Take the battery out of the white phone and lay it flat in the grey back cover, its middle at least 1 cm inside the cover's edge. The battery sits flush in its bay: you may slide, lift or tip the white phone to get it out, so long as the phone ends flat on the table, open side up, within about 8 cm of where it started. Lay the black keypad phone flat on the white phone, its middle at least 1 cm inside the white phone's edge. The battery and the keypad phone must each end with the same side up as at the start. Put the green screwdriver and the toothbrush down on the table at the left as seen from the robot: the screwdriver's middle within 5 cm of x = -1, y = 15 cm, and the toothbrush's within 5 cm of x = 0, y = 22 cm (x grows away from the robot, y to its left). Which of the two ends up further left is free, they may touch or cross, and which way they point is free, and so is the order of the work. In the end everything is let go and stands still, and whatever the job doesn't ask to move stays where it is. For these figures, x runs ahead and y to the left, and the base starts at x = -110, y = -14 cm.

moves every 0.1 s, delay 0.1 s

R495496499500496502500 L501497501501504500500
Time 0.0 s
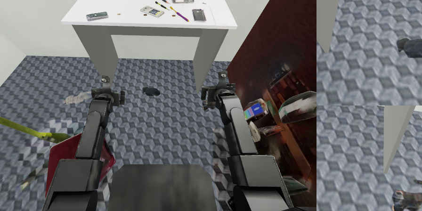C560 R568628351505550586599488501099e576608233 L440633348494553584599514499099e431608230

R489489500500492504500 L499496501502508501500
R488483499500488505500 L496492502503512501500
R487476500501484505500 L495489502504515502500
R487474499501483505500 L496488502505517503500
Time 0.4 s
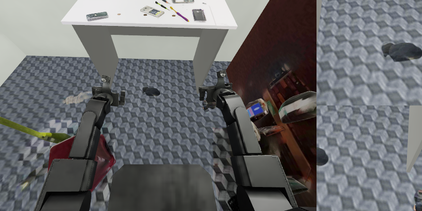C560 R562627350489553584599497515099e579607233 L442631348507551586598512485099e426606231

R485473500501483506500 L498488502504518502500
R483470502501483507500 L497489504504518502500
R483470503501483506500 L495487507505517502500
R483473502502483506500 L495489507504517502500
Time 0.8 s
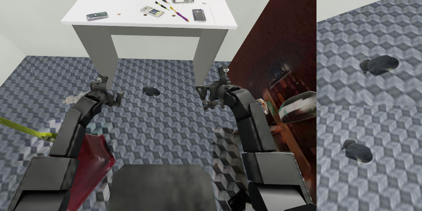C560 R554620348462553576592509539099e587604235 L445625348531544584590515459099e413601232

R482476501501482507500 L496491506504517502500
R483481500499482506500 L495491507504516502500
R485483501499483505500 L495491506503516502500
R484482500499483506500 L495490506503517502500
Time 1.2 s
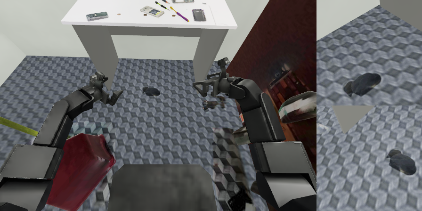C560 R545610346438546563576519562099e593600242 L447621349553538576575519437099e403594239

R483482500498483507500 L494490507504517502500
R484483501498483506500 L491490508503516504500
R483484501498483506500 L492490506502515504500
R484484500498483506500 L488485504500514507500
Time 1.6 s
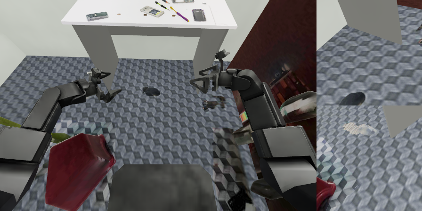C560 R537603345418539543555529578099e596595252 L448616349572535560555524420099e396585249

R484485500498483506500 L485482501498512510500
R484485500498483506500 L480475499497511513500
R484485501498484506500 L478472497495510515500
R485486501495488506500 L480467497496510514500
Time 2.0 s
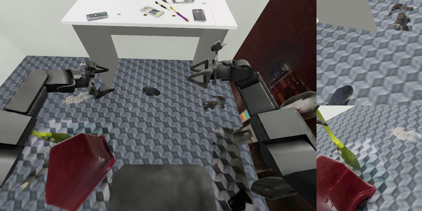C560 R529595343406530519529536589099e596589263 L445609347576548543534525410099e390575257

R485486500492490506500 L481466497497510515500
R485486498488494505489 L482468496496511515500
R485485499485498504489 L481468496496511515500e484454520
R485482495485500505484 L480468497496510515500e483447520
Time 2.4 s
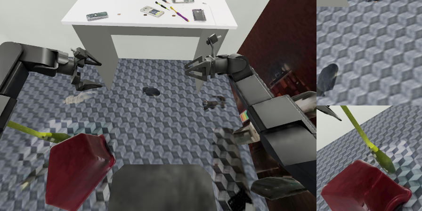C560 R524591343403522505517553583091e596585270 L440597343571565525513523404099e384562264

R485478493486500505491 L474472494495509518500
R485478492486500506486 L477472495494509516500
R485480492485500505491e506496500 L478473496494509515500
R485482490484500505485e506496499 L477472497495508516500
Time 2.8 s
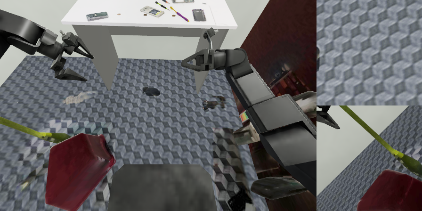C560 R519583343401515504514574566071e596585271 L434586339558581507491516402099e381542272

R487483490485500504491 L475473495495508517500e499422515
R488479492486501505486 L477473494495508515500
R487481491485501505491 L477474493495508515500
R487481491486501506485 L486483494497507511500
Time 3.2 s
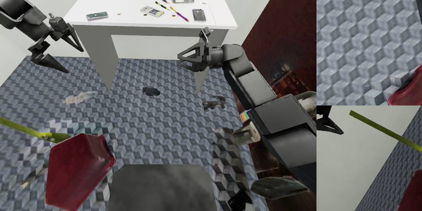C560 R515578342401510503510590543053e597584271 L426575337542591494476505403099e382517278

R488483491488500505491 L493490496498504507500
R490485492491500504495 L500495498499504504500
R492487494494500504491 L499498499500502503500
R492487495495500504491 L502494502
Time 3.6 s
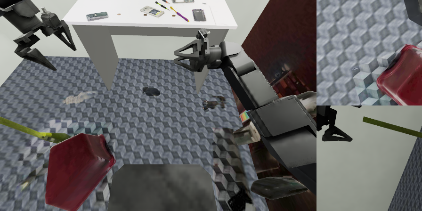C560 R512574340400506504507597525038e597585270 L422572335533594489471499404099e384504280

R493488496494501504495 L501497501
R492486495495501504500e487511496 Le505484501
R491487495496500504500e484513496 L501498502e507481502
R490486495497500505500 L497497500501501503500
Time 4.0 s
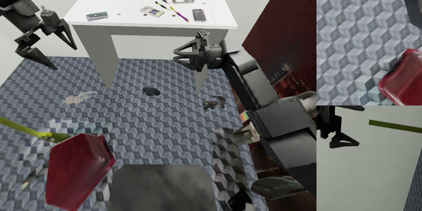C560 R511572340400504505505599514031e596586270 L423572335534593489472499404099e385502280

R494490496499500503500 L501498501
R497492497
R497494498 L501498502
R497495498 L501498502
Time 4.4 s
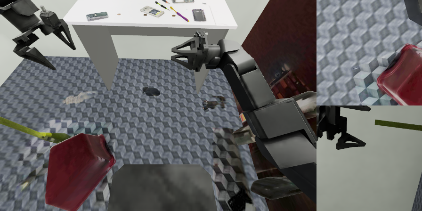C560 R509570339400502505503599511031e593587269 L422572335533594489471499404099e386499280

R497495498 L501498502
R497495498 L501498502
R497495498 L501498502
R497495498 L501498501
R497495498 L501498501
R498497498 L501498501
L501498501
L501497502
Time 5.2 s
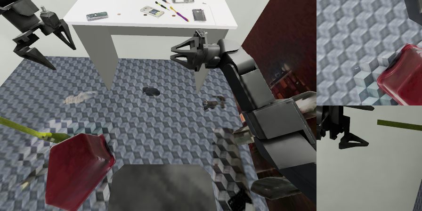C560 R509569338400501505502599512031e593588269 L422572335533594489471499404099e386499280

L501497502
L501498502
L501497502
L500497501
L500498501 B505501497
L501498502 B510501495
L501498502 B514502493
L500498501 B519503493
L500498501 B520503492
L501498501 B521503492
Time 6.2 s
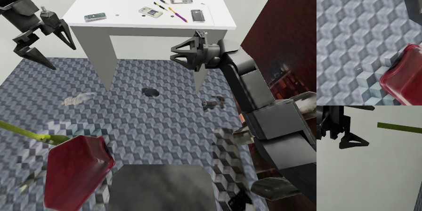C560 R508567340400501505502599512031e593585271 L422569336533594489471499404099e386497281

L501498502 B521503492
L501498501 B521503493
L501497501 B521503493
L501498501 B521504493
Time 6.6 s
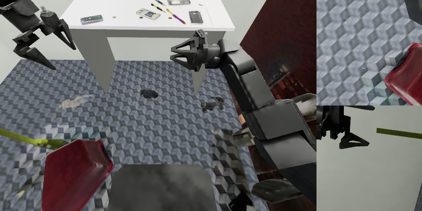C560 R511572340400501504501599512031e596591272 L424575337533594489472499404099e389502281

L501498501 B521504492
L501498501 B521504492
L501498501 B521503492
L501498501 B521503492
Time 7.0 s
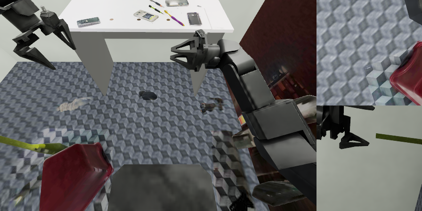C560 R508567338400501505501599512031e593586269 L422570334533594489472499404099e386497279

L501498501 B521503493
L501498501 B521503493
L501498501 B521503493
L501498501 B521504493
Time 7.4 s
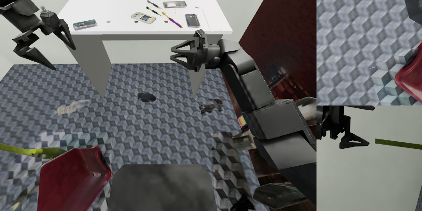C560 R510567338400501506502599512031e594585268 L424569336533594489470499404099e388497281

L501498501 B521504492
L501498501 B521504492
L500498501 B521503492
L501498501 B521503493
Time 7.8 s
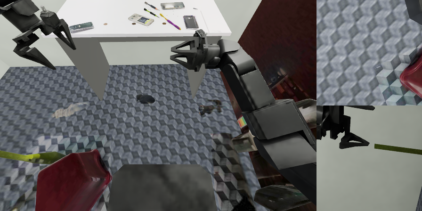C560 R508569344400501505501599512031e593588275 L422572340533594489472499404099e386499285

L501498501 B520503493
L501498501 B520503493
L500498501 B520504492
L501498501 B521504492
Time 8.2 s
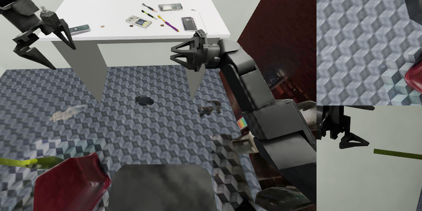C560 R511569339400501505502599512031e595588269 L425572336533594489471499404099e388499281

L500498501 B521504492
L501498501 B521503493
L500498501 B521503493
L501498501 B521503493
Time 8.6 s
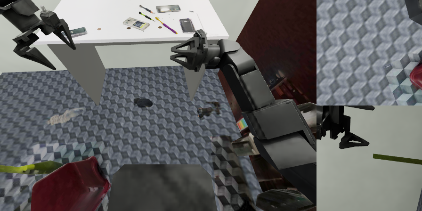C560 R512570338400501505502599512031e596589268 L425573335533594489471499404099e389500280

L501498501 B521503493
L501498501 B521503492
L501498501 B521504492
L501498501 B521504492
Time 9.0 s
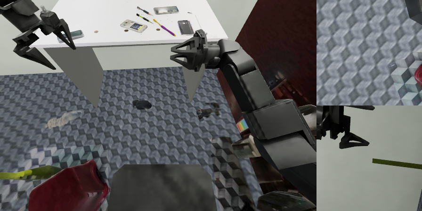C559 R513565338400501504501599512031e598583270 L427567335533594490472499404099e391494279

B521504493
B521504493
B521503493
B521503492
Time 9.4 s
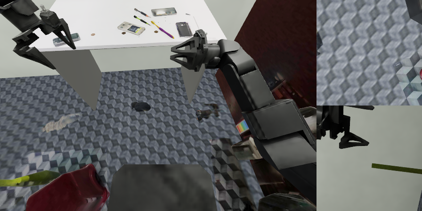C560 R507565342400501505501599512031e592584273 L421567338533594490472499404099e385495283

B520503492
B520503492
B520503492
B521503493
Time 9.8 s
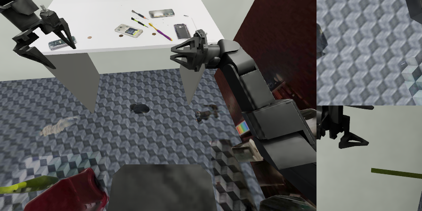C559 R510568341400501506502599512031e594587271 L424571338533594490471500404099e387498283

B521503493
B521503493
B521503493
B521503492
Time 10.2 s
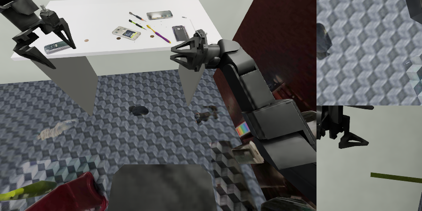C560 R506570338400501505501599512031e590589269 L420572335533594490471500404099e384499279

B521503492
B521503492
B521502493
B521502493
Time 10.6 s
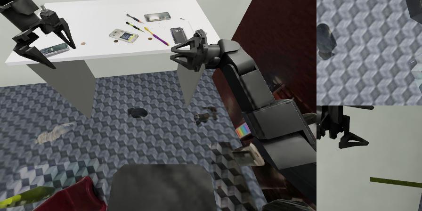C560 R509567339400501505502599512031e593586270 L423570337533594490471500404099e386497281

B521502493
B521502492
B521502492
B521502492
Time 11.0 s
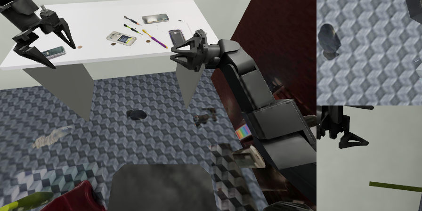C560 R513569336400501506502599512031e596588266 L427571334533594489470500405099e390498279

B521502492
B521502493
B521502493
B521502493
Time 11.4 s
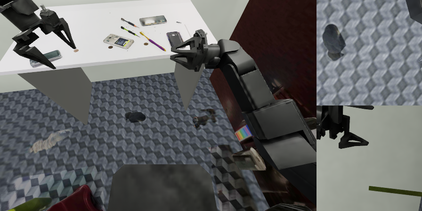C560 R512569340400501505501599512031e597588271 L426572337533594490471500404099e390499281

B521502493
B521502492
B521502492
B521502492
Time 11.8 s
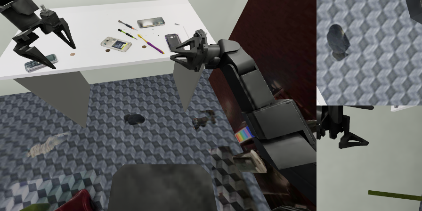C560 R510569340400501504501599512031e596588271 L425571336533594490472500404099e389499280

B521502493
B521502493
B521502493
B521502493
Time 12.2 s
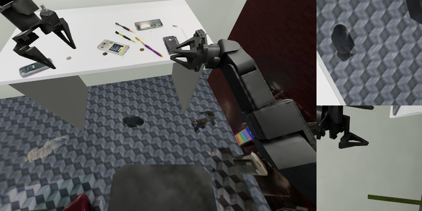C560 R509569339400501504501599512031e594588270 L423571336533594490472500404099e387499280

B521502492
B521502492
B521502492
B521502492
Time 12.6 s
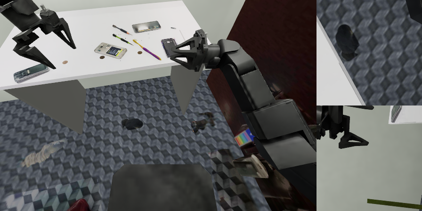C560 R511567340400501505501599512031e595585272 L425569337533594490471500404099e388496282

B521502493
B521502493
B521502493
B521502492
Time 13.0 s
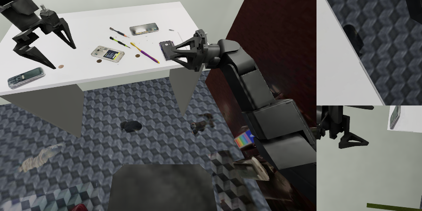C560 R509566340400501505501599512031e594584271 L423568337533594490471500404099e387495282

B521502492
B521502492
B521503493
B521503493
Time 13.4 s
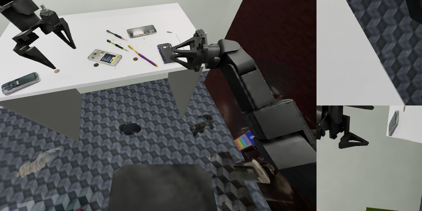C560 R512568341400501505501599512031e596587272 L426571338533594490471500404099e390498282

B521503492
B521502493
B521502492
B521502492
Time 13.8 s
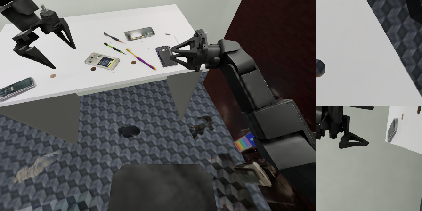C560 R509567339400501505501599512031e594586271 L424570336533594490472500404099e387497280

B521502492
B521502492
B521502493
B521502493
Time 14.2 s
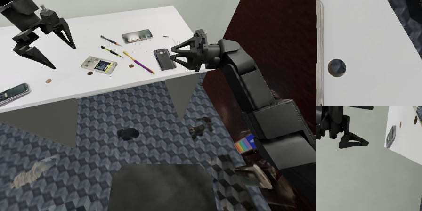C560 R510568338400501505502599512031e594587269 L424570336533594490471500404099e387497280

B521502493
B521502492
B521502492
B521502492
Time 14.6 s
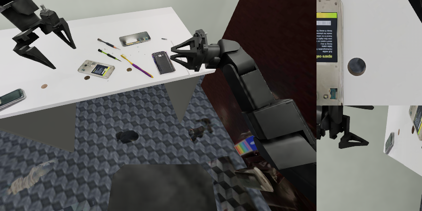C560 R510569339400501504501599512031e595588271 L424571335533594490472500404099e388498279

B521502493
B521503493
B521503493
B521503493
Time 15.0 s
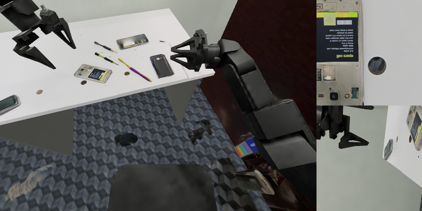C560 R508568338400501505501599512031e593587269 L422570335533594490471500404099e386498279

B521502492
B521502492
B516501495
B512501497
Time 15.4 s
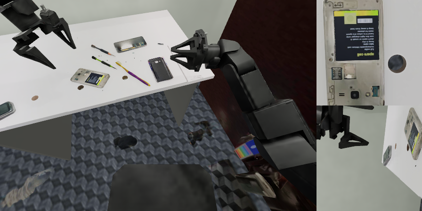C560 R514568339400501504501599512031e599587270 L428570335533594490472500404099e392497279

B507501498
hold
hold
hold
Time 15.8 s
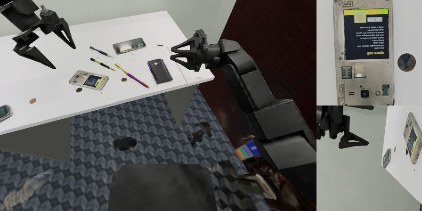C560 R509564337400501504501599512031e594583269 L423566333533594490472500404099e388493278

hold
L506508499
L512517498
L516528493
L520534491497500501500e510503513
L516532489496500501500e510504512
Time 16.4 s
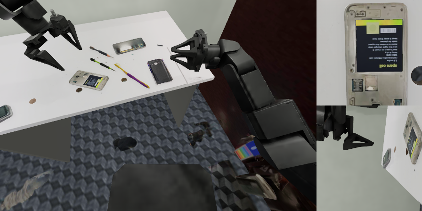C560 R509564337400501504501599512031e594583269 L428570335534594494474504403099e388494279

L513533488496501502500
L516531493
L514531490496501500500
L511529489496501501500
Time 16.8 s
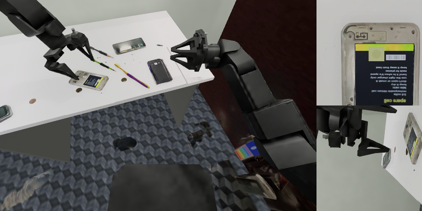C560 R509564337400501504501599512031e594583269 L434580333534594494475502403099e391496282

L507524494
L506523492497501500500
L504520492497500500500e499517503
L501518493e498516502
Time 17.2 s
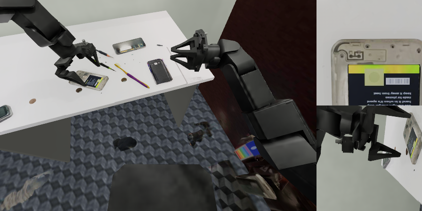C560 R509564337400501504501599512031e594583269 L436587332533594493475501403099e392499284

L503514496
L500512498
L499513498
L499511497
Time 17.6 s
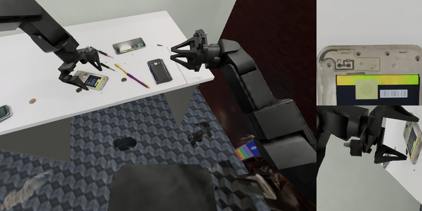C560 R509564337400501504501599512031e594583269 L437590331533594491474500403099e392502285

L499511497
L500511499
L499511498499500500491
L499510498498500500491
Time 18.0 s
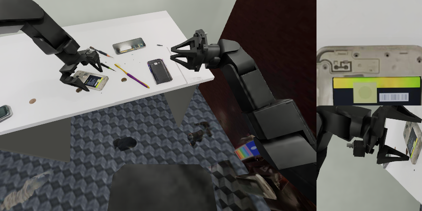C560 R509564337400501504501599512031e594583269 L437592331533594491474500404097e392503285

L499510498498499500482
L499510499499499501482
L499510498499499501482
L499510498499499501482
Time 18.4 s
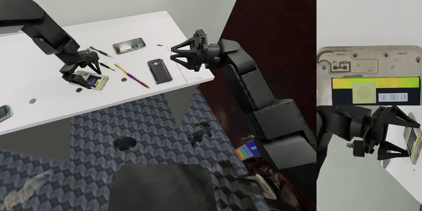C560 R509564337400501504501599512031e594583269 L437592331533594491474500404073e392503285

L500510498499499500482
L500510498498500500491
L499510498498500500491
L499510498499499501491
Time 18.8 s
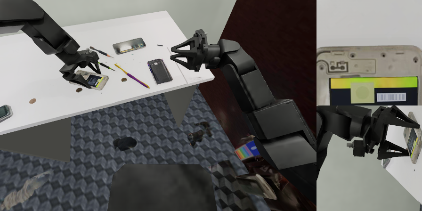C560 R509564337400501504501599512031e594583269 L437592331534594491473500404072e392503285

L499510498
L499510497
L499510497
L499510497
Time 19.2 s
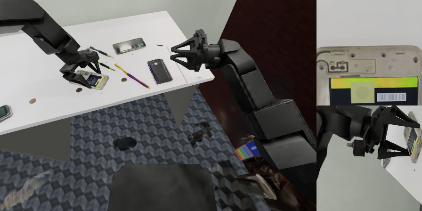C560 R509564337400501504501599512031e594583269 L437592331533594491474500404072e392503285

L499510497
L499510497
L499510497
L499509497
L499509497
L499509497
L499509497
L499509497
L499503497
R499500499499502500500 L499497497
R498499497499503500500 L501488499501500499490
R498498493501503500500e493510490 L504480502504500498490
R498500492501504500500e492512488 L509476505509500497490
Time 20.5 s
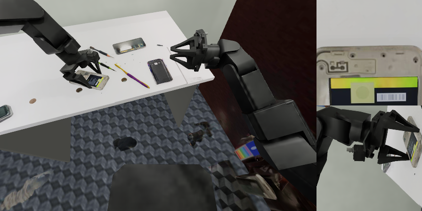C560 R509564338400502507503599511031e594583269 L438591331533594492474500403072e392503285

R496498492500504502500 L511475509514500496490
R494498492500503501500 L515477508516501494490
R496498493501504501500 L517479508518502494490
R495498492501504501500 L519479508519502494490
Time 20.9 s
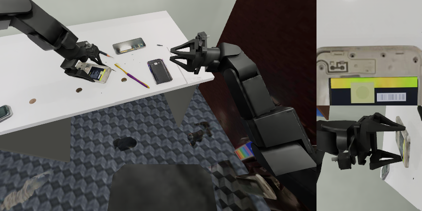C560 R508564336401501513503599511031e593586265 L442584336538592511475521405072e387501280

R495500491500503501500 L519481506518502494490
R496498492501503500500 L520483505517502494490
R496498493501504500500 L519487503516502494490e488514487
R496498493501504501500 L519489503516502494490e490516489
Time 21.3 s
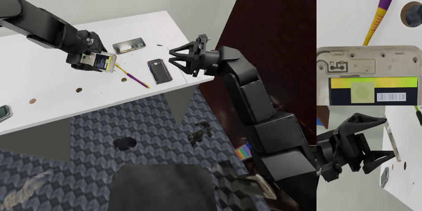C560 R508564334402502519504599511031e593588262 L450576342544583535476549416072e383502274

R496499492500504501500 L519488503516502493490
R495499492500504501500 L518488505517502494490
R495497492501503501500 L518489505517501494490
R492499494501502501500 L518491504516501494490
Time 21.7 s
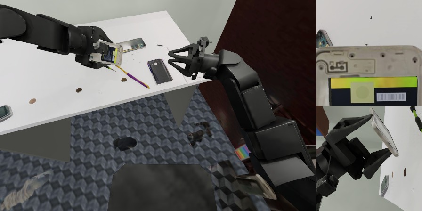C560 R507564333403501525504599510031e592590259 L457570346551567555480571432072e381508272

R490500497501503500500 L517492504516502494490
R484503499 L517491506516501494490
R478505499e480508501 L517491506516501494490
R473508501e477507504 L518491505516502495490
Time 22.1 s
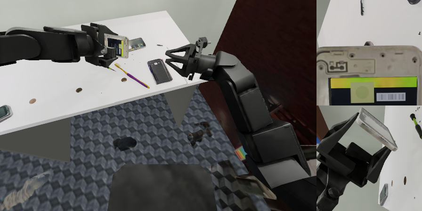C560 R504564333405501530505599512031e589592259 L463566350555546570486587453072e381513272

R472509503 L520492505515502494490
R474513506 L516495502514502494490e504523504
R474513507 L510498501512501495490e503523502
R474510507 L503501500510499496490
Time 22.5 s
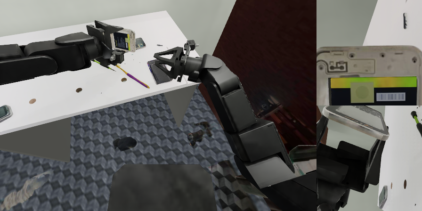C560 R495567334404501529504599511031e581594260 L469562352560524576492597476072e382520274

R476506506 L502500500509499497490
R482505505 L500502501505500498490
R485505504 L498502502505500499490
R486504504 L498500502506499498490
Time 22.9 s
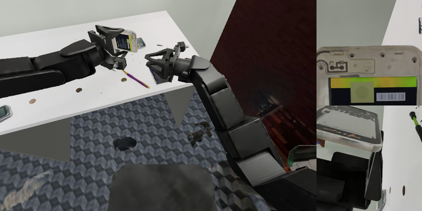C560 R488570336404500529504599510031e576594262 L470562351561513578496599487072e382525274

R486503503 L498502501504499498490
R487502502 L499504501504500499490
R491502502 L498501502503499499490
R491502502 L498502502505499499490
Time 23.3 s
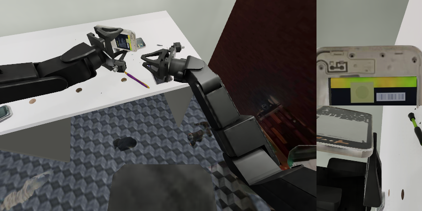C560 R485571337404501529504599510031e574594263 L470562351561506579498600494072e382527273

R490502502 L499500500509500497490
R490501501 L499504501505499498490
R493501501 L498506502504499499490
R495500501 L498500501507499498490
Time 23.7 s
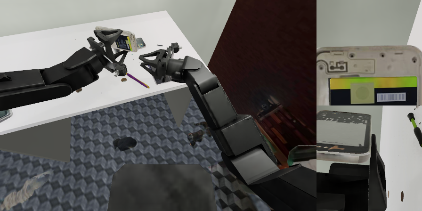C560 R483571337404501529504599510031e573594264 L470561350561497579501600503072e383531273

R495500501 L498504502505499499490
R495500500 L498505502503499499490
R495500500 L498502503
R495500500 L499502503
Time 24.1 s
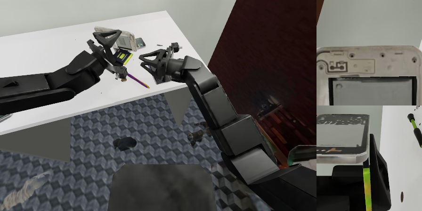C560 R483571338404501529504599510031e573594264 L469561350560490579504599510072e384533274

R495500500 L500500502
R495500500 L499500502
R497500500 L499500502
L499500502
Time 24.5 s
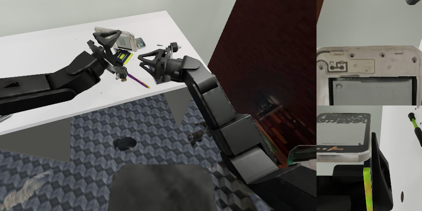C560 R482571338404501528504599510031e572594264 L469561350560490579504599510072e384533274

L499500502
L499500502
L499501502
hold
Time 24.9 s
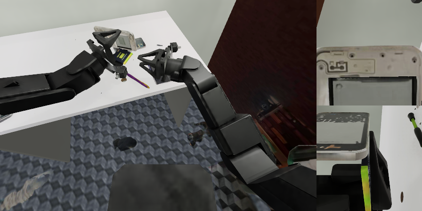C560 R482571338404501528504599510031e572594264 L469561350560489579504599511072e384533274

hold
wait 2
R495499501
R490499502
R484498503
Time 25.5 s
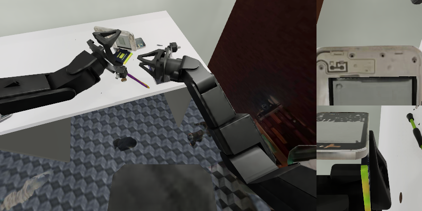C560 R481571338404501529505599511031e571594265 L469561350560489580504599510072e384534274

R483499503
R488500502
R491500502
R492501503
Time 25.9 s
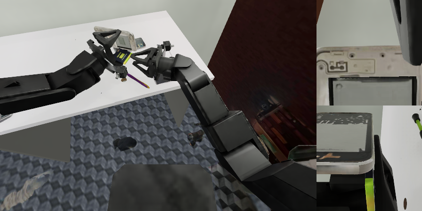C560 R476571339404501528504599511031e567593267 L469561350560489580503599511072e384534274

R490500503
R492500502
R493500501
R494500502
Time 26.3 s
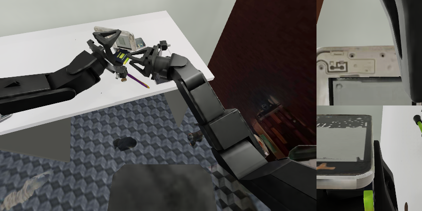C560 R473571340404501528504599511031e565593269 L469561350560490580503599510072e384534274

R494499501e501496506
R495499501e503496506
R497501500
R501502502499500500494
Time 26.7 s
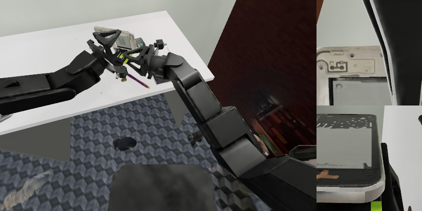C560 R469570340404501528504599511031e564592270 L469561350560490580503599510072e384534274

R502503501498500500494
R503501501499500500488
R503501501500500500488
R503501501500500500488
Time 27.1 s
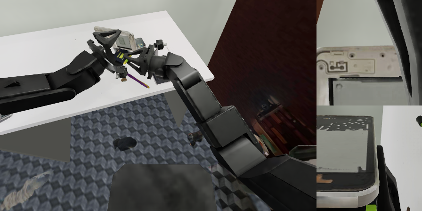C560 R469571340404501528504599511018e564592270 L469561350560490580503599510072e384534274

R503502501499500500492
R503502500499500500493
R503501501499500500495
R503501500
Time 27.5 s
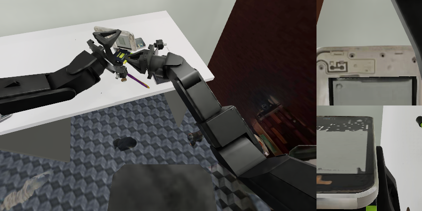C560 R469571340404501528504599511005e564592271 L469561350560489580504599511072e384534274

R503500500
R503500500
R503500500500500501504
R503500500
R503501500
R503502500
R503502501
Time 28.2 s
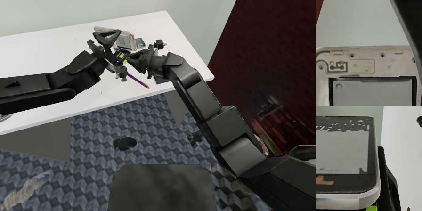C560 R469571341404501528504599511005e564592271 L469561350560490580503599510072e384534274

R503502500
R503501500
R504501500
R503501500
R503501500
R503501500
R503501500
R503501500
R502501500
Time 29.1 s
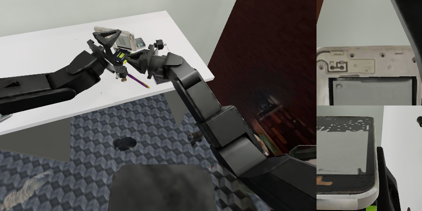C560 R469571341404501528504599511005e564592271 L469561350560490580503599510072e384534274

R502500500
R502501500
hold
R502501500
R502501500
R502501500
R502501500
R502501500
hold
R506498499
R511496497
R520493495
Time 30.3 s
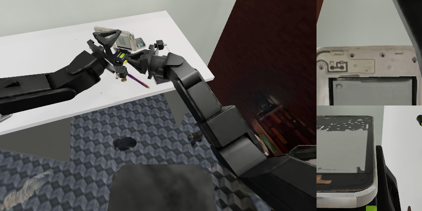C560 R470571340404501528504599510005e566592270 L469561350560490579503599510072e384534274

R528490493
R534491491502502500500
R535492489502501499500
R529492491505501497500
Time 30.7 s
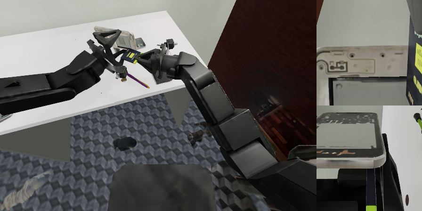C560 R480569338404502528505599510005e573592268 L469561350560489579504599511072e384534274

R524492495509502494500
R514494498512502490500 L499501499499500501490
R509496501514502488500 L499502499497500501490
R502496499515501487500 L495503498493500502490
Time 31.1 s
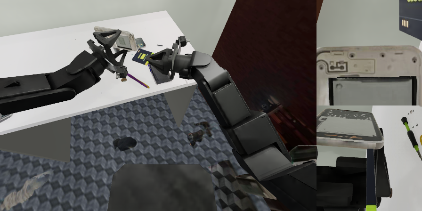C560 R489569336405509530516597520005e581590266 L469562350560490580503599510072e384533273

R500491500517500487500 L494503496489501503490
R500491499517500487500 L490498495487500505490
R501493500516501486500 L488496495486500505490
R501493499516500486500 L491497492484501505490
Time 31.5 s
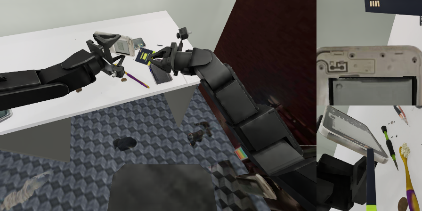C560 R490569337409520535534586539005e587586270 L466566350559509580498600490072e381529272

R501492499516500487500 L490499492483500506490
R501493500516500487500e507489510 L490497493485500505490
R500494499516500487500 L490497494485501505490
R499493499516500487500 L489500494484500506490
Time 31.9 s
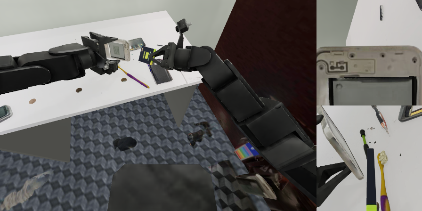C560 R492568338414530542550568554005e590581274 L463569347558535574490593464072e379521269

R501493499516500486500 L488499496484500506490
R501492500516500487500 L488499496484500505490
R501492499516499487500 L485500498484499506490e499488499
R500494499516500487500 L483502501484498507490e501490501
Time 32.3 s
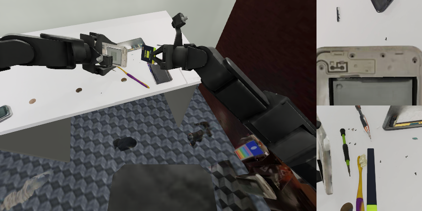C560 R493567339421536550562544565005e593576278 L460572342556558560482578440072e378514269

R501493500516500487500 L485498504485497505490
R500494498515499487500 L485496505486498505490
R501494500515500486500 L486500502485499505490
R500496499513499486500 L483506499484498505490
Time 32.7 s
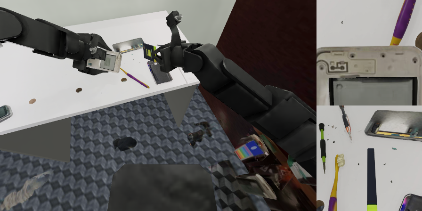C560 R494567340429539559568517571005e595571282 L454575340550576543477559422072e379511270

R499497498511497485500 L480510498484498506490
R501498500509495483500 L479511497483498506490
R502499501508494483500 L479510497483498506490
R503500503508495482500e501482512 L479510498484497507490
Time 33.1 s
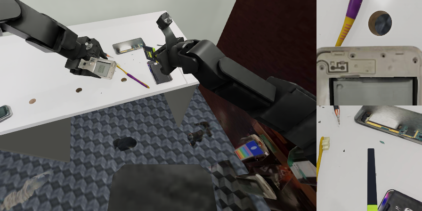C560 R495567340436546561566492575005e596565287 L448580335544588521474535410072e382508274

R504504503506495481500e500483512 L478510497483497507490
R502505504505495482500 L480511497484498506490
R504504507506496481500 L481511499486498505490
R505504507505496482500 L485512500490498504490
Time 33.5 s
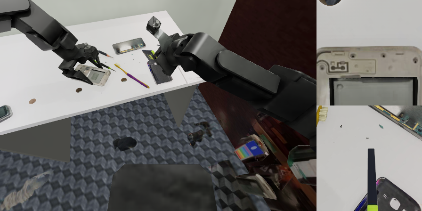C560 R496569340444558560554470579005e596557292 L441586331536593498472509404072e387506280

R505505506505495482500 L489512502493497503490
R505505507506495481500 L494513500496498501490
R505505508506496481500 L497514500
R503504507506496481500 L498514498
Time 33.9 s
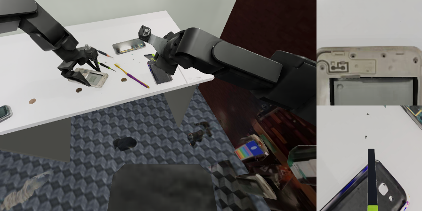C560 R498572340456567559537453580005e595549297 L437589331533594492474501403071e390507283

R501504505505495482500 L499510498
R498503504505494482500 L499506499499500500522
R495502504506494482500 L499506498499500501522
R494502504506493482500 L499505498498500501516
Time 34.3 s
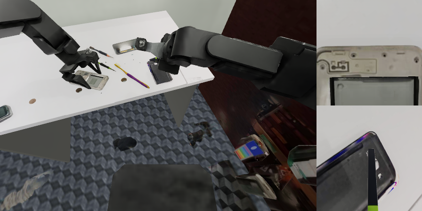C560 R501575342472574561518441579005e593541301 L437591332533594492474501403083e390508283

R496503504505493482500 L500505496
R497502505506494482500 L500504497
R497502505506494482500 L500504498
R495502503505494484500 L500504497
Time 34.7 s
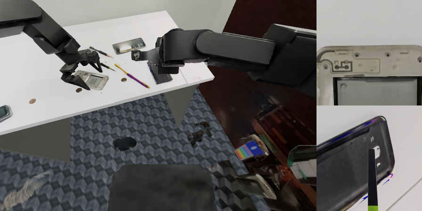C560 R503577343486576564494435576005e588534305 L437592332533594492474501403091e390508284

R495501504505495485500e479474512 L500504497
R495500503504496489500e481474510 L500504497e503495502
R495498503503497492500 L500504497e503495503
R495500501502498496500 L499504496
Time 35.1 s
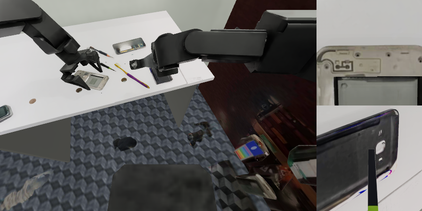C560 R503578344496574567478434572005e583527309 L437592332534594492475501403091e390508284

R494501500 L499504496
R494498500 L499504496
R493498500 L499504496
R493498500 L499504496
R493498500 L499504497
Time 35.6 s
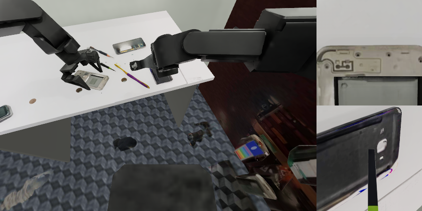C560 R503579344497574567477434571005e582526309 L437592332534594492475501403091e390507284

R493498500 L499504497
R493498500 L499504496
R496498501 L499504496
R499498502 L499504496
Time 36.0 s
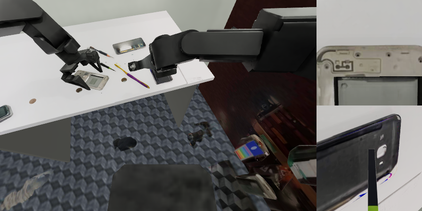C560 R502579343497574567476434571005e581526309 L437592332534594492474500403091e391507284

R500499502 L499504497
L499504497
L499504496
L499504496
L499504496
L499504497
L499504497
L499504496
R499502501 L499495496
R499504502 L499485497
R499508502 L493475495501498501500
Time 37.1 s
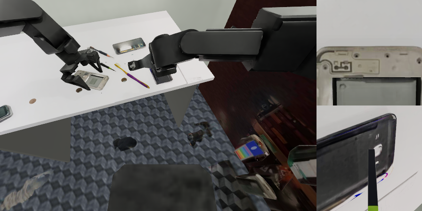C560 R502578344497573568476433570005e580526309 L437591331533594490475499403091e390506284

R499510502e495494502 L488466496504496500500
R500512500e495492502 L477468489505494501500
R501508499 L469476484506490501500
R500504500 L474483483504492501500
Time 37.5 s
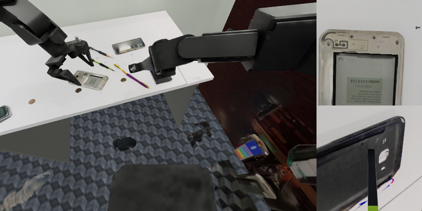C560 R502582345497573569475433570005e579524310 L432581329532595497482503402091e386500277

R499505499 L475486481504492501500
R500505498 L473486483506491501500
R500505497e497492502 L471484478506491500500
R500505498e496490502 L480490485504493500500
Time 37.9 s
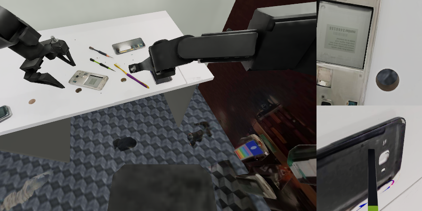C560 R501582346497573569476433570005e578524310 L421576323529595507494509401091e377498263

R500501498499499499514 L483490486504494500500
R499502497498499500505 L479488484505493501500
R499503497 L470484480507489500500
R500502498 L480489486504492499500
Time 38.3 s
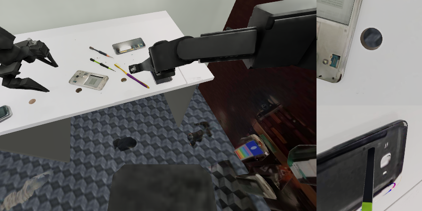C560 R501583346497573569475433570011e577521311 L412573317525595516505515401091e371498250

R501503497499500501507e497492501 L484490486503494500500
R501504496499500501507e496491501 L478488486503493501500
R501503494499500499505 L470486481504489500500
R499503493 L479491488503492499500
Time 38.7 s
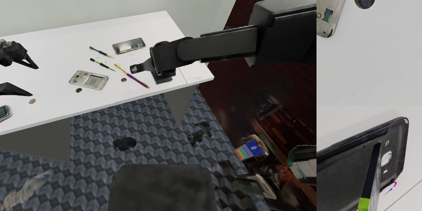C560 R502583346497572569476433570014e577519311 L402570311521595522516519403091e368500237

R498505491498499500516 L483492488501494499500
R498506489498499500515 L477492486499492500500
R499507487498499500509e497497501 L468490484500488499500
R499508486e497496501 L463493482498486499500
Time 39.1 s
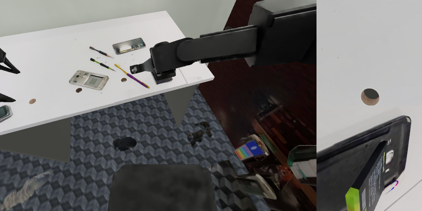C560 R502584346498572569476433570028e576518311 L394569305518596522525517405091e366502227

R499506486 L463493484497486499500
R498504487 L463493486497487499500
R500502485 L463493485497487498495
R502500483 L462494485497486499495
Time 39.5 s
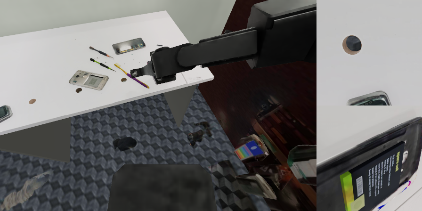C560 R503585343498573569476433570028e576517311 L381568297516597517540510409091e365505219

R503498482e503492499 L462494484496486499500
R506490479e505484499 L463495483496487498500
R509480477 L461497482496486499500
R507482480 L471499485497489499500
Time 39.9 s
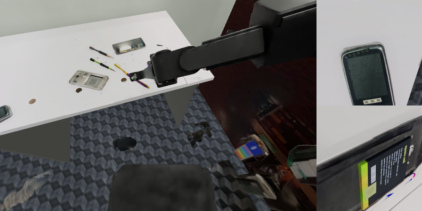C560 R503582337498573569475433570028e576514311 L368566291514598513554504416087e365506215

R512482480 L480500489498492499500
R514477477e513474495 L486499492498494499500
R512472478e511467494 L486499492498495500500
R518476477 L491500494499497499500
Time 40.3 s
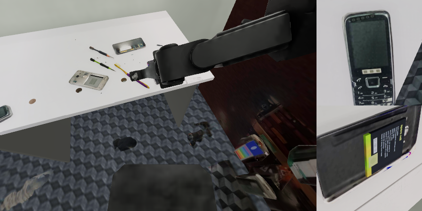C560 R506573330497573568476433570028e579507310 L362566287513599510562500421087e366506213

R526486472 L495500496e501495497
R526491472e519480491 L497500497e501495497
R527493472e518478490 L496500496
R529491473 L497498499
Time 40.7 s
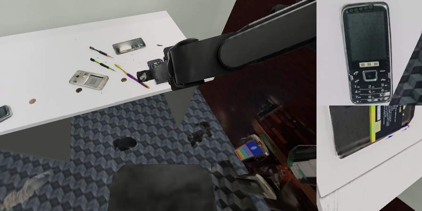C560 R513567323497573569476433570028e584499308 L360566286514599509563498422087e366505213

R532496473 L498498499
R521499481 L497499499
R517498484 L498499499
R516497485e512492493 L497499499
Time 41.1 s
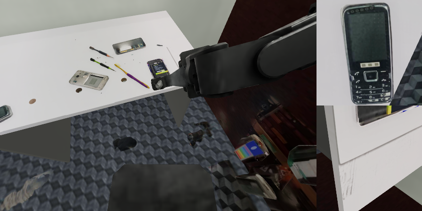C560 R521565316497573568475433570028e590495304 L361566287514599509563499422087e366505213

R519498484e514492491 L497499499
R516497487 L497499499
R513500488 L497499498
R511500491 L497499498
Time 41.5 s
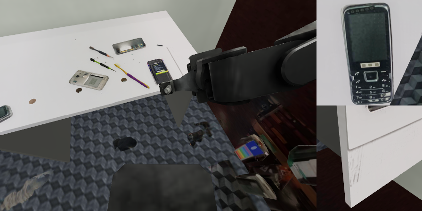C560 R526563312497573568475433570028e593493303 L360566287514599510563499422087e366505213

R510500491 L498499499
R510499491 L498499498
R511499491 L498499499
R511499492 L498500498
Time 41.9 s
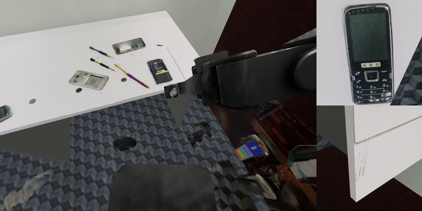C560 R528563310497573568474433570028e595493302 L360566287514599510563499422087e366505213

R509499493 L498500498
R507499494 L498500498
R505500495 L498500498
R505500496 L498499498
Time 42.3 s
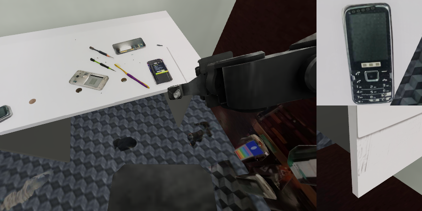C560 R529563309497573568475433570028e597492301 L360566287514599510563499422087e366505213

R505500496 L498499498
R505500496 L498500498
R505501496 L499500498
R504501496 L499500498
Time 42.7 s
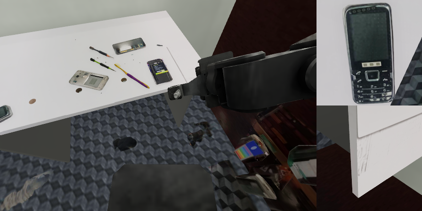C560 R530563309497573568475433570028e597492301 L360566287514599510563499422087e366505213

R503500498
R502501498
R502500498 L499500498
R502500498
R502501498
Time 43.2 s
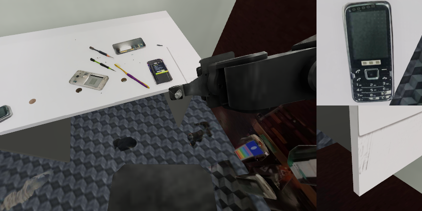C560 R530563309497573568475434570028e597492300 L360566286513599510563499422087e366505213

R502501498
R502501498
R502500498
R502500497
R502500498
R502501498
R502500498
R502501498
R502501498 L501509501500499500500
R502501498 L502517502500498500500
R502501498 L504528500499498501500
R502501498 L506536499498498501500
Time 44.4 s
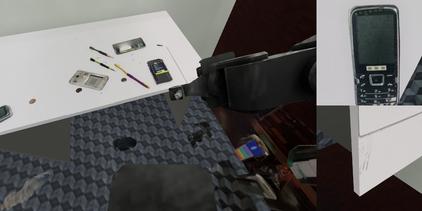C560 R530563308497573568475434570028e598492300 L359569288513598513566501425087e366505213

R501501499 L510537499497499499500
R501501499 L509533499
L508524500498501501500
L509519502
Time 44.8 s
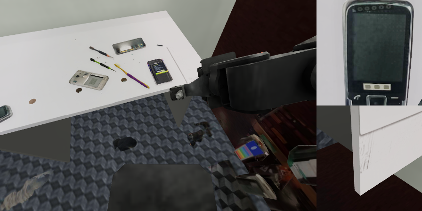C560 R530563308497573568475434571028e598493300 L359582287513598513570500429087e366505215

L509518502
L507518501498502500500
L507513501
L505511500498502500500
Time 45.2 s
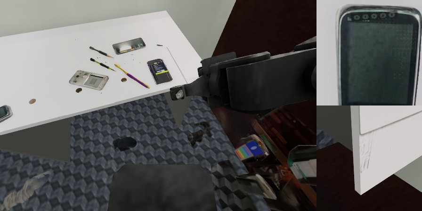C560 R531563308497573568475434571028e598493300 L360587287512598513571501429087e365505217

L505511501498503500500
L504511501498503501500
L504510501
L503509500
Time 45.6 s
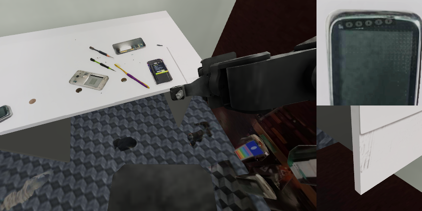C560 R531563308497573568475434571028e598493300 L361590287513598513570500428087e365505219

L504510500
L504507501499502500492
L503504501499502500492
L503504500498502501485
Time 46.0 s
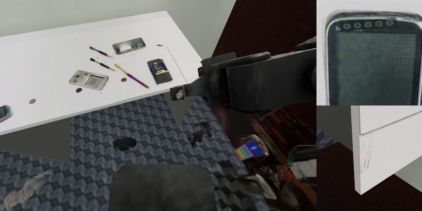C560 R531563308497573568475434571028e598493300 L361592287513598513570500428081e365505220

L502504500498501501485
L503504500499501500485
L503504500499502500485
L503504500499502501485
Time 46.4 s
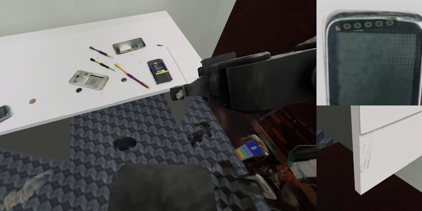C560 R531563308497573568475434571028e598493300 L361592288513598513570500428058e365505220

L502504500498501501485
L503504499498501501485
L502504500498502501492
L503504499498502500492
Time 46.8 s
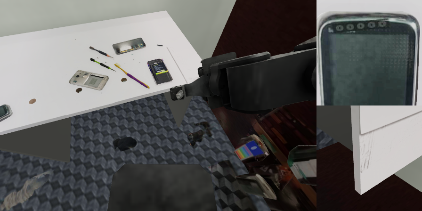C560 R531563308497573568475434571028e598493300 L361592288513598513570500429054e365505220

L503504500499502501492
L502504500
L503504499
L502504499
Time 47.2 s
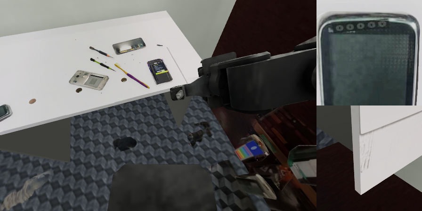C560 R531563308497573568475434571028e598493300 L361592288513598513570500429054e365505220

L502504499
L502504499
L502504499
L502504499
L502504499
L502504499
L502504499
L502504499
L502504499
L502494499
L502484499
L509474507501503499490
L514467515504505499490
L524470523506510500490
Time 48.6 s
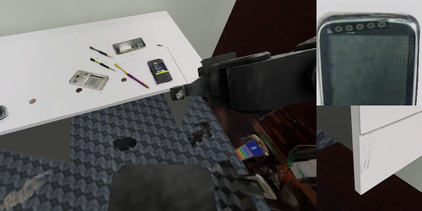C560 R531563308497573568475434571028e598493300 L362588286512599507568497427054e365505219

L532478526507513500490
L527485520505511500490
L530488523505512501490
L533489526505513501490
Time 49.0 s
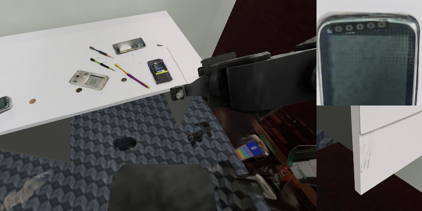C560 R531563308497573568475434571028e598493300 L370582291512599510559501420054e365505220

L537489527505515501490
L537488529506515501490
L538488528506515501490
L536489526505515501490
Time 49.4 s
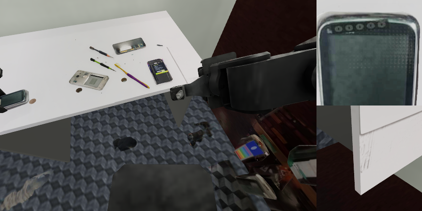C560 R531563308497573568475434571028e598493300 L381581299512599512545505411054e366504227

L538490527504515500490
L536491527504515501490
L536491525503514501490
L536493523502514500490e507503531
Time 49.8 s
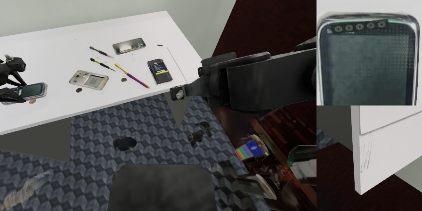C560 R531563308497573568475434571028e598493300 L393580308513598512529508405054e367503238

L537496523500515499490e508505534
L535500522499514499490
L532501524499513500490
L530500525499512500490
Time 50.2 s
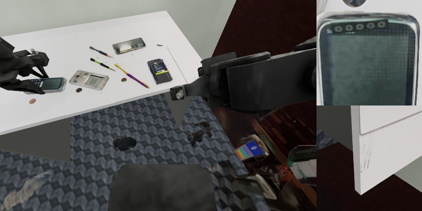C560 R531563308497573568475434571028e598493300 L407579315516598509509507401054e371504251

L531501523498512500490
L531502523498512500490
L531501524498512500490
L529502523498511500490
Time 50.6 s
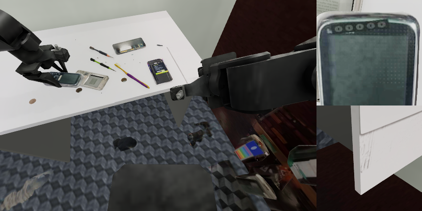C560 R531563308497573568475434571028e598493300 L418581323517599502492503400054e377505265

L528504522498510500490
L523505519498509500490
L519505516499507500490
L514507512500504499490
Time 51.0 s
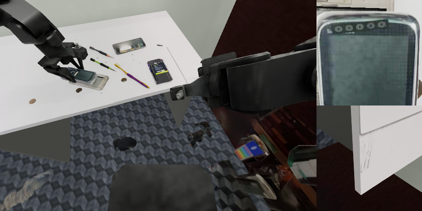C560 R531563308497573568475434571028e598493300 L427583330516599496478499403054e384507277

L509509508
L507510505499501499490
L505507504
L505504505e506496506
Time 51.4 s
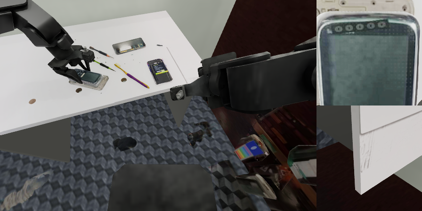C560 R531563308497573568475434571028e598493300 L430588332516599494475498403054e387509281

L504504503e505495505
L501505501
L502501502
L502502502
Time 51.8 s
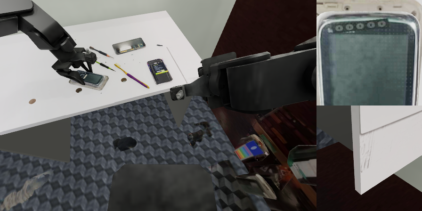C560 R531563308497573568475434571028e598493300 L430590332518598494475499403054e388510282

L502504502
L502503502501502501521
L503503501500501501521e504496504
L504503499500501500515e504496504
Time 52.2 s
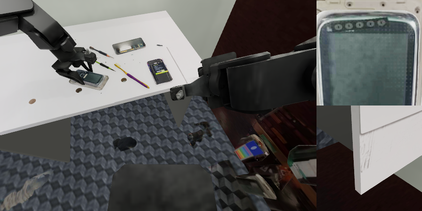C560 R531563308497573568475434571028e598493300 L430590333517598496475500403065e388510282

L503503497
L502503497
L502503497
L502503497
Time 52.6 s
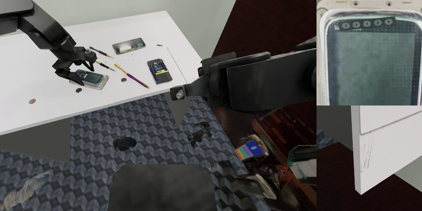C560 R531563308497573568475434571028e598493300 L430590334518598497476501403072e388509282

L502503497
L502503497
L502503497
L502503497
L502503497
L502503497
L502503497
L502503497
L502503497
L502503497
L502503497
L502503497
L502503497
L502494497
L502485497
L509474498500504502500
L515462503502505502500
L529459505504509502500
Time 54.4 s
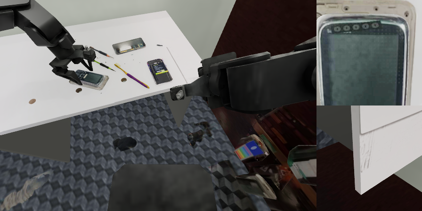C560 R531563308497573568475434571028e598493300 L431585332516598494475498403073e389505282

L539463504504512503500
L544472501503513503500
L541478502504513504500
L538482500503512504500
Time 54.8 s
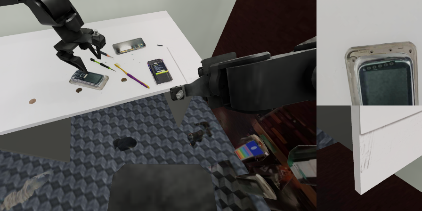C560 R531563308497573568475434571028e598493300 L444574334512599496463501407073e396496287

L539485500503512504492e530478517
L540488501503512504492e533479518
L537490501503512505494
L524492500502508503500
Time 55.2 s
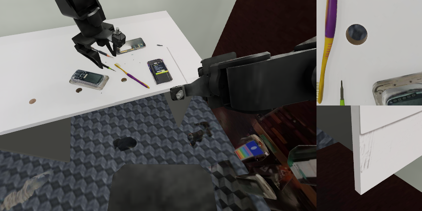C560 R531563308497573568475434571028e598493300 L458570334507600497451501413065e406491293

L520493500501506503492
L520494501501506503492
L521495502502506503491
L519494503502505502495
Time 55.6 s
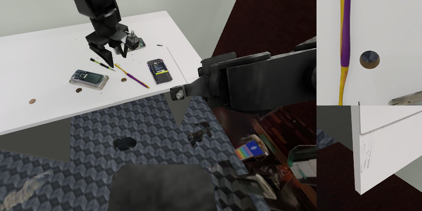C560 R531563308497573568475434571028e598493300 L466570334503600497443499418055e413489298

L512494503502504502500
L509494504502503501500
L509494504502502501500
L508494504502502501500e513490502
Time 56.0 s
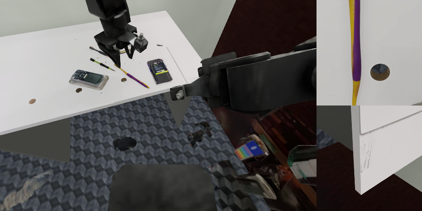C560 R531563308497573568475434571028e598493300 L471570334502600498440499420052e418489300

L510494503501503502500e514489503
L508493504502503503500
L509494504
L505494503
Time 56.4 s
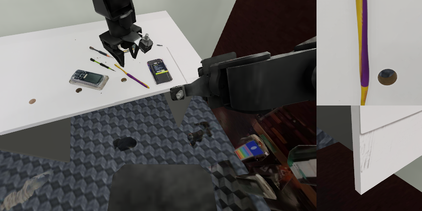C560 R531563308497573568475434571028e598493300 L474570334501600498438499422052e421487301

L503494503
L501494502
L502494502
L501494502
L501494502
L501494503
L501494503
L501494503
L502494503
L502494503
L501494502
L502494502
L501505502
L501515502
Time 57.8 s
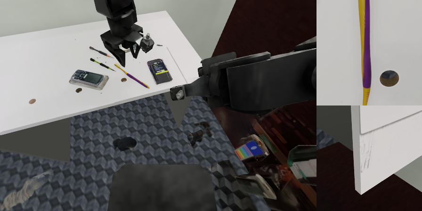C560 R531563308497573568475434571028e598493300 L474570334500600498438499422051e422488301

L501528500
L502536497
L502526497
L502518500
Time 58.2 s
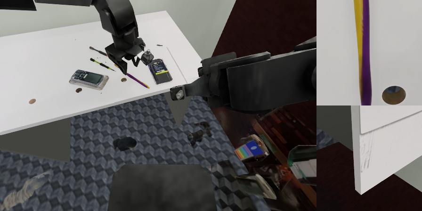C560 R531563308497573568475434571028e598493300 L473581334499600498437498422051e422495303

L503515503
L503517501
L502513501
L502509502
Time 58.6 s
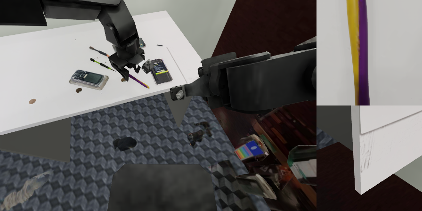C560 R531563308497573568475434571028e598493300 L473588334499600498437498422051e422501304

L503506503
L503507501
L503507501
L503505501
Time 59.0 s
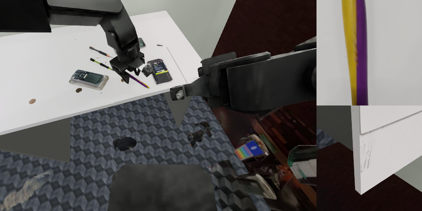C560 R531563308497573568475434571028e598493300 L473592334499600499437498422051e421503305

L503506501
L503509500
L502509500
L502508499500500500495
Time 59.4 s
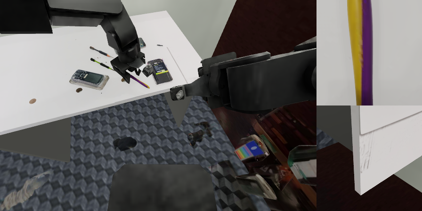C560 R531563308497573568475434571028e598493300 L474592335500600500437500422051e421504305

L502508499500500501495
L501508498499500501490
L501508498499500501490
L501508498499500501490
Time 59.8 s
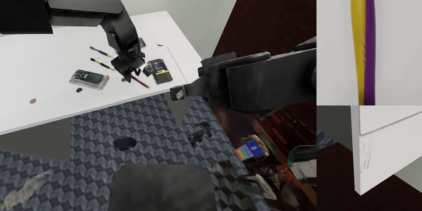C560 R531563308497573568475434571028e598493300 L474592335500600500437500422041e421504305

L502506498499500500490
L501506497499500500490
L501506497499500501490
L501506497499500501490
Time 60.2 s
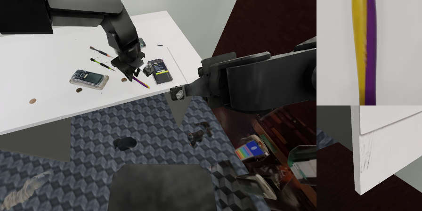C560 R531563308497573568475434571028e598493300 L474592335500600500437500422026e421504305

L501506497499500501490
L501506497499500500490
L501506497499500500492
L501506497499500501493
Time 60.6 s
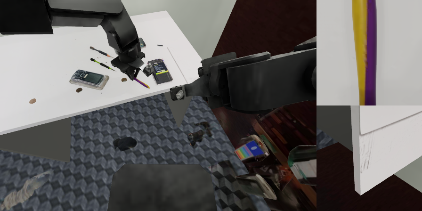C560 R531563308497573568475434571028e598493300 L474592335500600500437500422013e421505305

L500506497499500501494
L501506497499500501495
L501506497499500501495
L501506497499501500505
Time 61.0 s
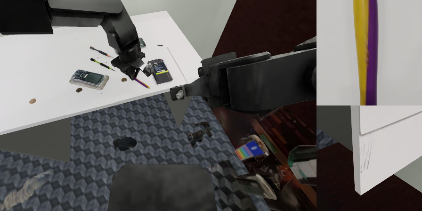C560 R531563308497573568475434571028e598493300 L474592335500600500438500422011e421505305

L501506497
L501506497
L500506497
L500506497
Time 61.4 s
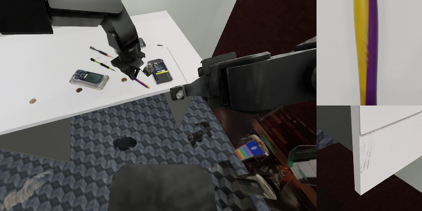C560 R531563308497573568475434571028e598493300 L474592335500600500437500422011e421504305

L500506497
L500506497
L500506497
L500506497
L500506497
L500506497
L500506497
L500506497
L500495497
L500484497
L496469498499499501500
L492457502501498501500
L481458505503495501500
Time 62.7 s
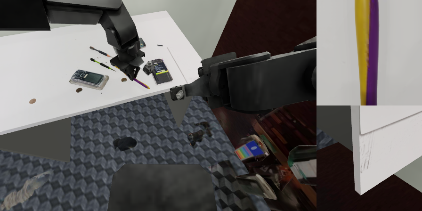C560 R531563308497573568475434571028e598493300 L474587333500600496439497421011e421501304

L468470500501491502500
L470483497499492502500
L471487497499492502500
L469487496499491501500
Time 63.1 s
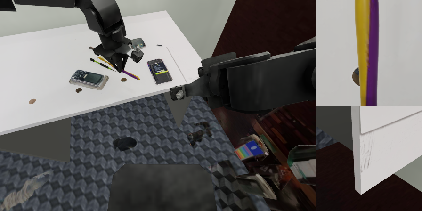C560 R531563308497573568475434571028e598493300 L464579332499600494448495415011e414493299

L460488497500489502500e470495481
L472489498500492501500e476500485
L476491497499493500500
L475491496499491500500
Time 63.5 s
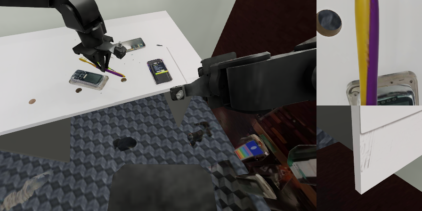C560 R530563308497573568475434571028e598493300 L451577331498600492461492408011e406492294

L464491497499488501500
L470490498500491501500e478500483
L473489500501492501500e480502484
L475490499500490498500
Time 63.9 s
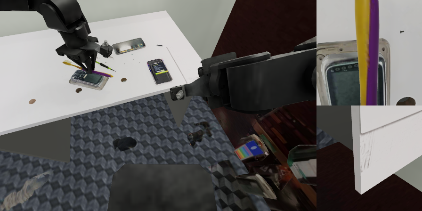C560 R531563308497573568475434571028e598493300 L440576328496599489472489405011e399492289

L463494497498487500500
L471494499499490501500
L471493501501491502500e481505483
L469491500502490501500e477508479
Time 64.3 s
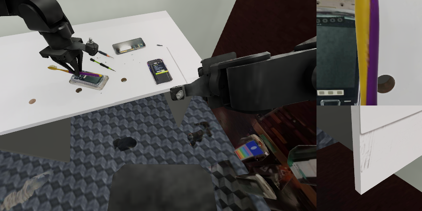C560 R531563308497573568475434571028e598493300 L429576326497599485485485402011e393493283

L463496498502486498500
L473499497501490499500
L475500498502491500500
L470502497502490501500
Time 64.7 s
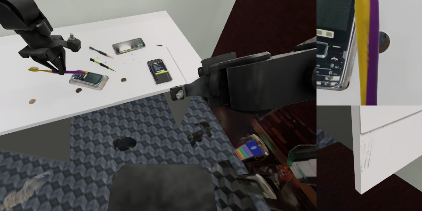C560 R531563308497573568475434571028e598493300 L418575325500599487499487401011e385495275

L461504495503487501500e480512475
L471503496502490500500e484512481
L475503497502491499500
L471501500504490500500
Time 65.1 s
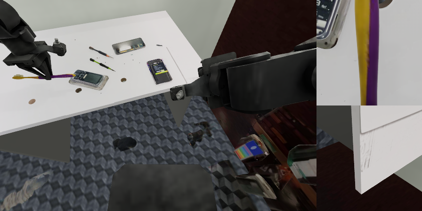C560 R530563308497573568475434571028e598493300 L406578322500599488514488402011e379499268

L465502499505488500500
L471501497503490500500
L473501498503491500500
L470502499504490500500
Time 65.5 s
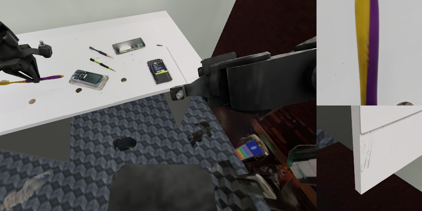C560 R531563308497573568475434571028e598493300 L395580321500600492526492404011e376501262

L463503496503487500500
L471502496502490500500
L473503498503491501500
L473505499504491500500
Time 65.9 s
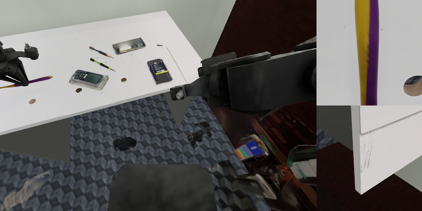C560 R531563308497573568475434571028e598493300 L384582319500600495538495408011e373502257

L471505497503490500500
L476508497502491501500
L486509501502495500500
L491508500501497500500
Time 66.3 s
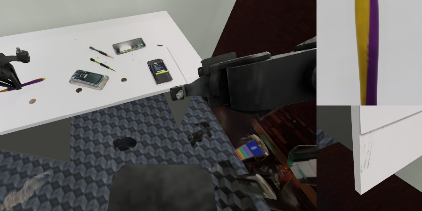C560 R531563308497573568475434571028e598493300 L375587318500600498548498412011e372504255

L493502502
L497502503
L499504503e499506499
L500505502e499507499
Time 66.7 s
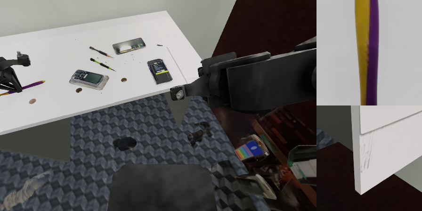C560 R531563308497573568475434571028e598493300 L373590317500600498550498413011e372505255

L501504504
L499500504
L499502503
L499505502
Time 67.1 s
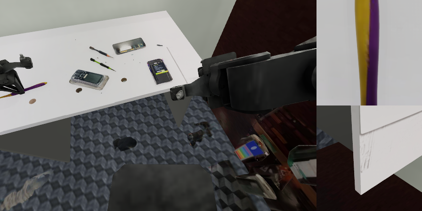C560 R531563308497573568475434571028e598493300 L373592317500600498550498414011e372507255

L499504501501500500525
L499502501500500500525
L498502500500499500518
L498502500500499500505
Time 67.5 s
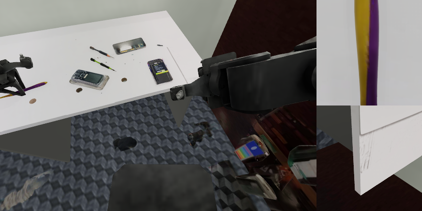C560 R531563308497573568475434571028e598493300 L373592318501600500550499413032e372507255

L498502500
L498502500
L498502500
L498502500
L498502500
L498502500
L498502500
L498502500
L498502500
L498502500
L498502500
L498502500
L498502500
L498502500
L498502500
L498502500
L498493500
L498484500
L503474504502501501500
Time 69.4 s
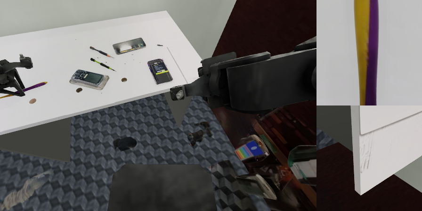C560 R531563308497573568475434571029e598493300 L373592317500600498550498414035e371507254

L507465509505503501500
L518465511509507501500
L525470513511510502500
L533474515513514502500
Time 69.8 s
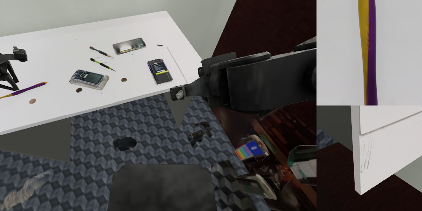C560 R531563308497573568475434571029e598493300 L375583318496600502547504412035e371505251

L537475519515515503500
L541476517515515503500
L541476516515516503500
L540476515514516503500
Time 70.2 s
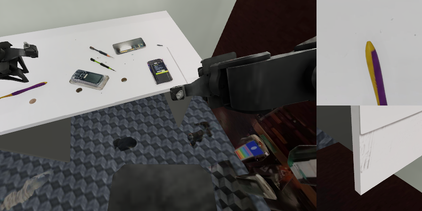C560 R531563308497573568475434571029e598493300 L387578324492598520529522407035e370504249

L539476516514515503500
L540476517514515503500
L541477516513516503500e501504505
L544480517508517503500e505503516
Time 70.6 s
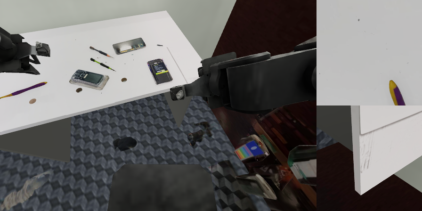C560 R531563308497573568475434571029e598493300 L398572330491592538511539408035e370504249

L547489516503517502500
L531494511501512502500
L528495510497511502500
L531495513495513503500
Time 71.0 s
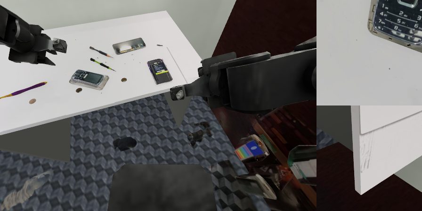C560 R531563308497573568475434571029e598493300 L411569335495591542492541409035e373504257

L528492516497510502500
L527490517497510502506
L527492517494511503506
L522492517496508503500
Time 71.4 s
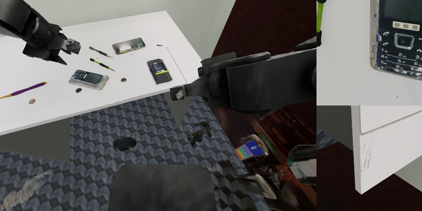C560 R531563308497573568475434571029e598493300 L421570338498594534476532408038e378504267

L526491517497509502500
L522492514496509502500
L521492517497508503500
L522490516497508503506
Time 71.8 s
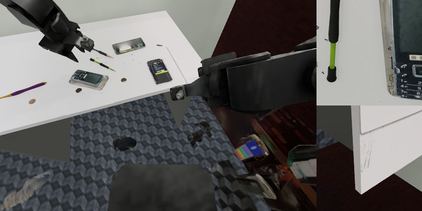C560 R531563308497573568475434571029e598493300 L431571342499597525463523410040e386502278

L515490513498506502506
L511490513500504502500
L509490510500503502500
L509490509500503501500
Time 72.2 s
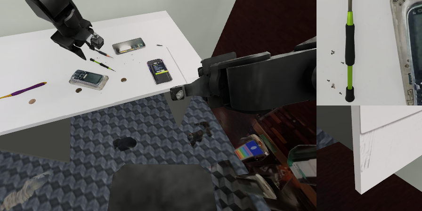C560 R531563308497573568475434571029e598493300 L437571345499598520455518412045e392502285

L507490508
L506490508501502501500e510484506
L508490508500503501500e512482507
L507489509501504503500
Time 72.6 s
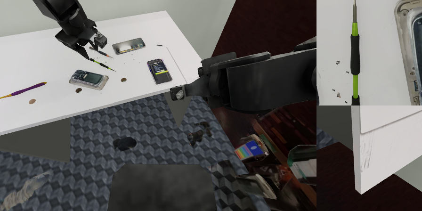C560 R531563308497573568475434571029e598493300 L439571346499598518452515413045e395500287

L506490508501503501500
L502492505
L501491505e504490500
L502492504e504490500
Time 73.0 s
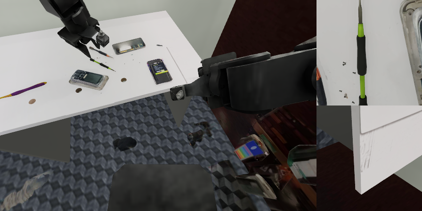C560 R531563308497573568475434571029e598493300 L441571347499599516450514415045e398498289

L501490504
L503490504
L503491503
L503490504
L503490504
L503490504
L503490504
L503490504
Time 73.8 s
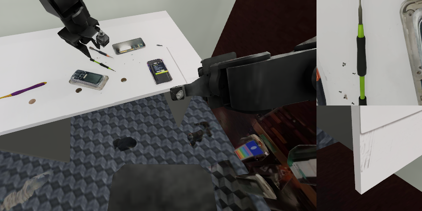C560 R531563308497573568475434571029e598493300 L441571347498599517450514415045e398497289

L502493503
L501495502
L501495502
L501495502
L501495502
L501495502
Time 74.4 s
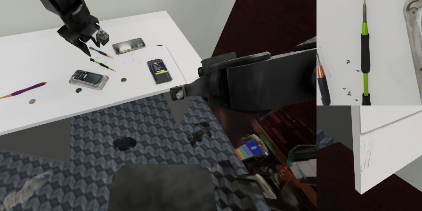C560 R531563308497573568475434571029e598493300 L441570348498598517450514415045e398497289

L501497501
hold
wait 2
L501510502
L501520505
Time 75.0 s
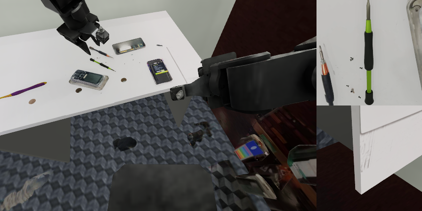C560 R531563308497573568475434571029e598493300 L441569349498598519449515415045e399497290

L503532505
L502542504
L502532502e507513508
L502524502e506508506
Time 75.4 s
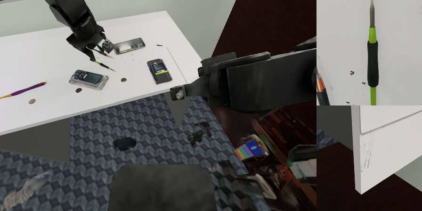C560 R531563308497573568475434571029e598493300 L441579351498598519448515416045e400501292

L498522501
L498521502
L498522498
L499521496
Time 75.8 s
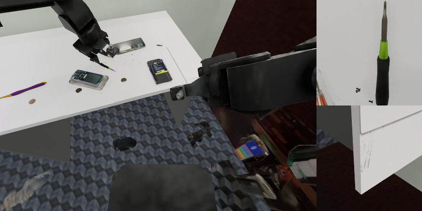C560 R531563308497573568475434571029e598493300 L442584353498598520449516416045e402503294

L499517497
L498517497
L498517496
L498516496
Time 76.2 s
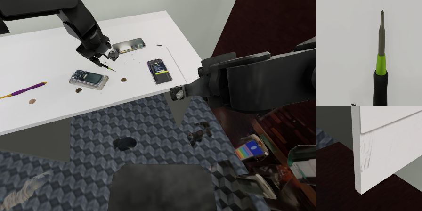C560 R531563308497573568475434571029e598493300 L442588353498598520449516416045e403506295

L499515496
L499516496
L499513496498500500495
L498511496498500500495
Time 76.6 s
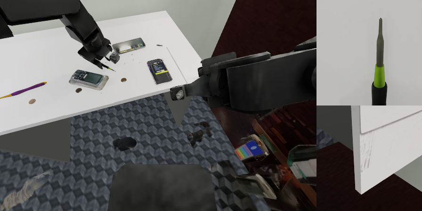C560 R531563308497573568475434571029e598493300 L442591353498598520449516416044e403507295

L498509497499499500490
L498508497499499500490
L498509495498499500490
L499508496498499500490
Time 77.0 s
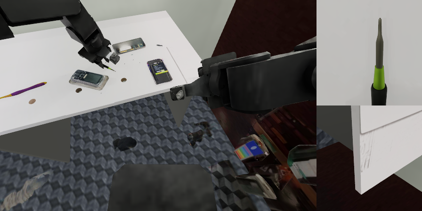C560 R531563308497573568475434571029e598493300 L442591354498598520448517416030e403507295

L499509495498500500490
L499509496498500500490
L499509495498499500490
L499508496498499500492
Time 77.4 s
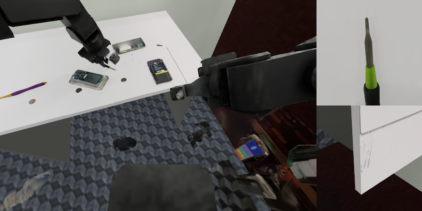C560 R531563308497573568475434571029e598493300 L442591354498598520448517416015e403507295

L500508495498499499494
L499508496498500500495
L499508495498500500495
L499508495498500500495
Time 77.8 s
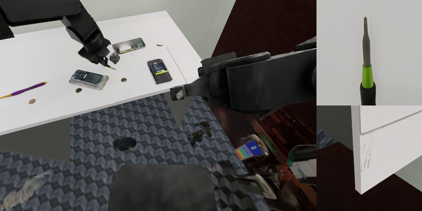C560 R531563308497573568475434571029e598493300 L442591354499598521449517416009e403507295

L500508495498500500495
L499508495498500500505
L499508495
L499508495
L499508495
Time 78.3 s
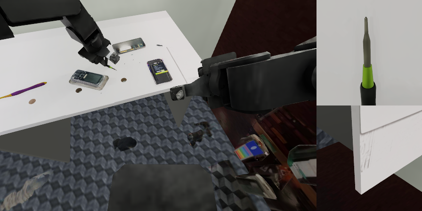C560 R531563308497573568475434571029e598493300 L442591354499598521449517416009e403507295

L499508495
L499508495
L499508495
L499508495
L499508495
L499508495
L499508495
L499507495
L499508495
L499508495
L499497495
L499486495
L497472496499498500500
L497458500502497499500
L487454501505493499500
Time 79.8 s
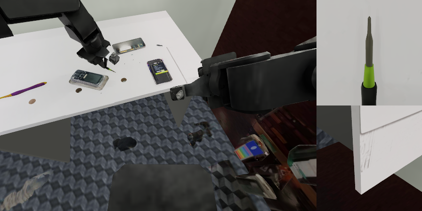C560 R531563308497573568475434571029e598493300 L442589350498599515450511414009e402506294

L479459496505489500500
L471473489504486500500
L469481484503484500500
L476487488502489500500
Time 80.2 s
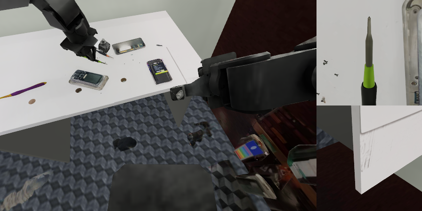C560 R531563308497573568475434571029e598493300 L435578346495599516465514407009e396500288

L476487488503490501500
L475485486504486500500
L479485487503490500500
L475488486502488500500
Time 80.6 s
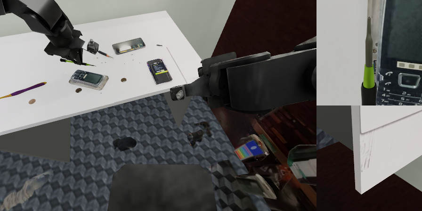C560 R531563308497573568475434571029e598493300 L425577339491598516482514403009e388498280

L475488485503485499500
L480488488503489500500
L476492486502488500500
L476495484502485499500
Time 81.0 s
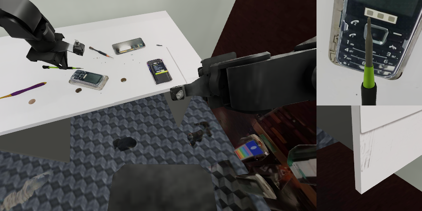C560 R531563308497573568475434571029e598493300 L415577333488598514500514401009e382498271

L481494487502489499500
L476497486502488500500
L476499486502485500500
L481499486501489499500
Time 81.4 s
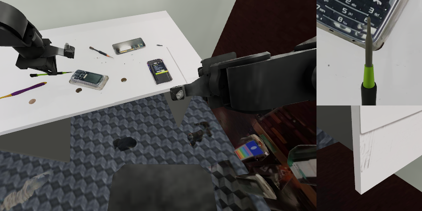C560 R531563308497573568475434571029e598493300 L407579327485598512518515403009e377499264

L477501484501488499500
L476502483501485499500
L479502484501488499500
L480506484500489500500e490508479
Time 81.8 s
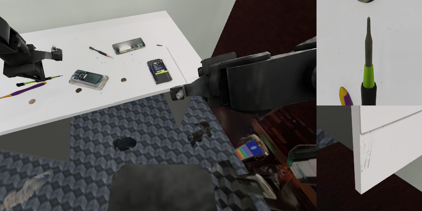C560 R531563308497573568475434571029e598493300 L397580321483598510536516408009e373500256

L484509486500489500500
L488506489501491498500
L492504495502495498500
L496506498502497499500
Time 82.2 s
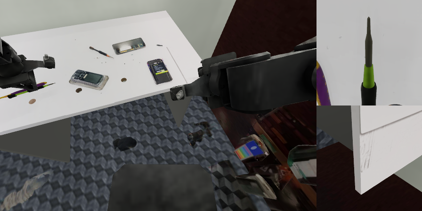C560 R531563308497573568475434571029e598493300 L391585316482598506547514413009e371503251

L495508497501497500500
L496506498
L497505499
L497505500
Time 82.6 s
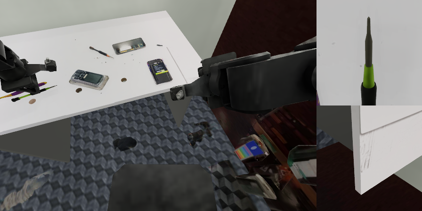C560 R531563308497573568475434571029e598493300 L391589315483598507549515414009e370504251

L498505500
L498503501
L498502501
L497503502
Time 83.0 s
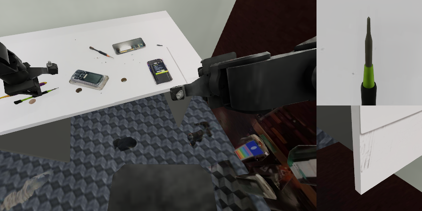C560 R531563308497573568475434571029e598493300 L391591314483598507549515414009e370505251

L497503501500499501526
L496503500500499501526
L498501501500499501516
L499502497
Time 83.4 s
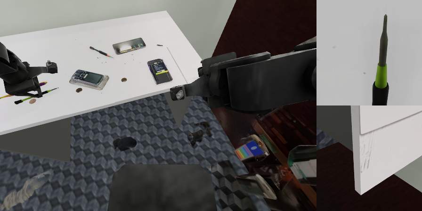C560 R531563308497573568475434571029e598493300 L390591316482598508551516415031e371505251

L500502497
L500502497
L500502497
L500502497
L500502497
L500502497
L500502497
L500502497
L500502497
L500502497
L500502497
L500502497
L501502497
L500502497
L500502497
L500502497
L500494497
L500486497
L497472503
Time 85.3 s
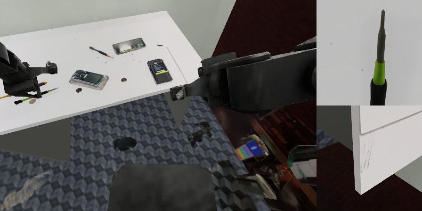C560 R531563308497573568475434571029e598493300 L389591314481598506550515415032e370504251

L494460509503500499500
L483450516505498499500
L476448518505498499500
L470451522506496500500
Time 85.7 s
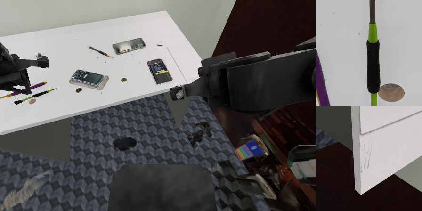C560 R531563308497573568475434571029e598493300 L387580314482598502547511412032e370502249

L471456520506496499500
L478466516505497499500
L484472515505497500500
L492481510504498499500
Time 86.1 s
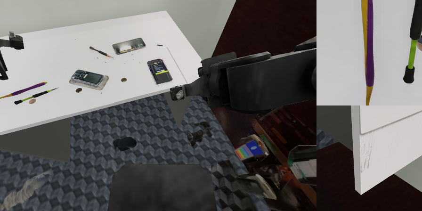C560 R531563308497573568475434571029e598493300 L378569318482598503549512414032e370499247

L497485509504498499500
L500486508504499499500
L501486508504499499500
L501486508504499499500
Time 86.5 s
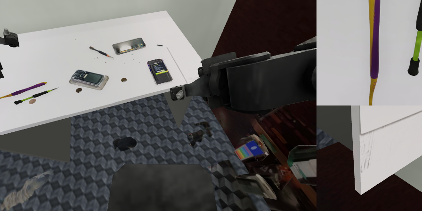C560 R531563308497573568475434571029e598493300 L377568318482598503550512414032e370499247

L501487508504500500500
L501487508504500500500
L501487508504500499500
L501487508504500499500
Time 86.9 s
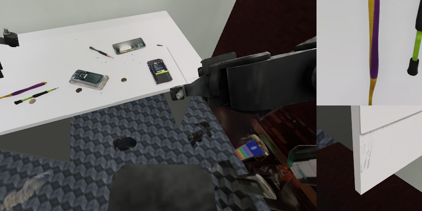C560 R531563308497573568475434571029e598493300 L377568318482598503550512414032e370499247

L500487508504499500500
L500487509504499500500
L501487508504500500500
L501487508504500500500
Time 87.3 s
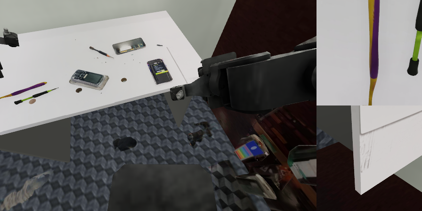C560 R531563308497573568475434571029e598493300 L377568318482598503550512414032e370499247

L501487508504500499500
L501487508504499499500
L500487508504499500500
L500487508504500500500
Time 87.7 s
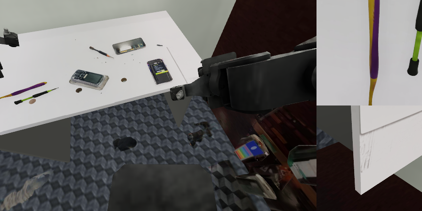C560 R531563308497573568475434571029e598493300 L377568318482598503550512414032e370499247

L500487508504500500500
L501487508504499499500
L501487508504499499500
L500487508504500500500
L500487508504500500500
L501487508504499499500
done
